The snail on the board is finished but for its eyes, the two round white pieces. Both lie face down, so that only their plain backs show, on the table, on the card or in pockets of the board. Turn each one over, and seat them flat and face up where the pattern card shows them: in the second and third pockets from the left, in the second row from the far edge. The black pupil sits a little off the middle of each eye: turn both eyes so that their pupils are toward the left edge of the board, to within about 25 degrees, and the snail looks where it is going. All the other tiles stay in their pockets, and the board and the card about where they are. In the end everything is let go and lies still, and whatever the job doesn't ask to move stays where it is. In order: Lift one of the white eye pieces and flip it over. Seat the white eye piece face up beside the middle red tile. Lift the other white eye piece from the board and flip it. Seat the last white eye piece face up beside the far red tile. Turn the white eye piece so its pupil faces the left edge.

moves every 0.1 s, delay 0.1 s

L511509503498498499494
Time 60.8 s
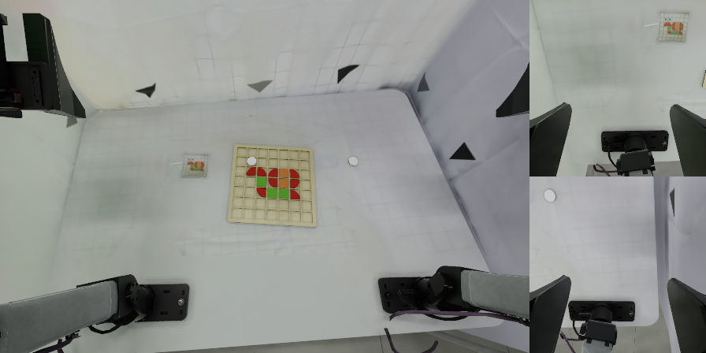C569 R607572306500589545600500502087 L429571303501588547600500499087

L522519505496495499494
L532527507494493498488
L533527508494490499488
L530524510496487499488
L519517508498488500488
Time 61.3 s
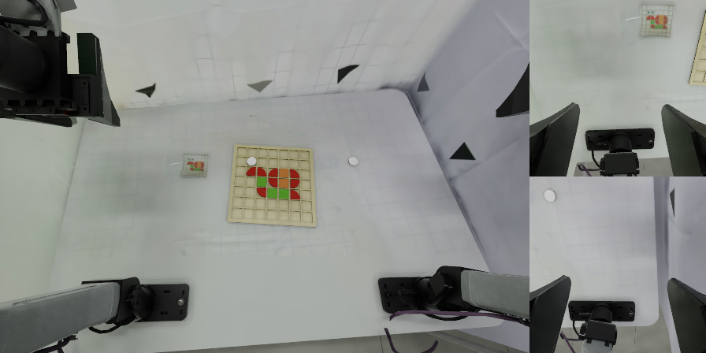C569 R607572306500589545600500502087 L440579304503592540600497500071

L519520509497488500488
L522522510496488500488
L530527510494488500488
L522521508495490500488
L520521508496489500489
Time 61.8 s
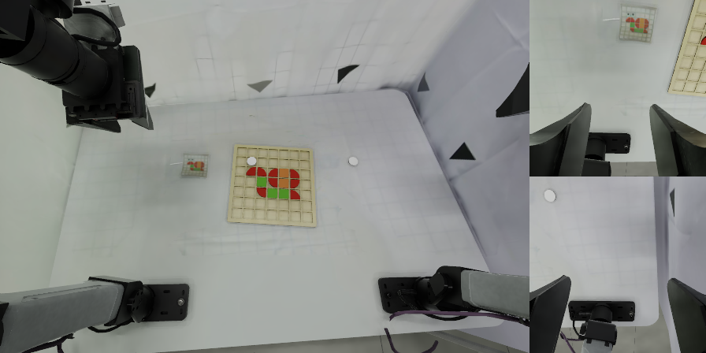C569 R607572306500589545600500502087 L452587307501594535600496508049

L522522508496489500494
L528527508495489500500
L523523506495491500500
L522523506495490500500
L523523507495489500500
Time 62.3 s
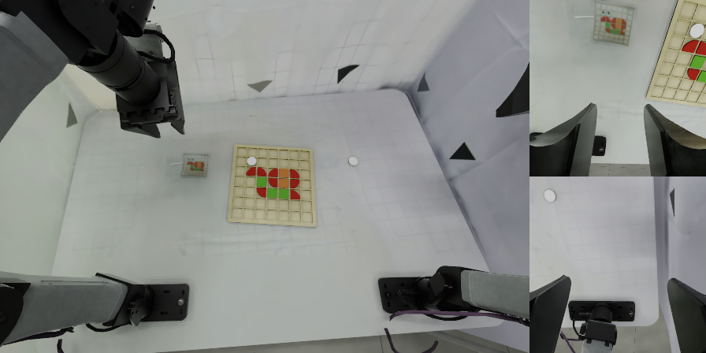C569 R607572306500589545600500502087 L462595310500596529599495515042

L529527508494489500500
L523522505495492501500
L522521506496491501500
L524520507496490500500
L530525508495489500500
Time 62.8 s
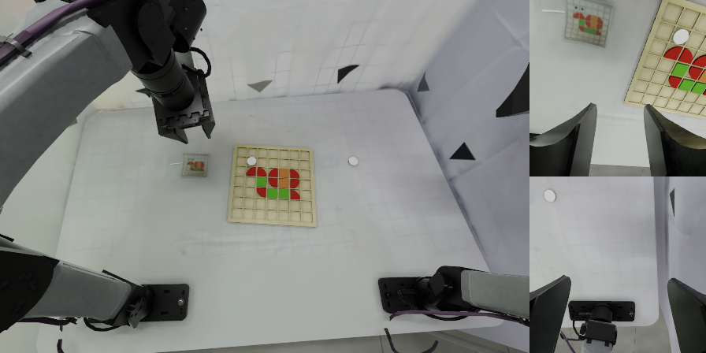C569 R607572306500589545600500502087 L473604312499597523597496523042

L523519507496491500500
L523517508497490500500
L525517509496490499500
L531523510495489499500
L525520506495492500500
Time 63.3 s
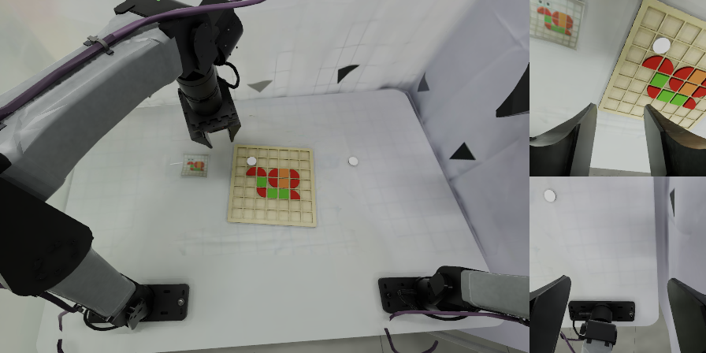C569 R607572306500589545600500502087 L483613315498599517595497531041

L524522504493490499500
L524521504493489498500
L527525504492488497500
L523523500491490497500
L519521498491490497500
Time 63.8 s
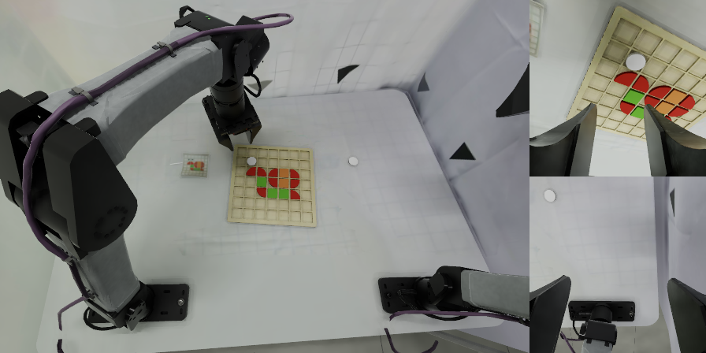C569 R607572306500589545600500502087 L492624319496599510591499541041

L514517499492490497500
L512516498492491497500
L510515497492492497500
L507513496493494498500
L505511496495496498500
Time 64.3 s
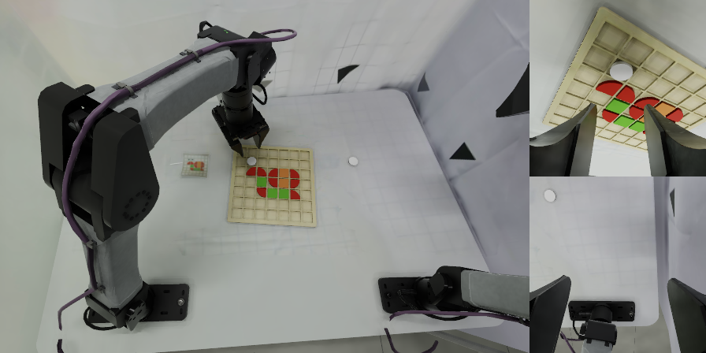C569 R607572306500589545600500502087 L496631320498600503588500548041

L504509496496497498500
L503511495496497499500
L501514493495498500500
L499516491494498501500
L499514490494498501500
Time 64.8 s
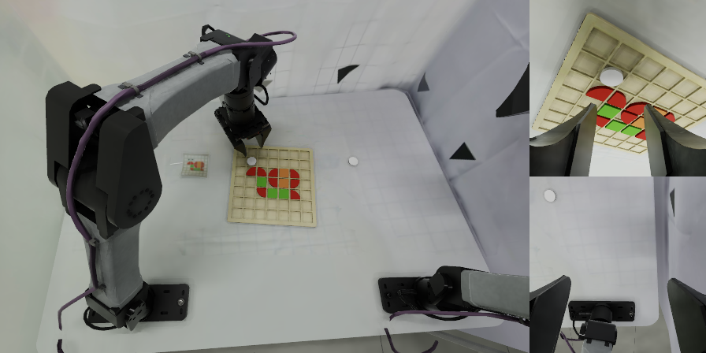C569 R607572306500589545600500502087 L498633321500600504587498550041

L499512490494498501500
L498509490494498501500
L498508490494498501500
L498508490494498501500
L498508489494498501500
L498507490494498501500
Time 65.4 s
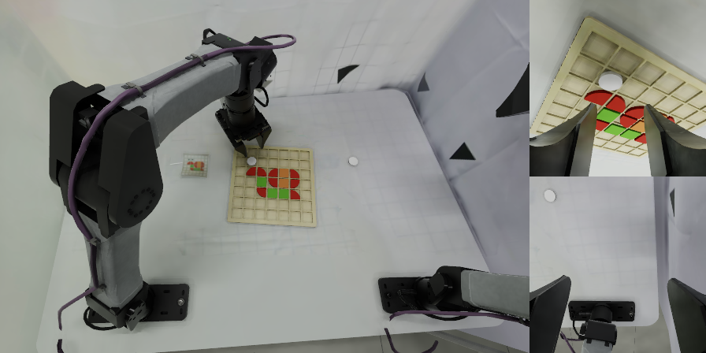C569 R607572306500589545600500502087 L498634321500600504587498550041

L498505492495499501500
L498502494497500501500
L498499495
L498498496
L498498497
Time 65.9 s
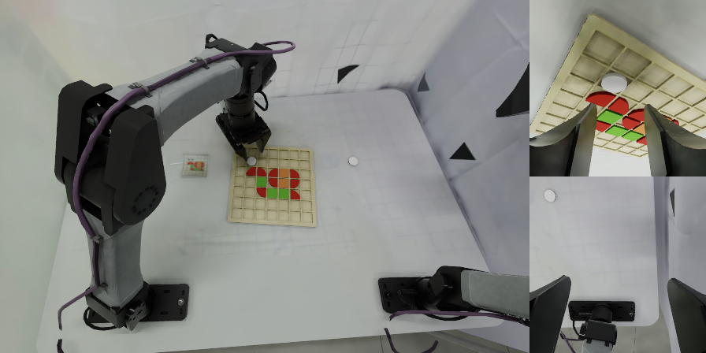C569 R607572306500589545600500502087 L498636319500600500586500551041

L498498498
L499499499
hold
hold
L500498501
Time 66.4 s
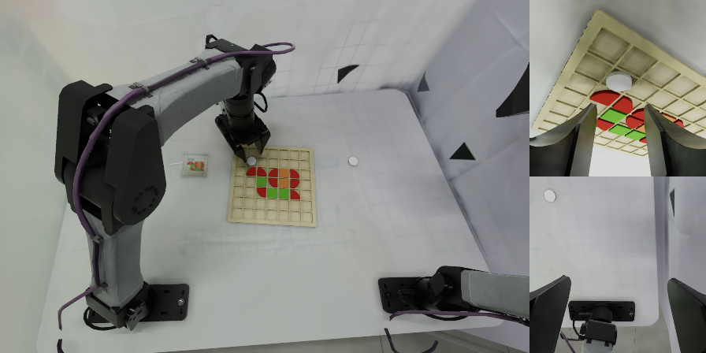C569 R607572306500589545600500502087 L497637319499600499586502551041

L500498501
L500498501
L500498501
L500498501
L500498501
L500501500
L499505498
L500508499
L502508504503500498500
L505505509505500497500
L505505509505500497500
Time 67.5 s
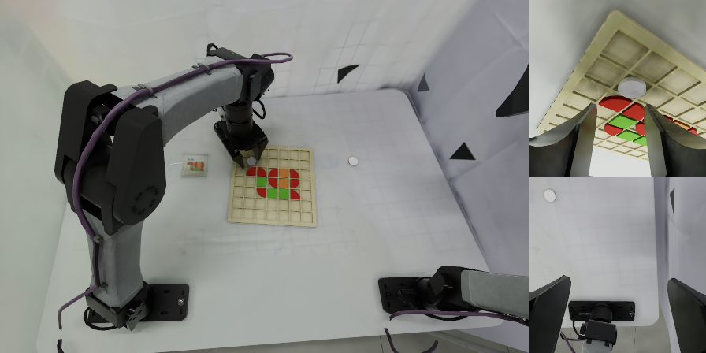C569 R607572306500589545600500502087 L496640316497600495586505551041

L505505509505500497500
L505505509504500498500
L505505509504500498500
L505503509504500498500
L505503508503500498500
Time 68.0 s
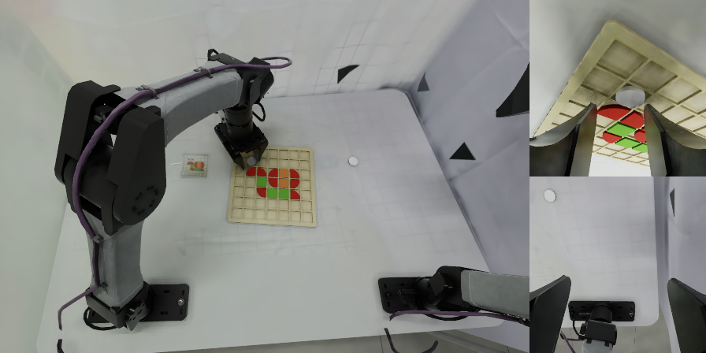C569 R607572306500589545600500502087 L496642316498600497586504551041

L504502507503500498500
L504502507503500498500
L504502507503500498500
L504501506503500498500
L503501505
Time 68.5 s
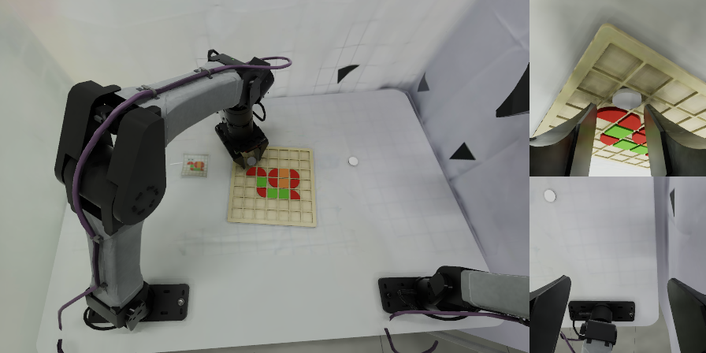C569 R607572306500589545600500502087 L496643317499600498586502551041

L502501503
L501500502
hold
hold
hold
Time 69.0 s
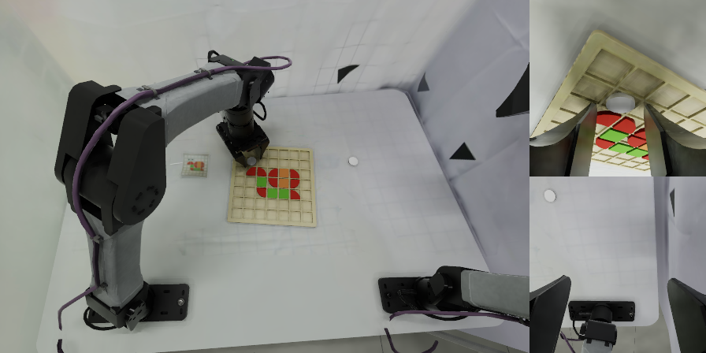C569 R607572306500589545600500502087 L497643318500600500586500551041

hold
L501500500
L501501500
L501502500
L501503500
L500503500
L500503500
L500502500
hold
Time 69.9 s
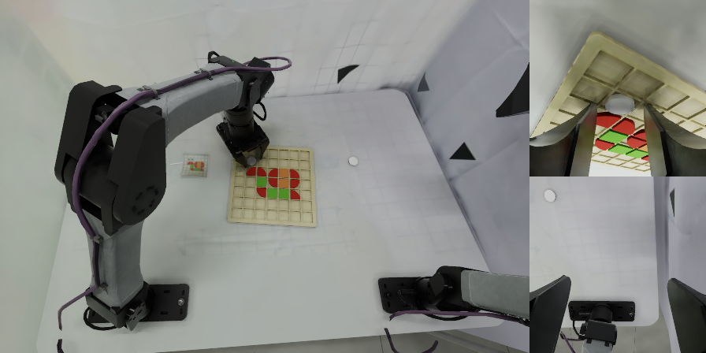C569 R607572306500589545600500502087 L497643318500600500586500551041

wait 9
L500502500499500501494
L500502500499500501494
L500501500499500501488
L500501500499500500488
L500500500500500500488
L500500500500500501488
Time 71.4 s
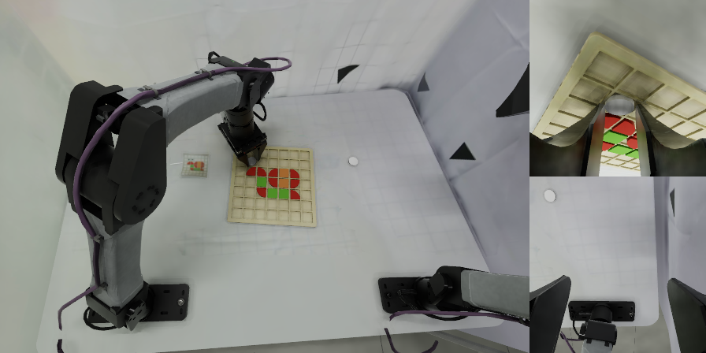C569 R607572306500589545600500502087 L497644318500600500586500551026

L500500500500500501488
L500500500500500501488
L499500500500500501494
L499500500500500501494
L500500499500500500494
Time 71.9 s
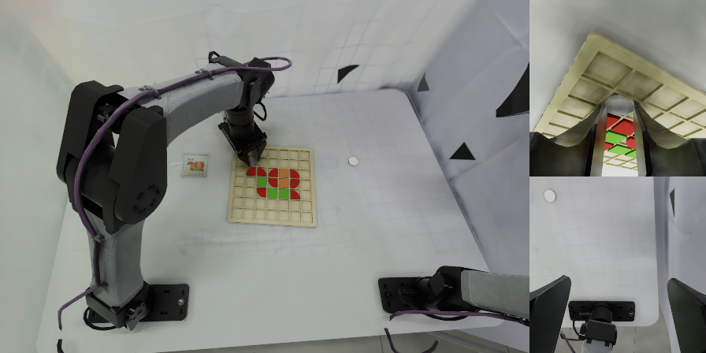C569 R607572306500589545600500502087 L497644318500600500586500551023

L500500499500500500504
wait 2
R493502500502501503494 L501493501502500499500
R486504500504503506494 L502485503504500498500
R476506500507505511488 L503472505507500496500
R467502500512506515488 L504460507510500494500
R461498502515506517488 L504453507513503492500
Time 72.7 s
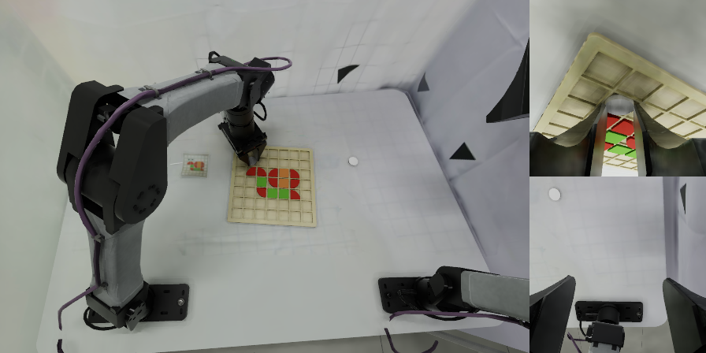C569 R604576305497590544600504499075 L497643318500600500586500551023

R459497505515507519488 L504449506515506490500
R458499508514507520488 L502449503517511488500
R457501509513507522488 L501453502519515486500
R456501509512506523488 L501455503521518485500
R456498509512505523488 L502454505523519483500
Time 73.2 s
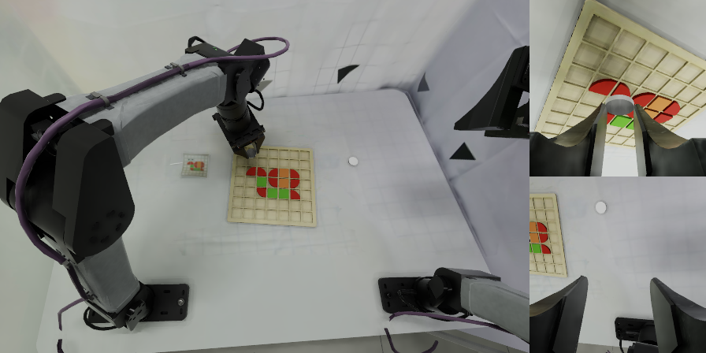C569 R590581304483582554597525493054 L497630317509599512589486543023

R455497509512505523490 L501454507524520482500
R455497509511504524495 L501455508524520482500
R455497509510503525500 L501457507525520482500
R455496510509503525500 L502458506525521482500
R454495510508502525500 L501460504526521482500
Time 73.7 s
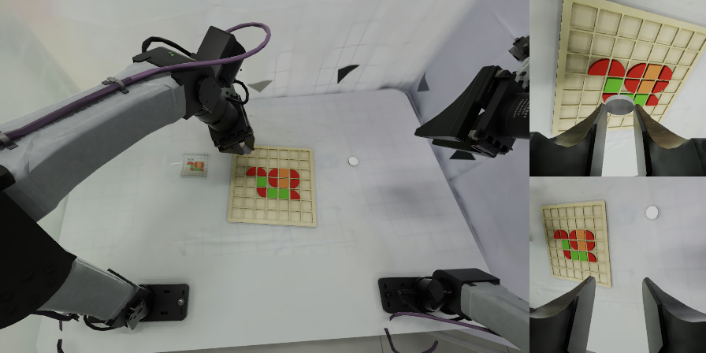C569 R575587304467573560587547490042 L495620315529592525592466521023

R453494509508501525500 L501459505527521482500
R454493509507501526500 L502460504528521481500
R455493508507500526500 L502460504528522481500
R455491509506499526500 L503461503529522481500
R455489508505498526500 L503461503529522481500
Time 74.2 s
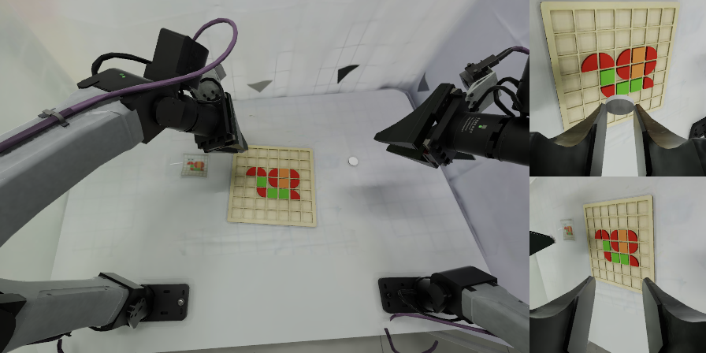C569 R559594305451563561573568488042 L493613312550580534586449495023

R456488508505498526500 L504463501530522481500
R456489508504497526500 L503462500530522481500
R457490508502496526500 L504463499531523481500
R457491508500495526500 L504463499531523481500
R458491507499493525500 L505464498532523482500
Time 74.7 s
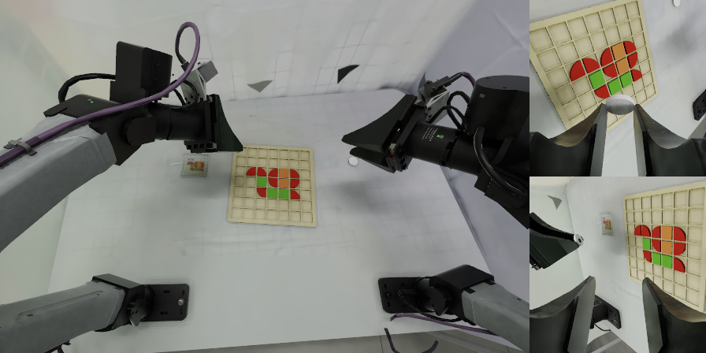C569 R545598306436550559553584488042 L491609310570562535571437468023

R458490505499493525500 L505465497532522482500
R459488504499492524500 L505466496533522482500
R460488502499491524500 L505466495533522481500
R462487502498490524500 L506467495534522481500
R464487501497490523500 L506467495534522482500
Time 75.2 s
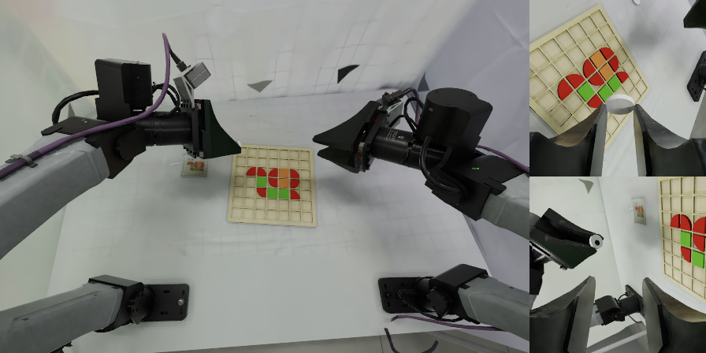C569 R531603308422538550533593482042 L492606308587541529550435443023

R466486500496489522500 L507470495534522482500
R467485498496488522500 L507473495533522483500
R470485497495487521500 L508480495530521484500
R471484496495486520500 L507482496528519485500
R473482496495485519500 L506482496526517487500
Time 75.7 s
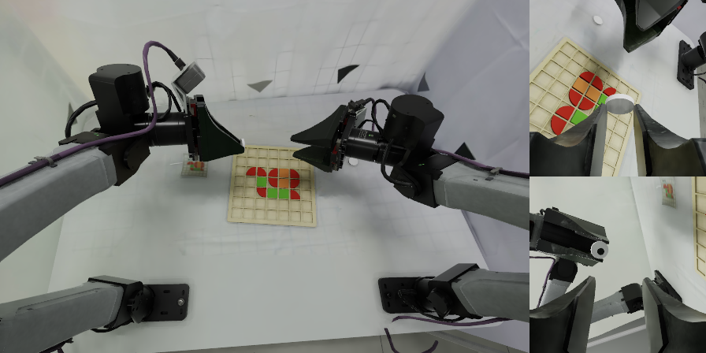C569 R520607309411526538516595472042 L495602307597517517523445420023

R474478497496485518500 L505482495523514488500
R480475498499488515500 L503482495519511491500
R483475497499489514500 L502484494517509493500
R485477496499489513500 L502485494515508494500
R484481497500491510500 L504488493513506496500
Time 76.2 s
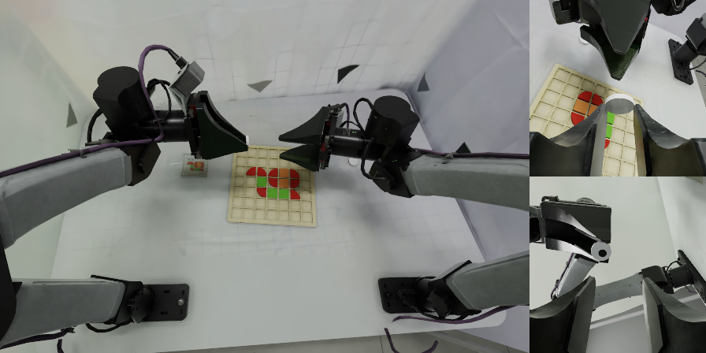C569 R514606309405516525506593464042 L497600308600504507508456410023

R485484497501493507500 L505491493510504497500
R485484497503495505500 L507491493508503498500
R485485498504496505500 L508493494507503498500
R487489499503497504500 L507495496506502499500
R490491500502498503500 L504495498506501499500
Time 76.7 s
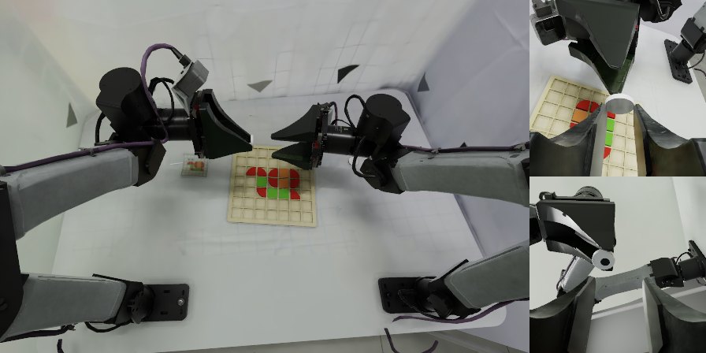C569 R510604308403511520503592462042 L499599307600502502503460408023

R493490502503499503500 L502494499506500499500
R494490503503499503500 L500494500506499499500
R494490503503499503500 L500494500506499499500
R494490503503499503500 L500494500506499499500
R495492501503499502500 L500494500506499499500
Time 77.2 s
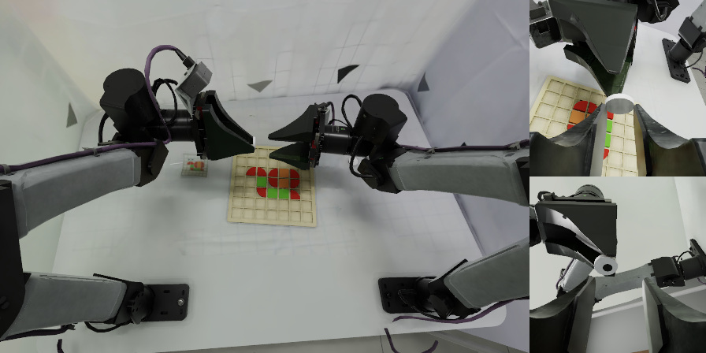C569 R508604308402510519503593462042 L500599306600502501502460408023

R497495500 L500494500506499499500
R499498500 L500494499505500499500
L500495499504500499500
L499496499503500499500
L499497499
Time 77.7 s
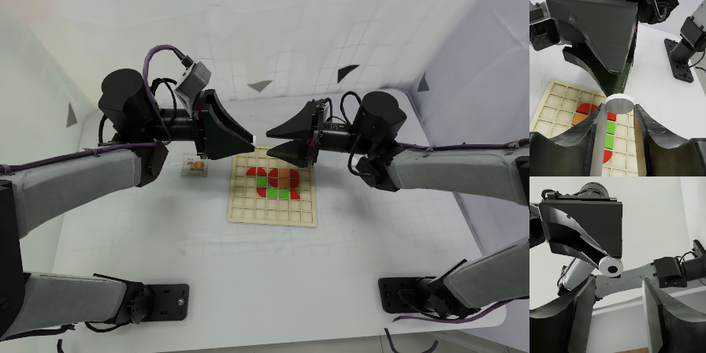C569 R507602308402509518501593464042 L500599306600501501501464407023

L500497499
L500498499
hold
hold
R500501500519499497500 L500499499479500500500
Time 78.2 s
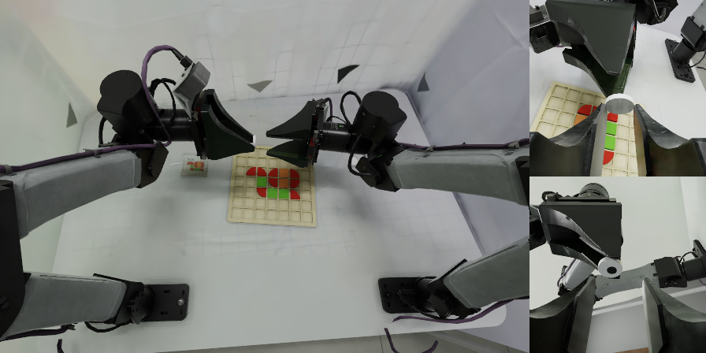C569 R507602308402508518501593465042 L500598306600500501501465406023

R500501500538498494500 L500499500460500499500
R500500500554496491500 L500499501443500499500
R501500500563496489500 L500500503435500499500
R502499499567496487500 L500502505430500499500
R503497497569496487500 L500501505429500498500
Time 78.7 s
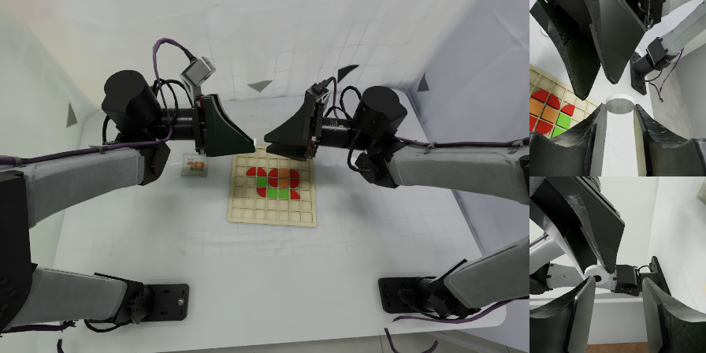C569 R507604309402507518509599511042 L501598304600500501501424436023

R502495497570495487500 L499500507428500498500
R502496499570496487500 L499499508428500498500
R501496500553498493500 L498504510443500498500
R501494500536499499500 L498510512458500499500
R502495500520500501500 L498511510474500500500
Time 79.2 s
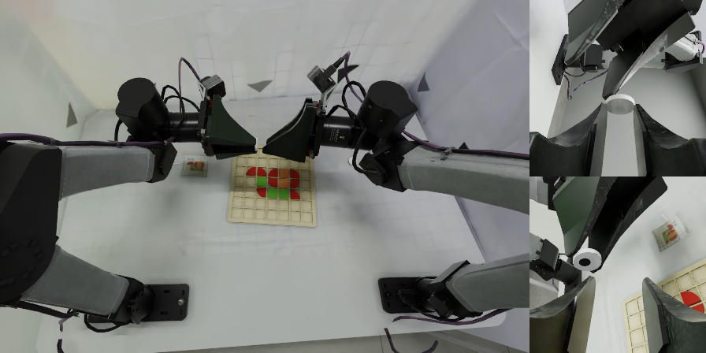C569 R506602308401505515515564576042 L501597305600500501500400510023

R501492498515499505500 L497508508485500500500
R500492495512497508500 L497505507493499500500
R501496494509497507500 L497506507496499500500
R500499493506497508500 L497508507497500500500
R500497491505496509500 L497508506
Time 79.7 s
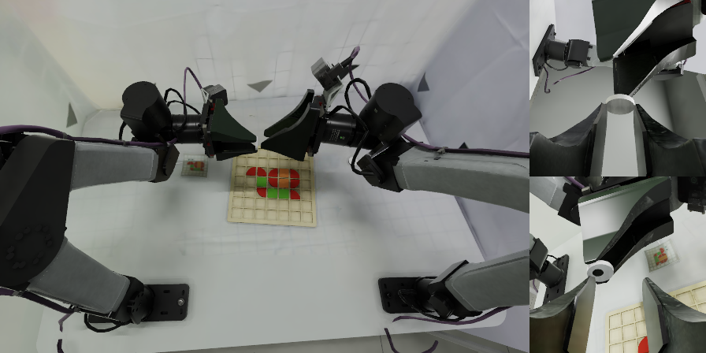C569 R505598309401495514510550586042 L501598306600500501500403525023

R500496491504496509500 L498507506
R500496490504495508500 L499502503
R500495489504495508500 L500499502
R501497490503496506500
R501499492501498504500
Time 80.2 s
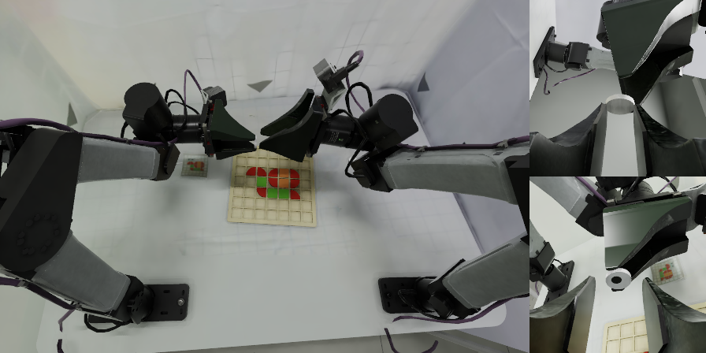C569 R504596309402484509501544590042 L501600308600500502500404527023

R502500493
R502502494
R502505495
R502507495
R502507496497499499500
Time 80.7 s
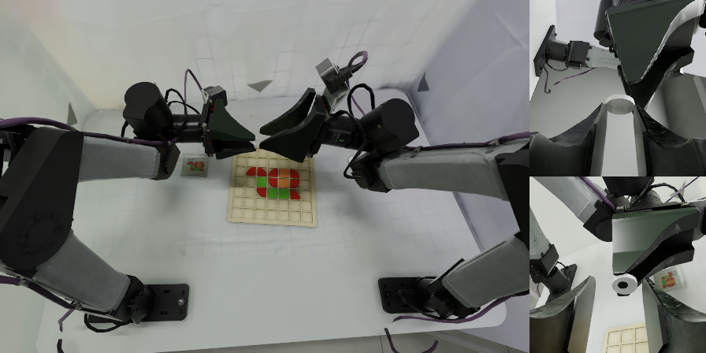C569 R504595308402480507498542591042 L501600307600500501500404527023

R501505497
R500503498
R500503499
R500502500
hold
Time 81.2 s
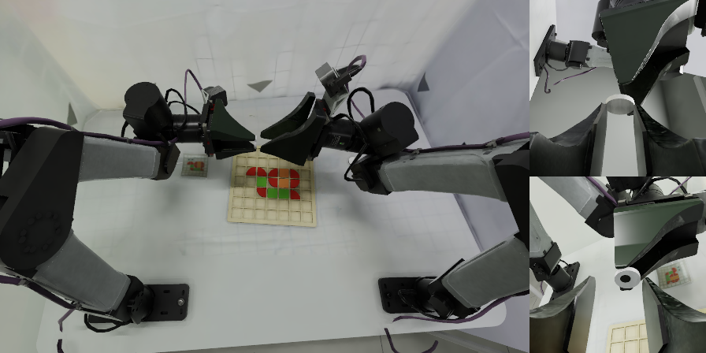C569 R504596307402481507498544590042 L501600307600500501500404527023

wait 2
R499503501504501500500
R497506502506501500500
R496507503509501500500
R496506503510501500500
R496501503509501500500
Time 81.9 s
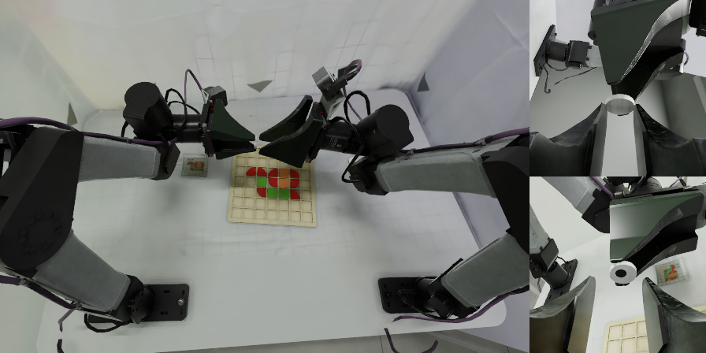C569 R504599307402482506498543590042 L501600307600500501500404527023

R496497502508501501500
R494495502507500501500
R493495502506500501500
R494495504505501501500
R495493505505501501500
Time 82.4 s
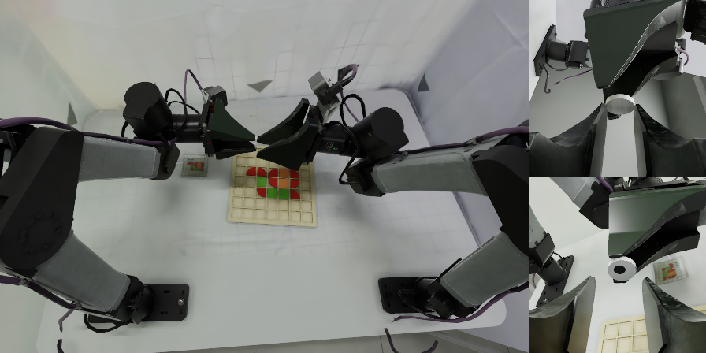C569 R503600306402482505497540591042 L501600307600500501500404527023

R496492506505502502500
R497492507505502502500
R497492507505502502500
R497491507505502502500
R497492506505502501500
R498495504503502501500
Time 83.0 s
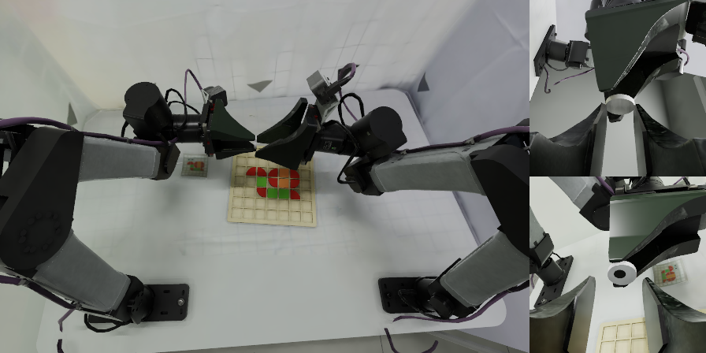C569 R502599306402482504497538592042 L501600307600500501500404527023

R499497503
R500498502
R500499502
R500499501
hold
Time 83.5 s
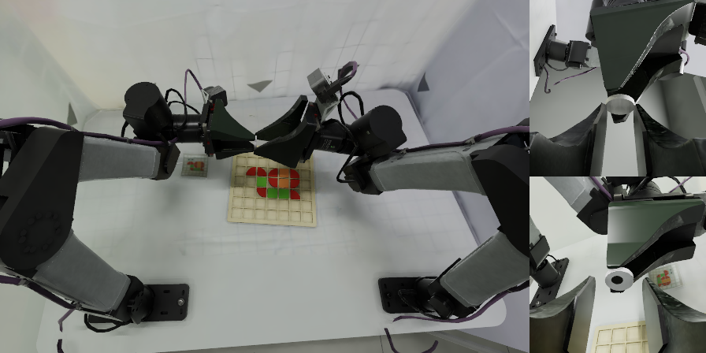C569 R501599307402481505498536593042 L501600307600500501500404527023

hold
hold
R500499500500499500494
R500500499500499500494
R500500499500499500488
R501501499499499499488
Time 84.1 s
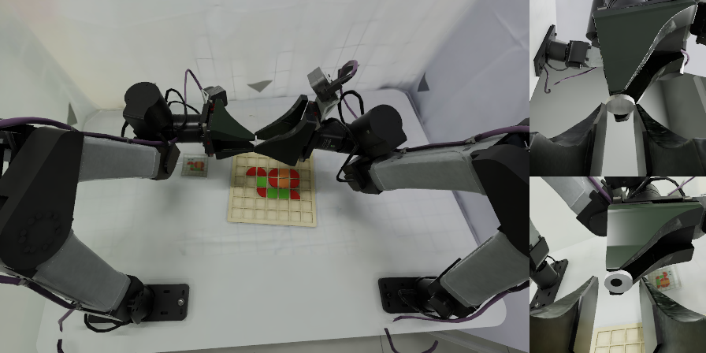C569 R501598308402480506498536593035 L501600307600500501500404527023

R501501499499499499488
R501501499500499499488
R501501499500499499488
R501501499500500500488
R501501499500500500494
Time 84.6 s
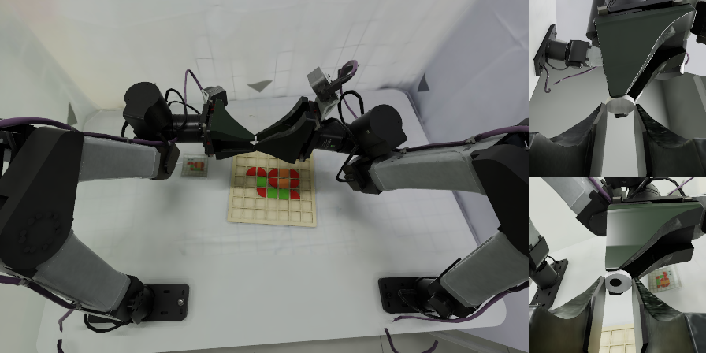C569 R501598308402480506498536593023 L501600307600500501500404527023

R501501499500499499494
R501501499500499499494 L500500500500499500519
R501501499500500500504 L500500500500499500519
L500500500500499500514
hold
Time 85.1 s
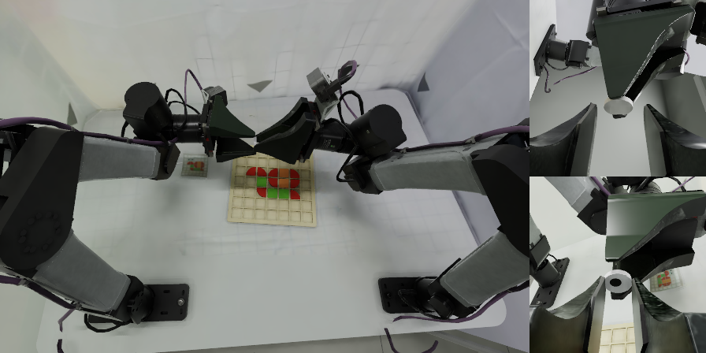C569 R501599307402481505498536593023 L501600307600500501500404527041

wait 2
R503500500 L496500499
R505500500 L492500499
R511500500 L481500499
R517500499 L473500497
R517499498499501497500 L473501493503499501500
R514495497500501496500 L478501488505498501500
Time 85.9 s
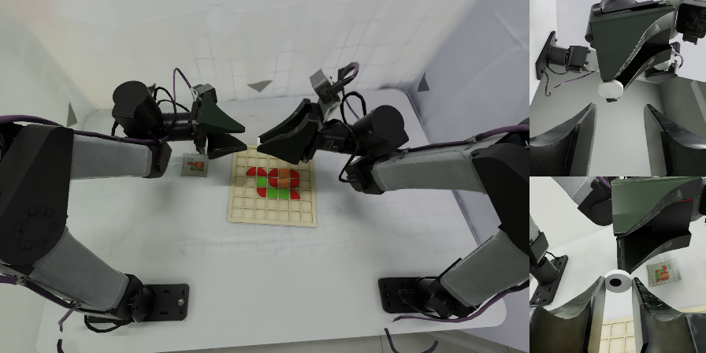C569 R504600308402482506499537593023 L495600310600500506499404528042

R510492495499501492500 L481503484510496502500
R509497497498502489500 L480504482514494502500
R509507498496503485500 L478507483517491502500
R509514500494504483500 L479511484518490503500
R508518502493504482500 L483508486519490503500
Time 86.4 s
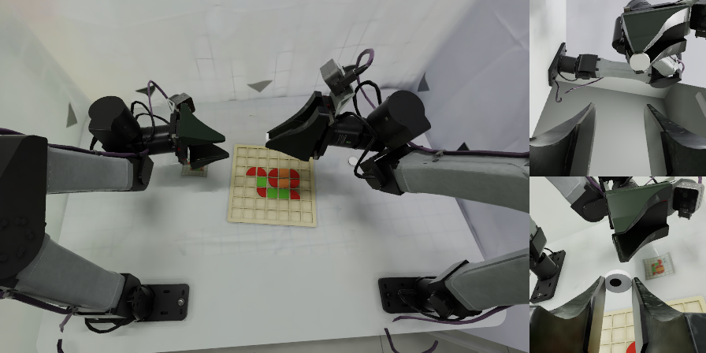C569 R507596307401491509505536593023 L485605307599502516498403523042

R507517504493505481500 L485503489520491503500
R506515508494506481500 L491498493518494503500
R505512509495507481500 L496494496514496502500
R504515508495508479500 L500493498511498502500
R504517508495508477500 L501493497509499501500
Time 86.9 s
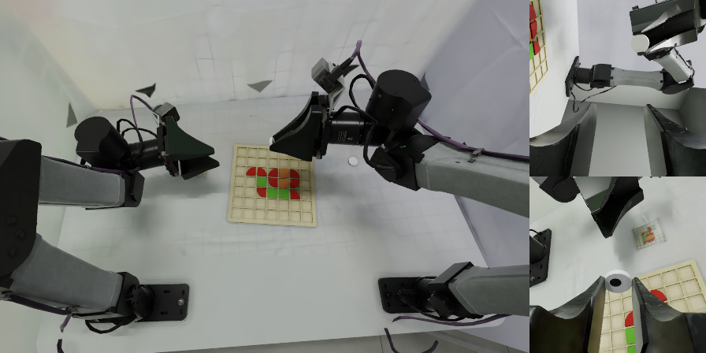C569 R509601309402512514518540590023 L480608304597501525498401512042

R503520507494508475500 L501493497508499501500
R501521505494507474500 L501494497507499501500
R501525505494508473500 L501495498506500501500
R501531506493508472500 L501497499504500501500
R500539507492508471500 L501499499
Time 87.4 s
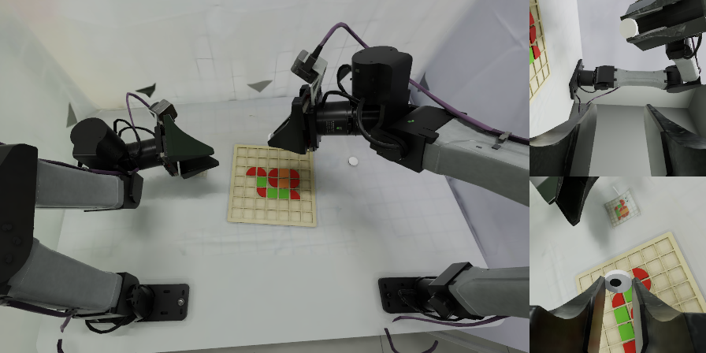C569 R509603312410538522537536586023 L481607304597501525499400506042

R501544507490509470500
R501543506491509470500
R501539506491509470500
R501538505492509470500
R502538505492509470500
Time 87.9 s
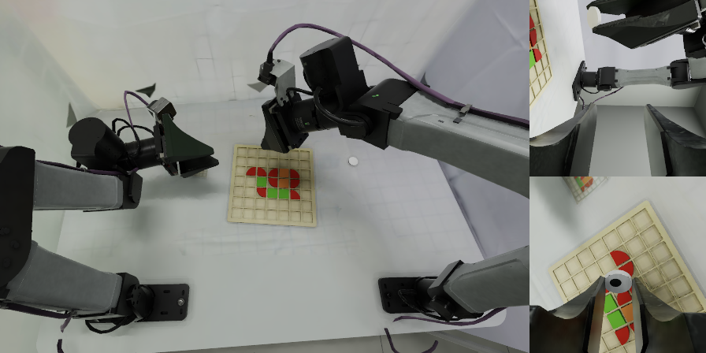C569 R506614316429566525555529579023 L481606304597500526500400503042

R504539502492509470500
R506539501491509470500
R507537499491510470500
R509535497491510470500
R511528494492509476500
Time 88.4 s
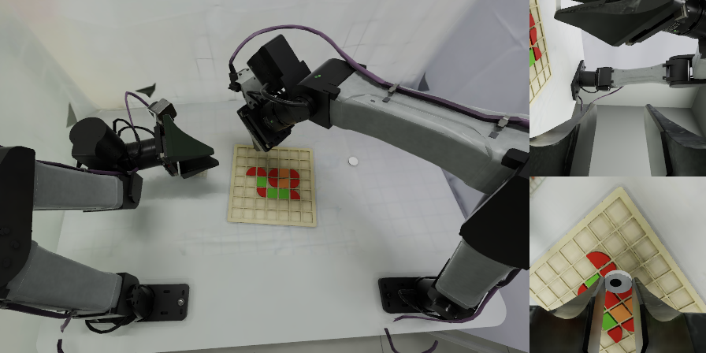C569 R502624320455586525567514573023 L481607304597501526500400504042

R513526491492508478500
R514524491492508479500
R511523493494507484500
R511524491494505488500
R512523489495504491500
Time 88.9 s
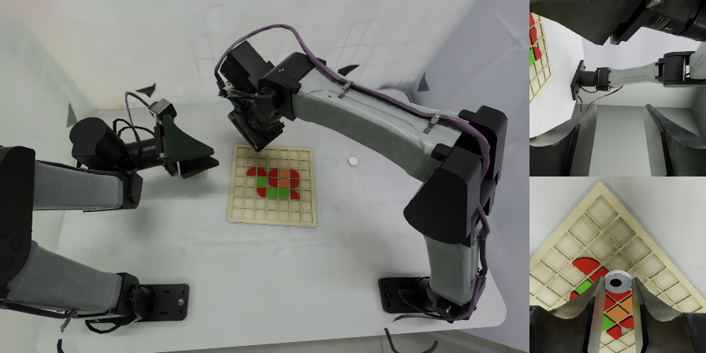C569 R502629321473593524573503568023 L481607304597501526500400505042

R509522491496504493500
R508525491496503493500
R507526491496503494500
R506523492496503495500
R504521493497503495500
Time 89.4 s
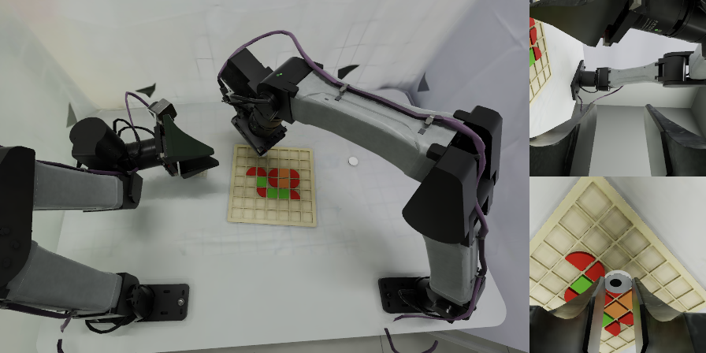C569 R504632320477595522574502567023 L481607304597501526500400505042

R502517496498502496500
R501517496498502496500
R501517496498502496500
R501517496498502496500
R501515496498502497500
R501509497
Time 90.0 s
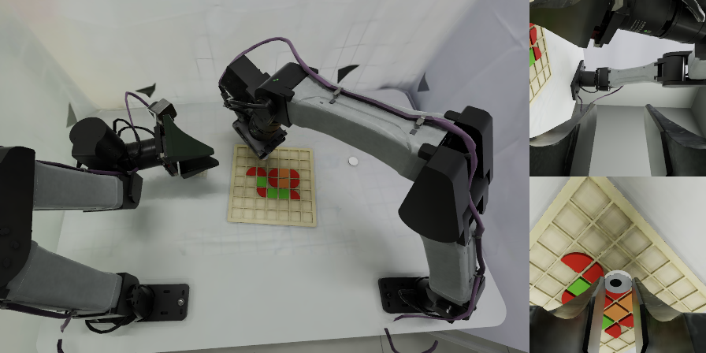C569 R505635319480596521575501567023 L481607304597501526500400505042

R501503499
hold
hold
R499503500
R497506500
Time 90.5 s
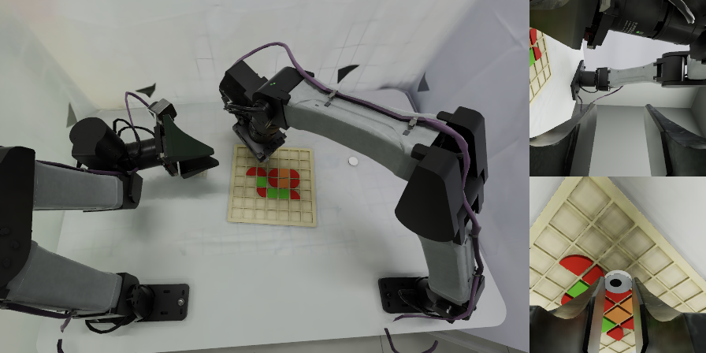C569 R505636318481596521576501566023 L481607304597501526500400505042

R497509500
R497511500
R498510500
R498509500
R498508501
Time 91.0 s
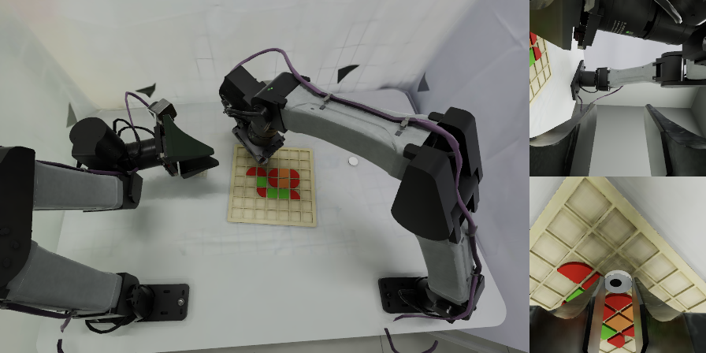C569 R505639318482596520576501565023 L481607304597501526500400505042

R499508501
R498507501
R499505500
R499503501
hold
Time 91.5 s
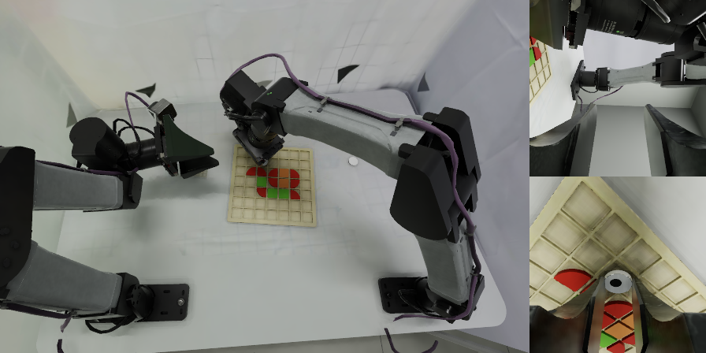C569 R505642318481596521576501565023 L481607304597501526500400505042

hold
hold
hold
hold
R500501499500500500514
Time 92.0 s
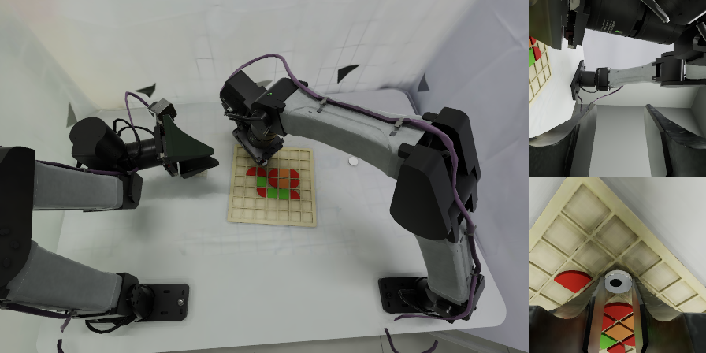C569 R504642318481596521576501565023 L481607304597501526500400505042

R500501499500500500505
hold
R500499499499500500495
R500499500
hold
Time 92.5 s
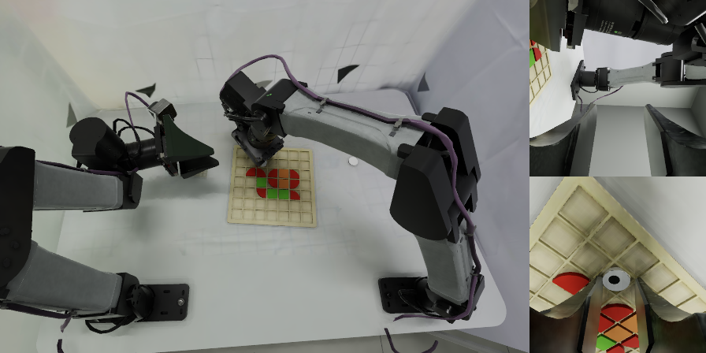C569 R504642318481596521576500565028 L481607304597501526500400505042

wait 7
R499495501501500501500
R498490502502500502500
R497481503503500504500
R496471504505500506500
R501462504503501504516
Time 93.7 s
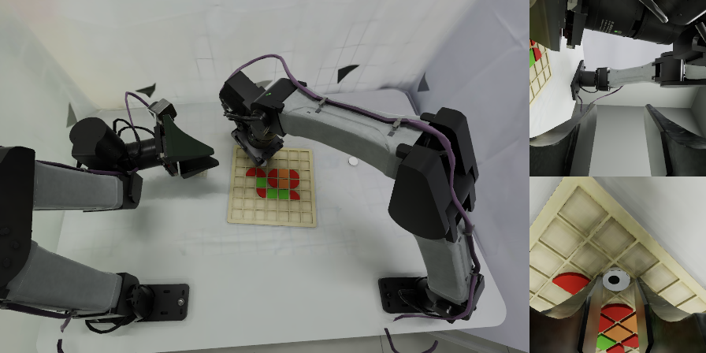C569 R504642318482596521576500565028 L481607304597501526500400505042

R505453503501502502516
R517447503499503501511
R532450499497503499500
R542460495495504497500
R548463494496503497500
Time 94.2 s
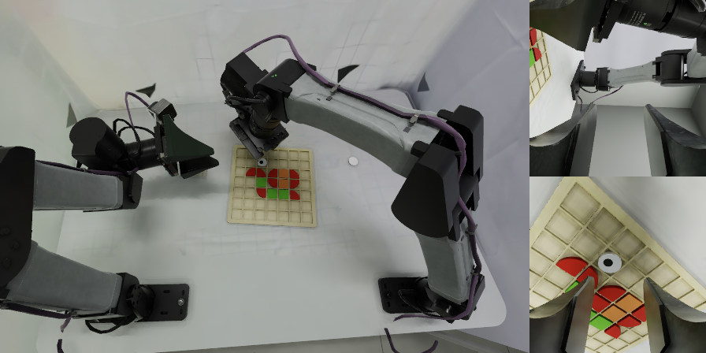C569 R507634320482596520578501563044 L481607304597501526500400505042

R548465492496502498500
R546470490496500498500
R548475490496499498500
R549480490497499498500
R547482489497498498500
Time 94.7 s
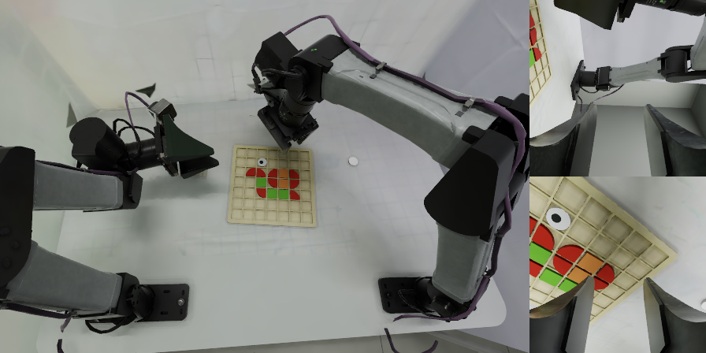C569 R523628321487598515582502558044 L481607304597501526500400505042

R547482491498498498500
R547483492498498499500
R545485491498498499500
R546488491497498498500
R546490491497498498500
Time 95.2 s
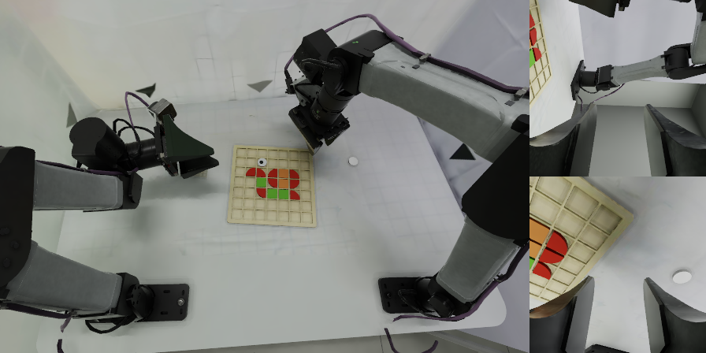C569 R541628321492599510584501555044 L481607304597501526500400505042

R543492489497498498500
R544495488496498498500
R543497489497498498500
R540498490497498498500
R528495492
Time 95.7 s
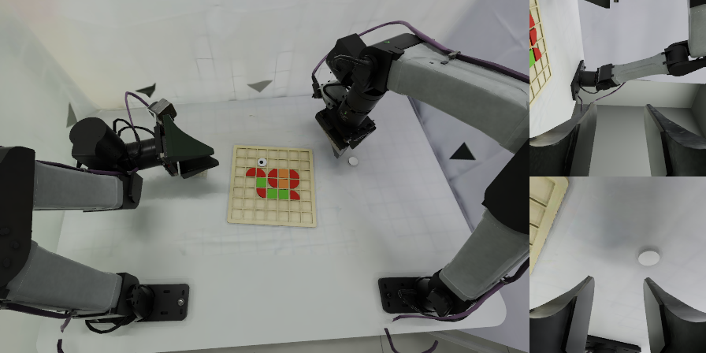C569 R557631319496600503586501552044 L481607304597501526500400504042

R519497494499498499500
R515500494499498499500
R514504493498498498500
R513506493498498498500
R511508495
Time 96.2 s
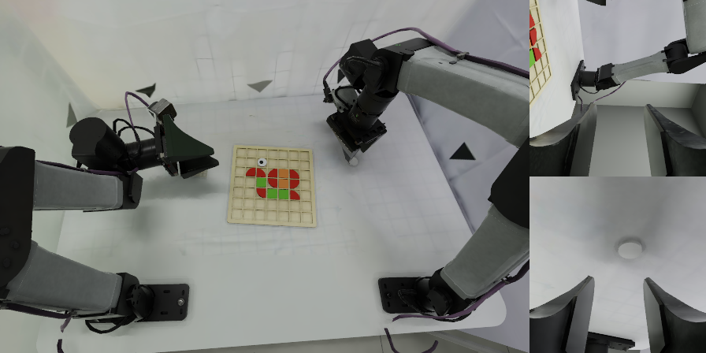C569 R564634319498600500586502551044 L481607304597501526500400504042

R508510495
R506511496
R505511497
R504512498
R504512498
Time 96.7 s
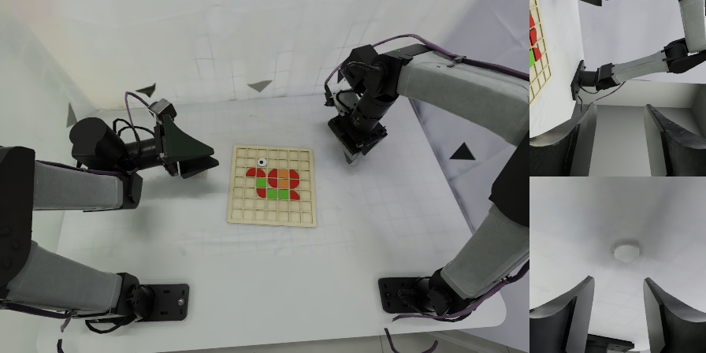C569 R565636318498600499586502550044 L481607304597501526500400504042

R505509498
R505506497
R505504497
R505503497
R505503496
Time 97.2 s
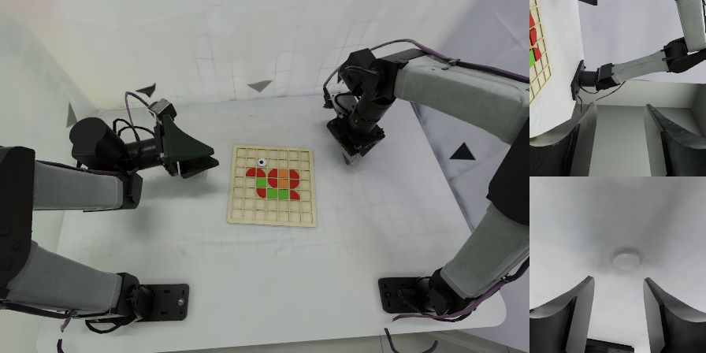C569 R565638318498600499586502550044 L481607304597501526500400504042

R505503496
R504501497
R503499500
R501497501
R501497501
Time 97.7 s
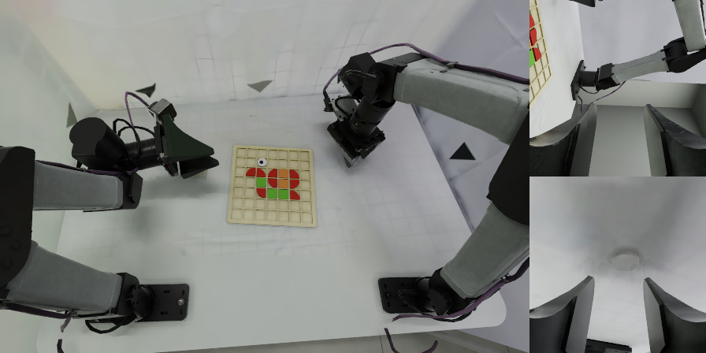C569 R566640317499600498585502552044 L481607303597501526500400504042

R501497500
R500497501
R500496501
R500496501
R500496501
R500496501
R500496501
R501499503
R502503505
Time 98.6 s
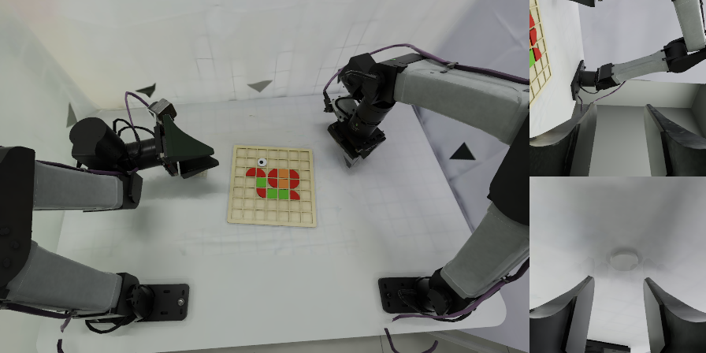C569 R566640317499600498585502552044 L481607303597501526500400504042

R502504505
R501506505
R500508504
R499510503
R500512502
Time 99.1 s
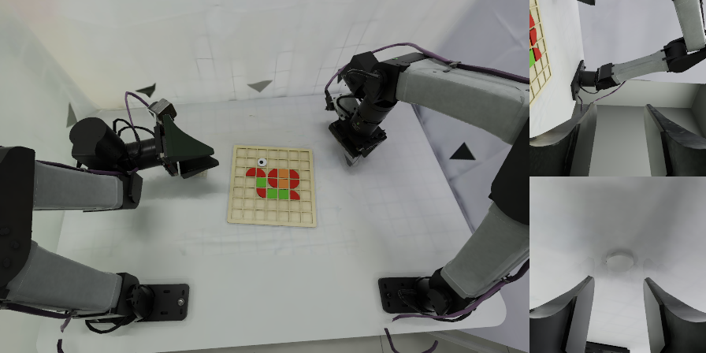C569 R566640318499600500586501552044 L481607303597501526500400504042

R500513500
R501514499
R501515498
R501515499
R501514498
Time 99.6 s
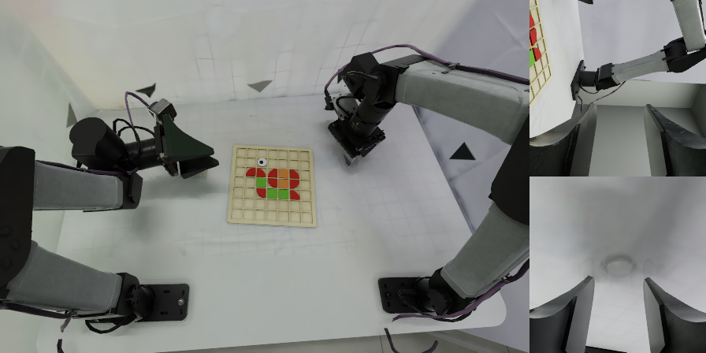C569 R566641319498600501586501552044 L481607303597501526500400504042

R501512498
R501512498
R501512498
R501512498
R501511497
R501510497
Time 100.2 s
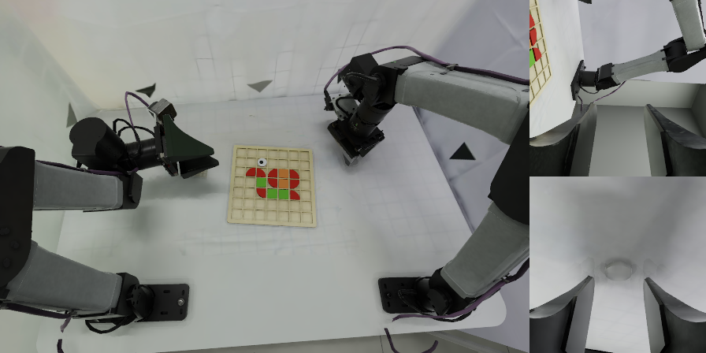C569 R566642319498600501585501552044 L481607303597501526500400504042

R501507497
R500503499
hold
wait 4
R500500500501500500494
R500500500501500500494
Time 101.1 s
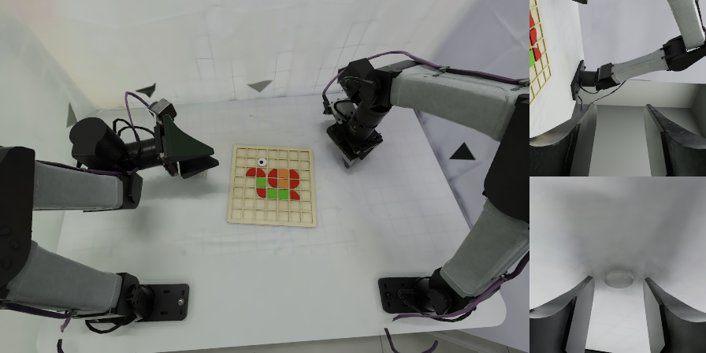C569 R566644319499600499585502552043 L481607303597501526500400504042

R500500500501500500488
R500499500500500500488
R500499500500500500488
R499499500500500500488
R499499500500500500488
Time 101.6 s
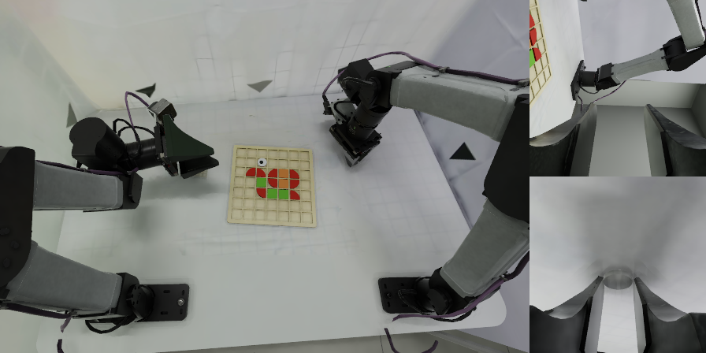C569 R567644319499600499585501552025 L481607303597501526500400504042

R499499500500501500488
R500499500500501500494
R500499500500501500494
R499494501502500501494 L505499501
R499490503503500501504 L510498502
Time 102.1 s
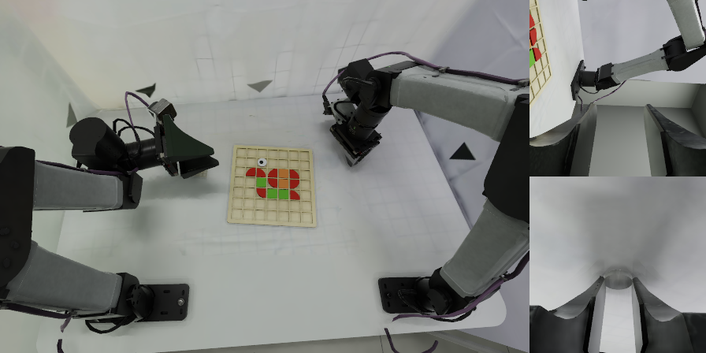C569 R567644319499600499585501552023 L481607303597501526500400504042

R498480505506500502500 L517496503
R497470508510500504500 L522495505
R496461507511498507500 L523493508501499500500
R497456506512496511500 L523493510
R496452502512492515500 L523492513
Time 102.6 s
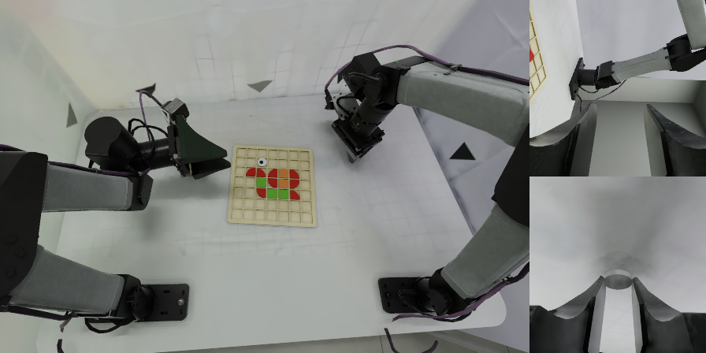C569 R566639320497600505585500552023 L488606302597501522500400503042

R495451498511489519500 L524491514
R491450496512486522500 L524490514
R487451494513485524500 L524490514500497500500
R483454492513484525500 L523491514
R481457492513483525500 L524491514
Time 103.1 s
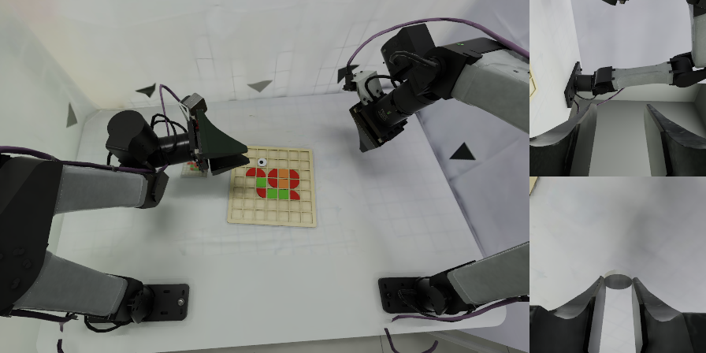C569 R566623319476596517578509561023 L498604304598500522500400502042

R478460492513483526500 L524492513
R476461492514482526500 L525492513500498500500
R474463493515482527500 L525493513
R473463493517482527500 L525493513
R472464494518483527500 L525497513499497501500
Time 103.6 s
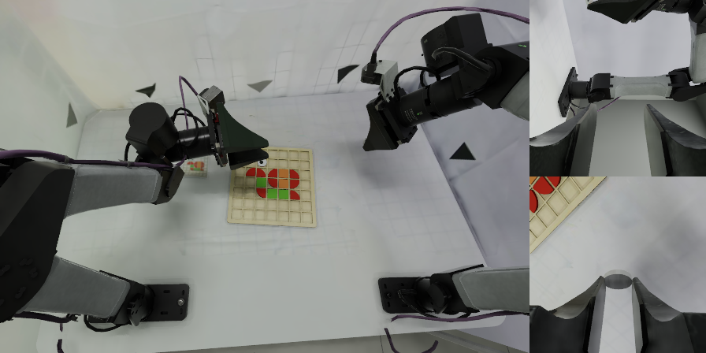C569 R562613315449584520564521574023 L507600305598500520499400501042

R471464494518483528500 L525499513498497501500
R470465495519483528500 L526501513498497501500
R469466495519483528500 L526503513498497502500
R469468494520483528500 L524507513498497502500
R469467495520482529500 L522509513498497502500
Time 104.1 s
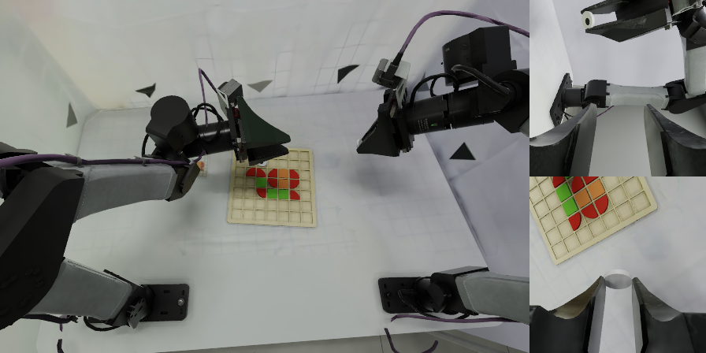C569 R555608311426564520545526586023 L517597305598499520499400500042

R470467495521483529500 L521510512498497502500
R470467496522483529500 L523509512498497502500
R471468495522483529500 L517508511499498502500
R472467496522483528500 L511508511499498502500
R475467497520484526500 L505509511499497502500
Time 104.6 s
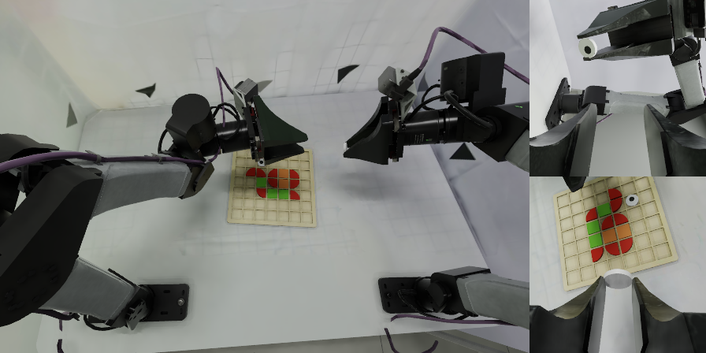C569 R546606308409539514524522594023 L524597306598499520499400501042

R477468497518486524500 L504509510499497502500
R480470497516487521500 L504509509
R482473496515488519500 L504509508
R484475496513488516500 L504508507
R486479495511488514500 L503504504
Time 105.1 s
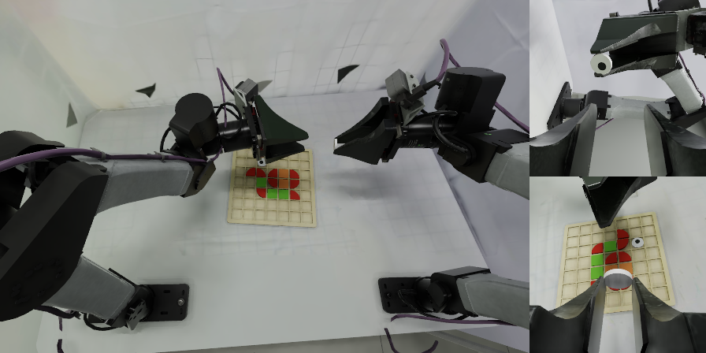C569 R541603308402516510512513599023 L524599308598501522500400502042

R487481495510489512500 L502501502
R488483494510490511500
R490484493509491510500
R492485493509492508500
R491485493508493506500
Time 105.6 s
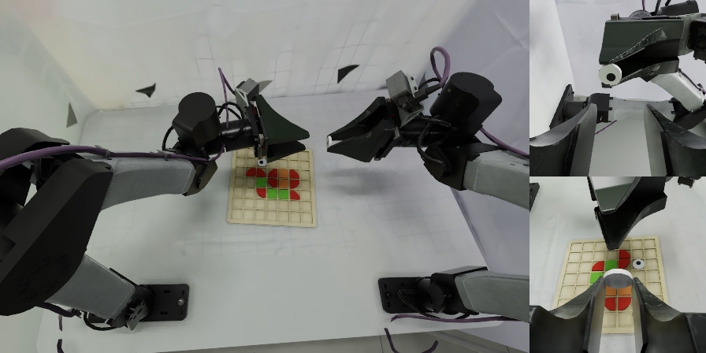C569 R537601309400504504504508600023 L525599309597501523501400502042

R489486493507494504500
R488489493505494503500
R488492493504495502500
R490493495503497502500
R492493497503498502500
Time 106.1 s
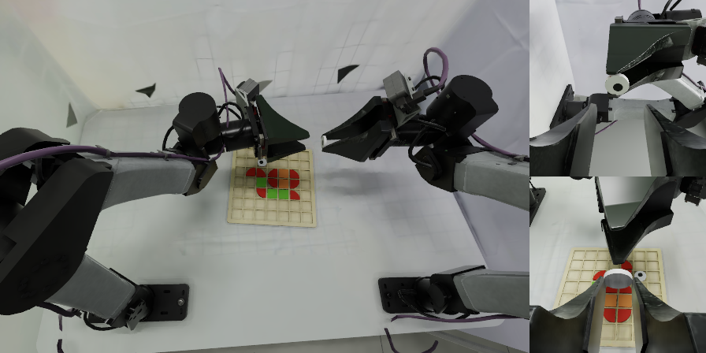C569 R534599307400501500500504600023 L525599309597501523501400502042

R495493498503498502500
R497494499503499501500
R497494499
R497494499503499501500
R497494499503499501500
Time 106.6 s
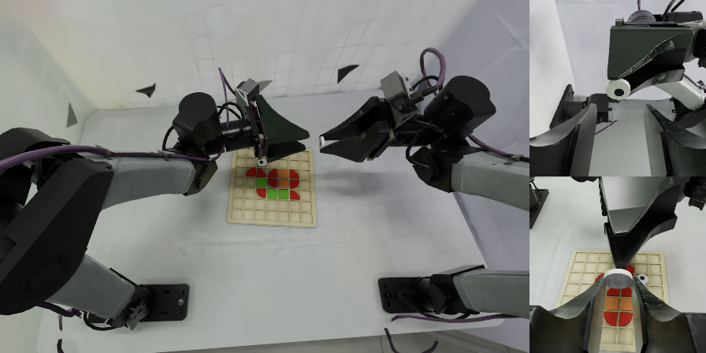C569 R533599307400500498498504600023 L525599309597501523501400502042

R498494499
R499494500
R499495500
R499496500
R500496500
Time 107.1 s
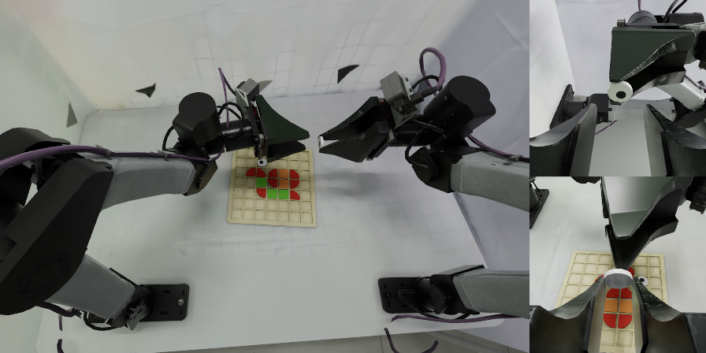C569 R532599307400500498498502600023 L525599309597501523501400502042

R500497500
R500498500
R500498500
R500498500
R500498500
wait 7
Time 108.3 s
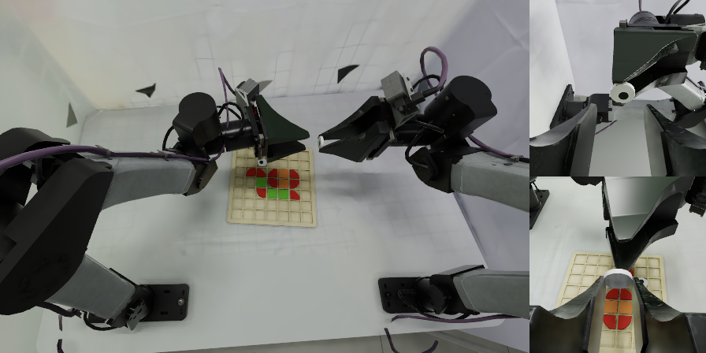C569 R532598306400500498498502600023 L525599309597501523501400502042

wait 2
L505499498
L509498496
L512497496
L509498499
L507499503
L506500505
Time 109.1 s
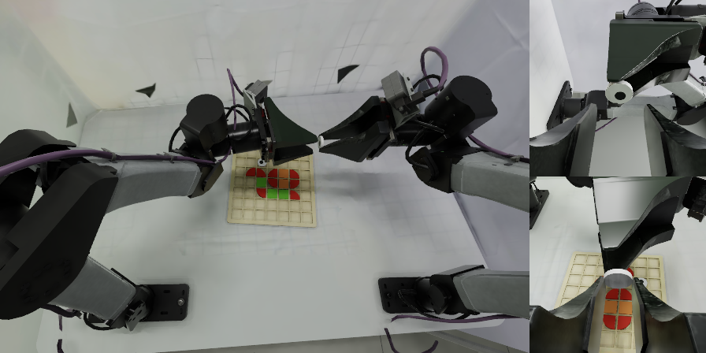C569 R532598306400500498498501600023 L529598306598501520501400501042

L507501505
L505502505
L505504505
L505504505498498501500
L504504505
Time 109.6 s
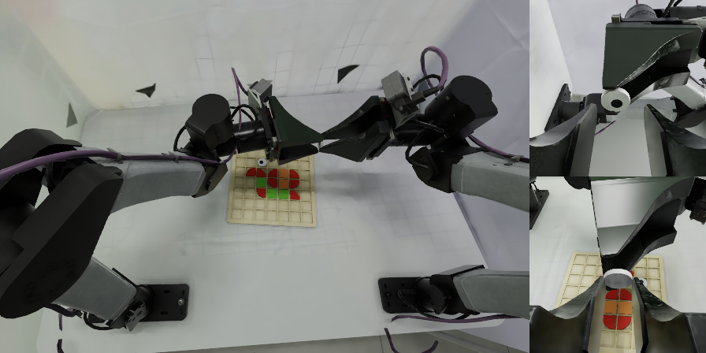C569 R532598307400500498498501600023 L531598306598500520500400500042

L502503504
L500503504498498501500
L500503504498498501500
L500503504498498501500
L500503504498498501500
L500503503498498501500
L500503502
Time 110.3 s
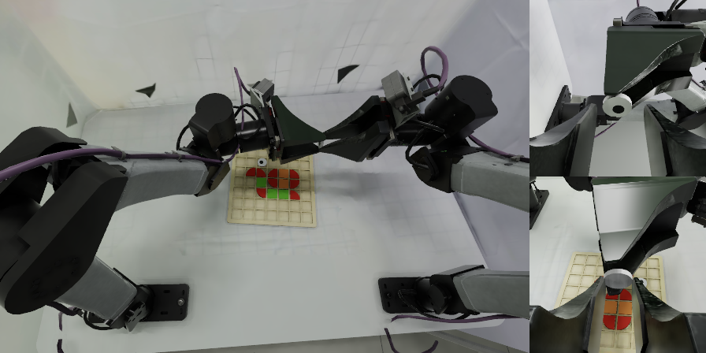C569 R532598307400500498498501600023 L532598307598500521500400500042

L499502501
hold
hold
hold
L500500499500500500494
L500500499500500500494
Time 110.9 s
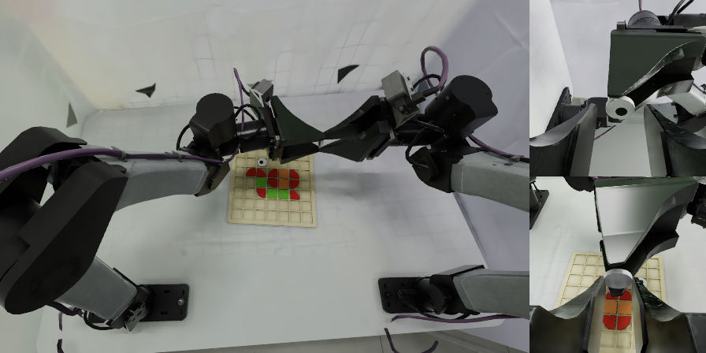C569 R532598307400500498498501600023 L532599308598501522501400501041

L500500499500500500488
L500500499500500500488
L500500499500500500488
L500500499500500500488
L500500499500500500488
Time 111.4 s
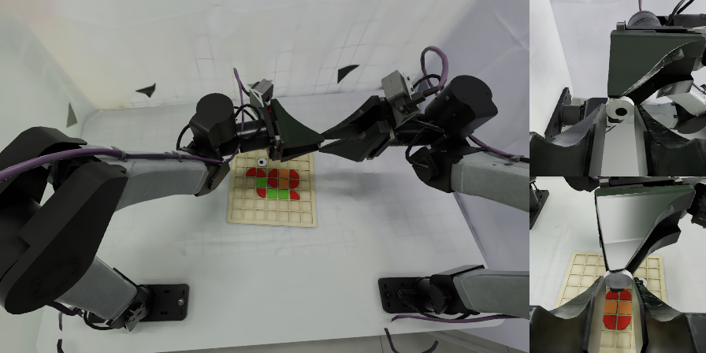C569 R532598307400500498498501600023 L532599308598501522501400501024

L500500499500500500488
L500500499500500500494
L499500499500500500494
R500500500500500500519 L500500499500500500494
R500500500500500500519 L500500499500500500504
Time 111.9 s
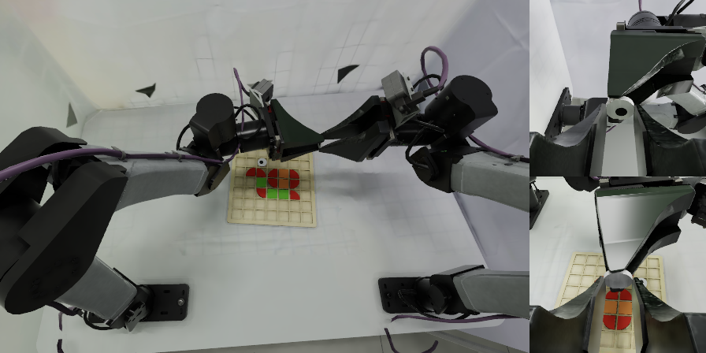C569 R532598307400500498498501600025 L532599308598501522501400501024

R500500500500500500514
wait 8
R504500500 L497499500
R508500501 L494499500
R519500501 L488499500
R528501500 L484497499
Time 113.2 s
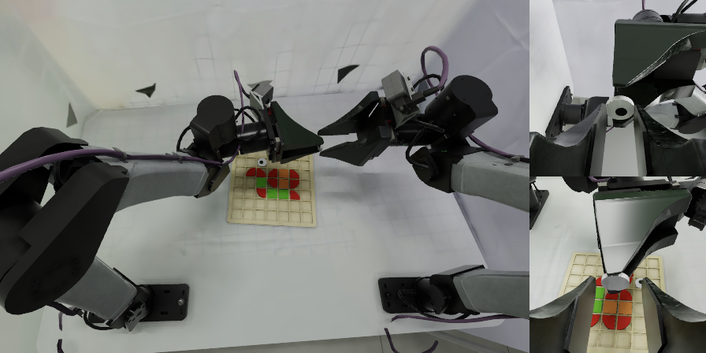C569 R533598307400500498498501600041 L532600307598502522502400502024

R528508495499502500500 L483494500505504501500
R521516488499503500500 L485489498510509502500
R511525480498504500500 L487486495516516504500
R507529479499505500500 L488486495520520506500
R504520486500504500500 L488486495523522507500
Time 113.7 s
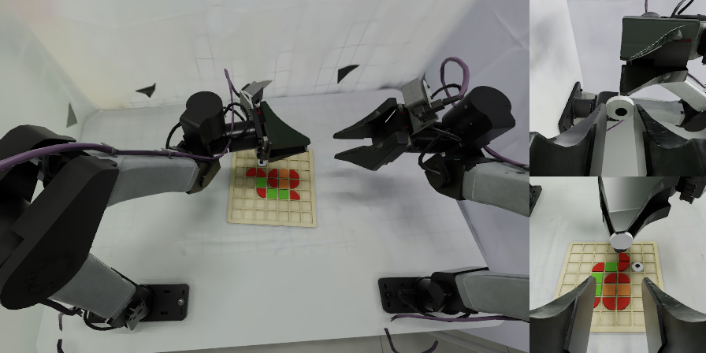C569 R541601305400500504504503600041 L526602309598506519506400500024

R504510494502504500500 L486490493523523508500
R503503499503503501500 L486494491520523508500
R503503499503502500500 L486496491518522508500
R502505498 L487497490516520506500
R503506497 L487498490514519505500
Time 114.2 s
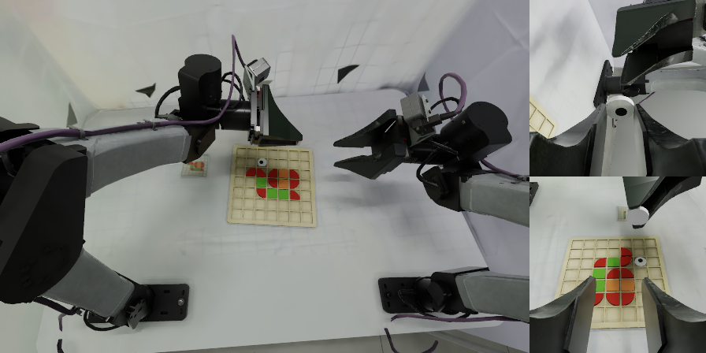C569 R541604304400500507507502600041 L522601311599515501514404475024

R502505497 L487499490512517505500
R502503498 L488500491510516504500
L488503492508515504500
L488506492506515504500
L488509493505515504500
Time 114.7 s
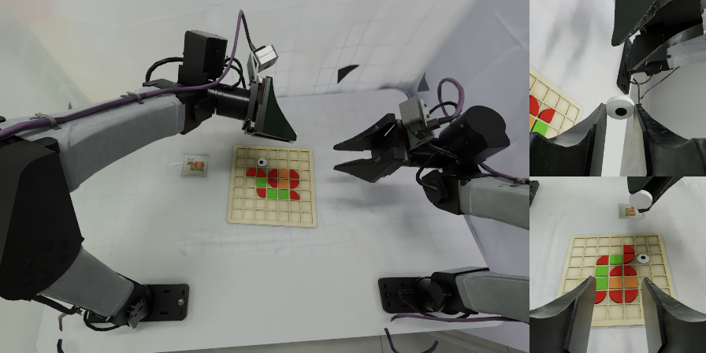C569 R541605303400500507507502600041 L520600311597524490517412455024

L488510492504515504500
L487509490504515503500
L487508490505515503500
L486508491506515503500
L486509493507516504500
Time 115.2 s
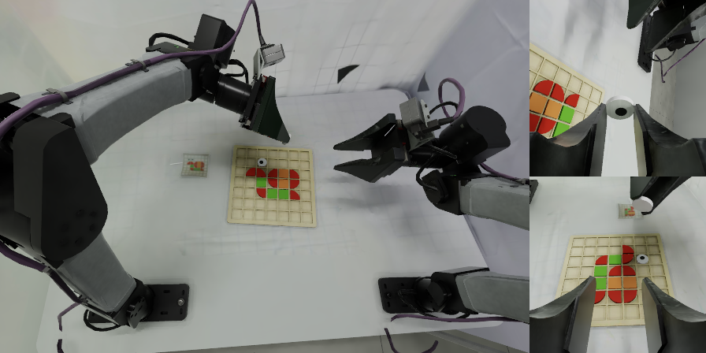C569 R541605303400500507507501600041 L517603312592533480516420442024

L484512493508517506500
L482514493509518508500
L481516492510519510500
L480516492511519510500
L480517491511520511500
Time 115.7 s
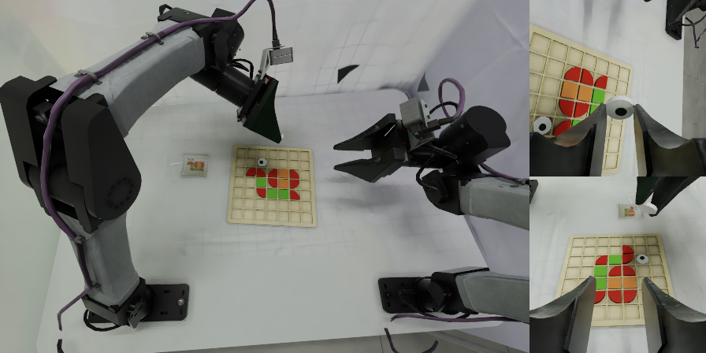C569 R541605303400500507507501600041 L513607315584546471510435425024

L481518491511520511500
L483519492511521511500
L484520491511521511500
L486520491511521511500
L486520491511521512500
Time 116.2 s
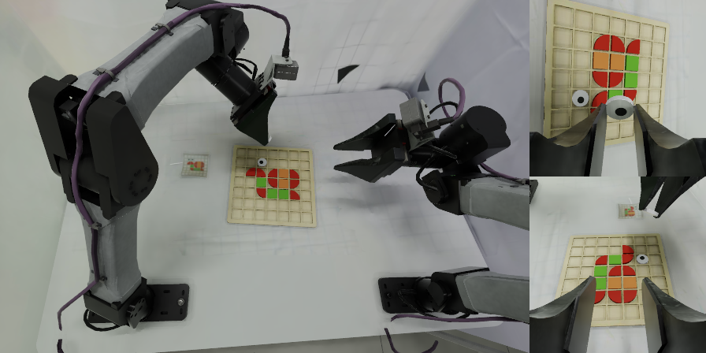C569 R541605303400500507507501600041 L507614316569564467499455411024

L487520493512521512500
L487521494512521512500
L487522494512521512500
L487523494512520512500
L488523495513520512500
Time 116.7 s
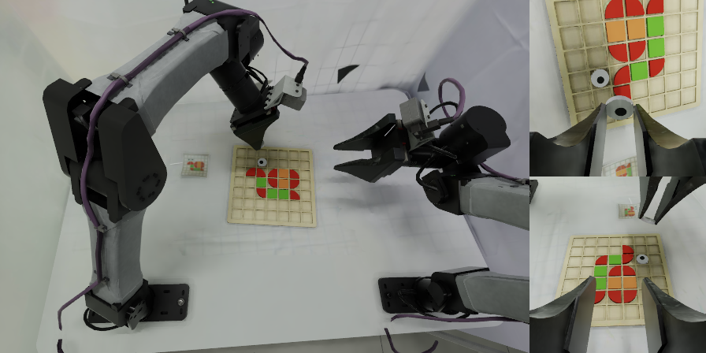C569 R541605303400500507507501600041 L503621317550580467483472405024

L490518497516521510500
L492512500518521509500
L493506501520521508500
L495503503521521508500
L496504503521521508500
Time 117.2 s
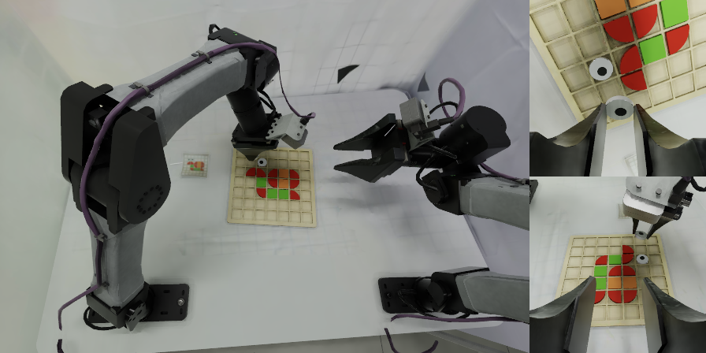C569 R541605303400500507507501600041 L500632315529592473463485408024

L497503503518519507500
L498502503516517506500
L498501504511512504500
L499499504507508502500
L499499503504505500500
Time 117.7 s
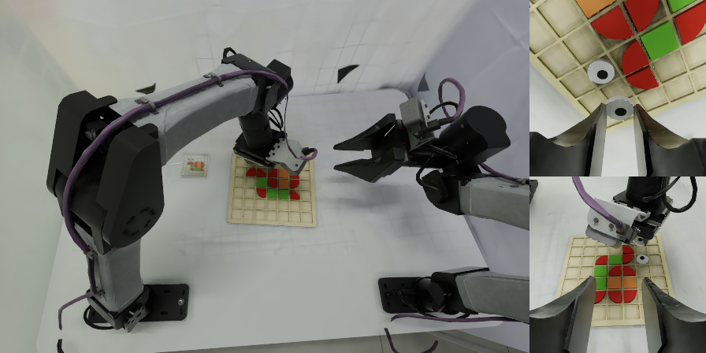C569 R541605303400500507507501600041 L499637315517598486447497415024

L499500500502503499500
L498502496
L499501496
L499497497
L500494497
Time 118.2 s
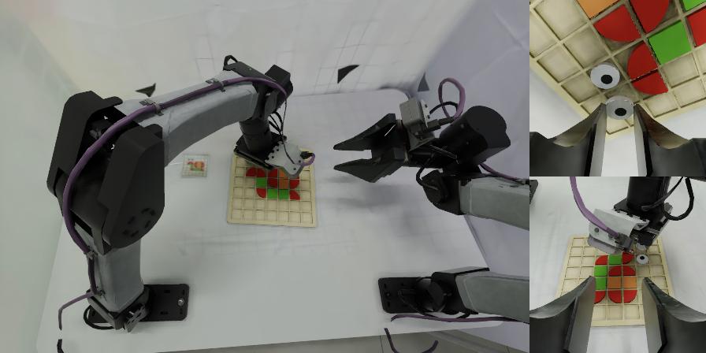C569 R541605303400500507507501600041 L499640316517598489446499416024

L499494496
L498494495
L498494495
L498493495
L498493495
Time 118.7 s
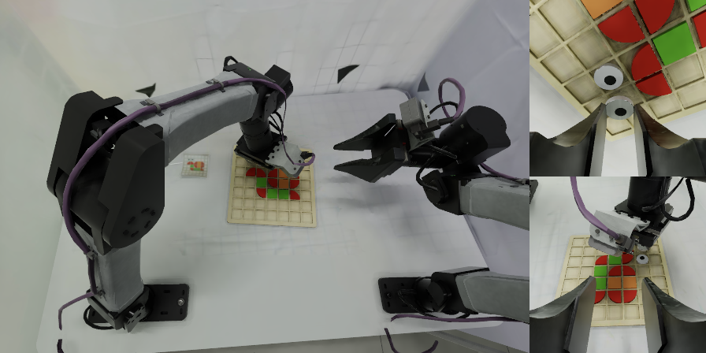C569 R541605303400500507507501600041 L500640317517598490445501416024

L498494495
L498495494
L498498495
L498500496
L499501497
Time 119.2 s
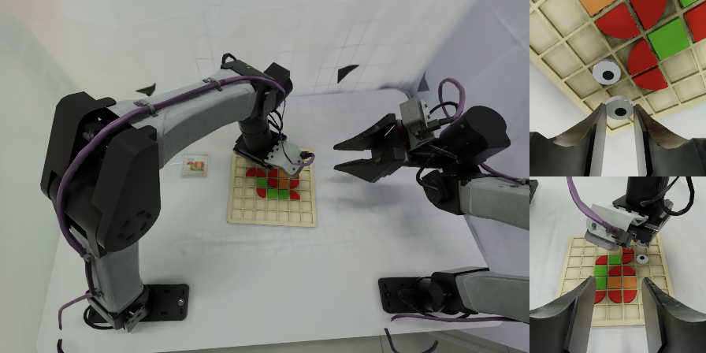C569 R541605303400500507507501600041 L499638316517598489444501417024

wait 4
L499501501500499500500
L497501502500498500500
L496502503500496500500
L495503504500496500500
L496505504500496500500
L497507504500496500500
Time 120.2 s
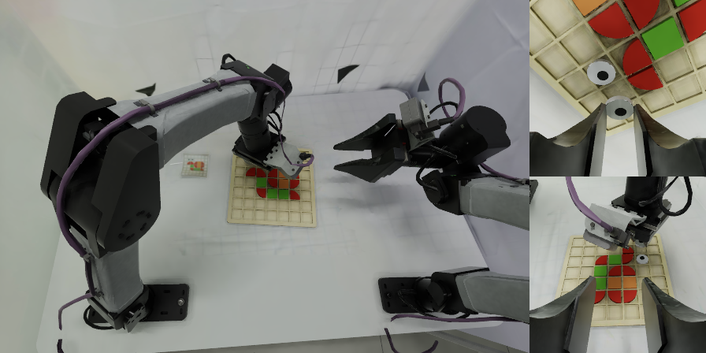C569 R541605303400500507507501600041 L498639316516598488444499417024

L499509503500497500500
L500510503501497499500
L502511504501497499500
L503511505501497499500
L504509507502497498500
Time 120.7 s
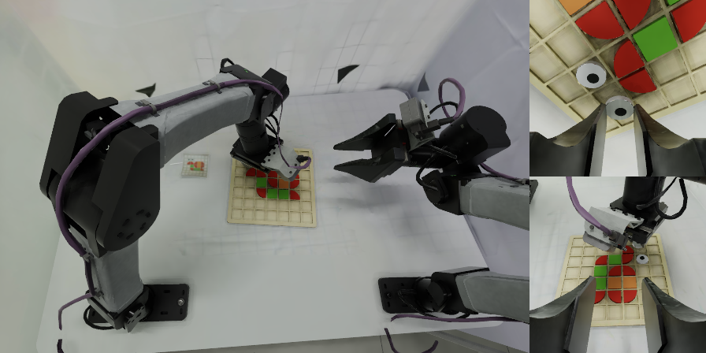C569 R541605303400500507507501600041 L497640315515598487445498417024

L504510507502497499500
L503509506501497499500
L504508506501497499500
L503508506501497499500
L503508506501497499500
L503508505501497499500
L503508505501497499500
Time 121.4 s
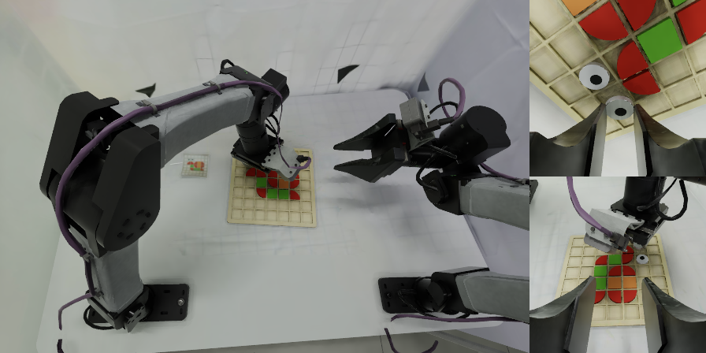C569 R541605303400500507507501600041 L498641315516598488445499417024

L502508504
L501507502
L500507501
L499506500
L499506499
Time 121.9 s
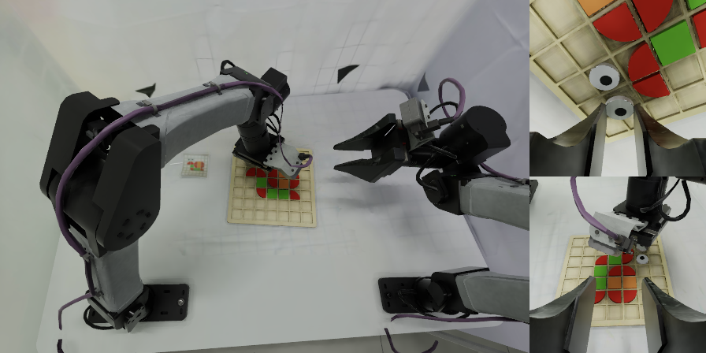C569 R541605303400500507507501600041 L499641317518598490447501415024

L499504499
L499502499
hold
hold
hold
L500500499500500500514
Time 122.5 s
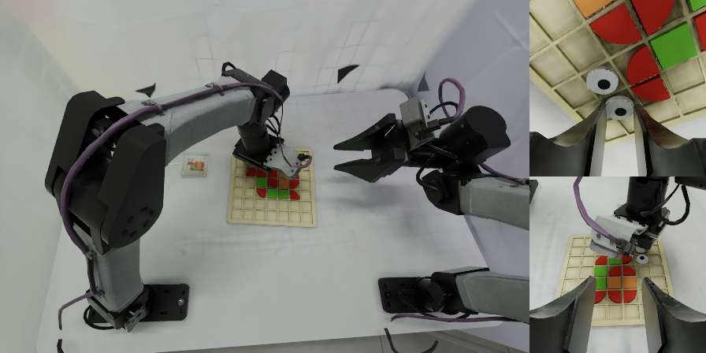C569 R541605303400500507507501600041 L498643316517598489447500415024

L500500499500500500505
hold
L501499501500500500495
hold
hold
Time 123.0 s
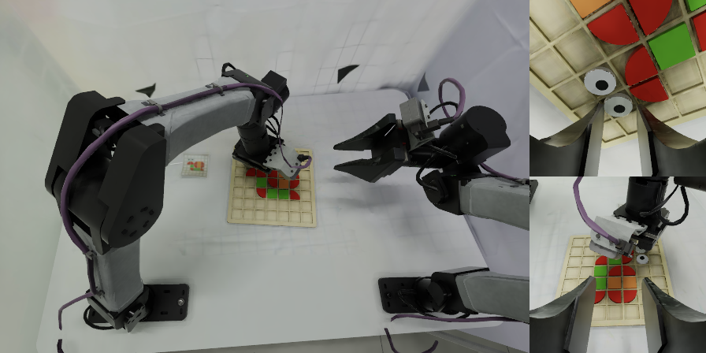C569 R541605303400500507507501600041 L498643316517598489447500415029

hold
L500499499
L499500497
L499500497
L499500498
L500500498
L500500498
L499500498
L499500498
L499500498
L500499498
L500500498
L499500498
L499500498
L499500498
L500500498
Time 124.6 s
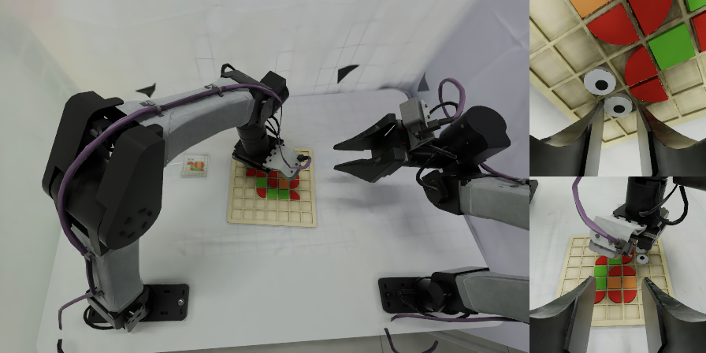C569 R541605303400500507507501600041 L498643316517598490447500415029

L500500498
L500495499500500499500
L500491500502500499500
L502481502504500497500
L504472504506500496500
L505460505505500496515
L506450504504500497515
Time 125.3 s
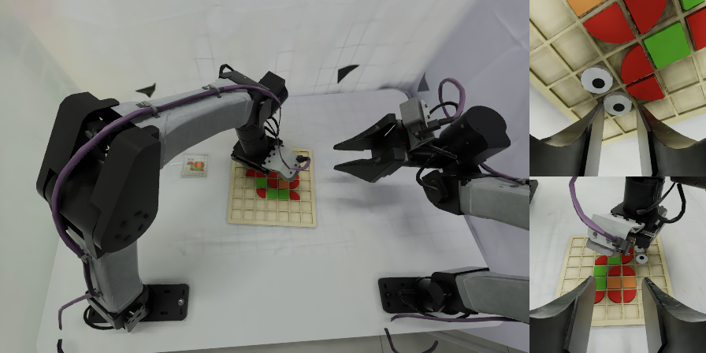C569 R541605303400500507507501600041 L498642315518598490447501415031

L508447496501501499510
L510446490499501501500
L507458488
L504469490
L500478495
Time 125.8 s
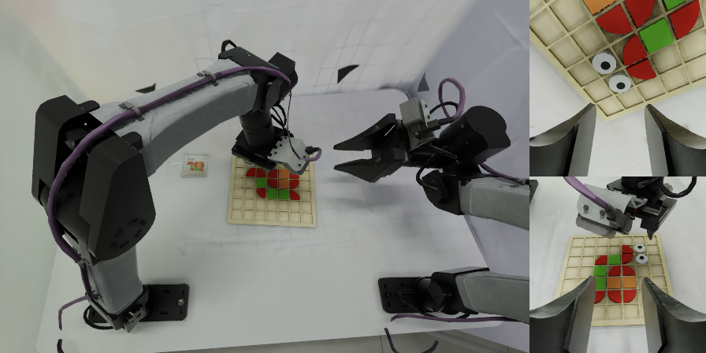C569 R541605303400500507507501600041 L500631314517598489447499415043

L500479499
L502479502503500498500
L503479504503500498500
L503481504503500497500
L502486503503500498500
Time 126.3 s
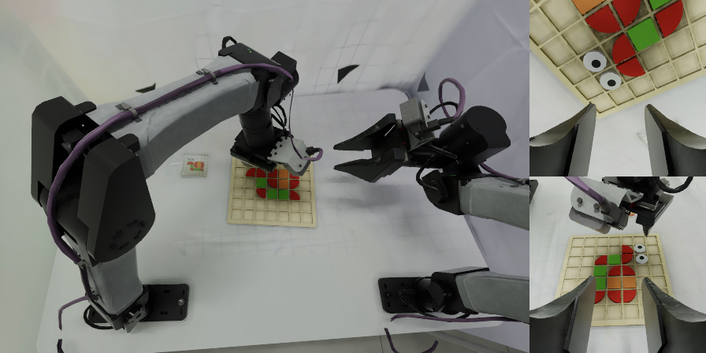C569 R541605303400500507507501600041 L500628313516598487447498415043

L500494500
hold
L501502501
L501502501
L501502501
L501503501
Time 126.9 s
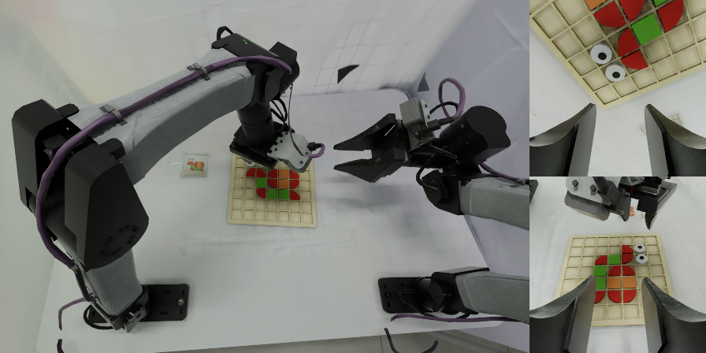C569 R541605303400500507507501600041 L500625313517598489447500415043

L501503501
L500503501
L500503501
L500503501
L500503501
L500503501
L500503501
L500503501
L500503501
L500503501
L500503501
L500503501
L501503501
L500502501
hold
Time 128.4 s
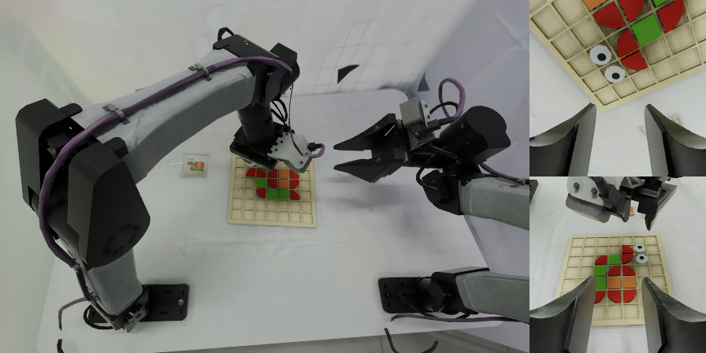C569 R541605303400500507507501600041 L500625313517598489448500415043

done
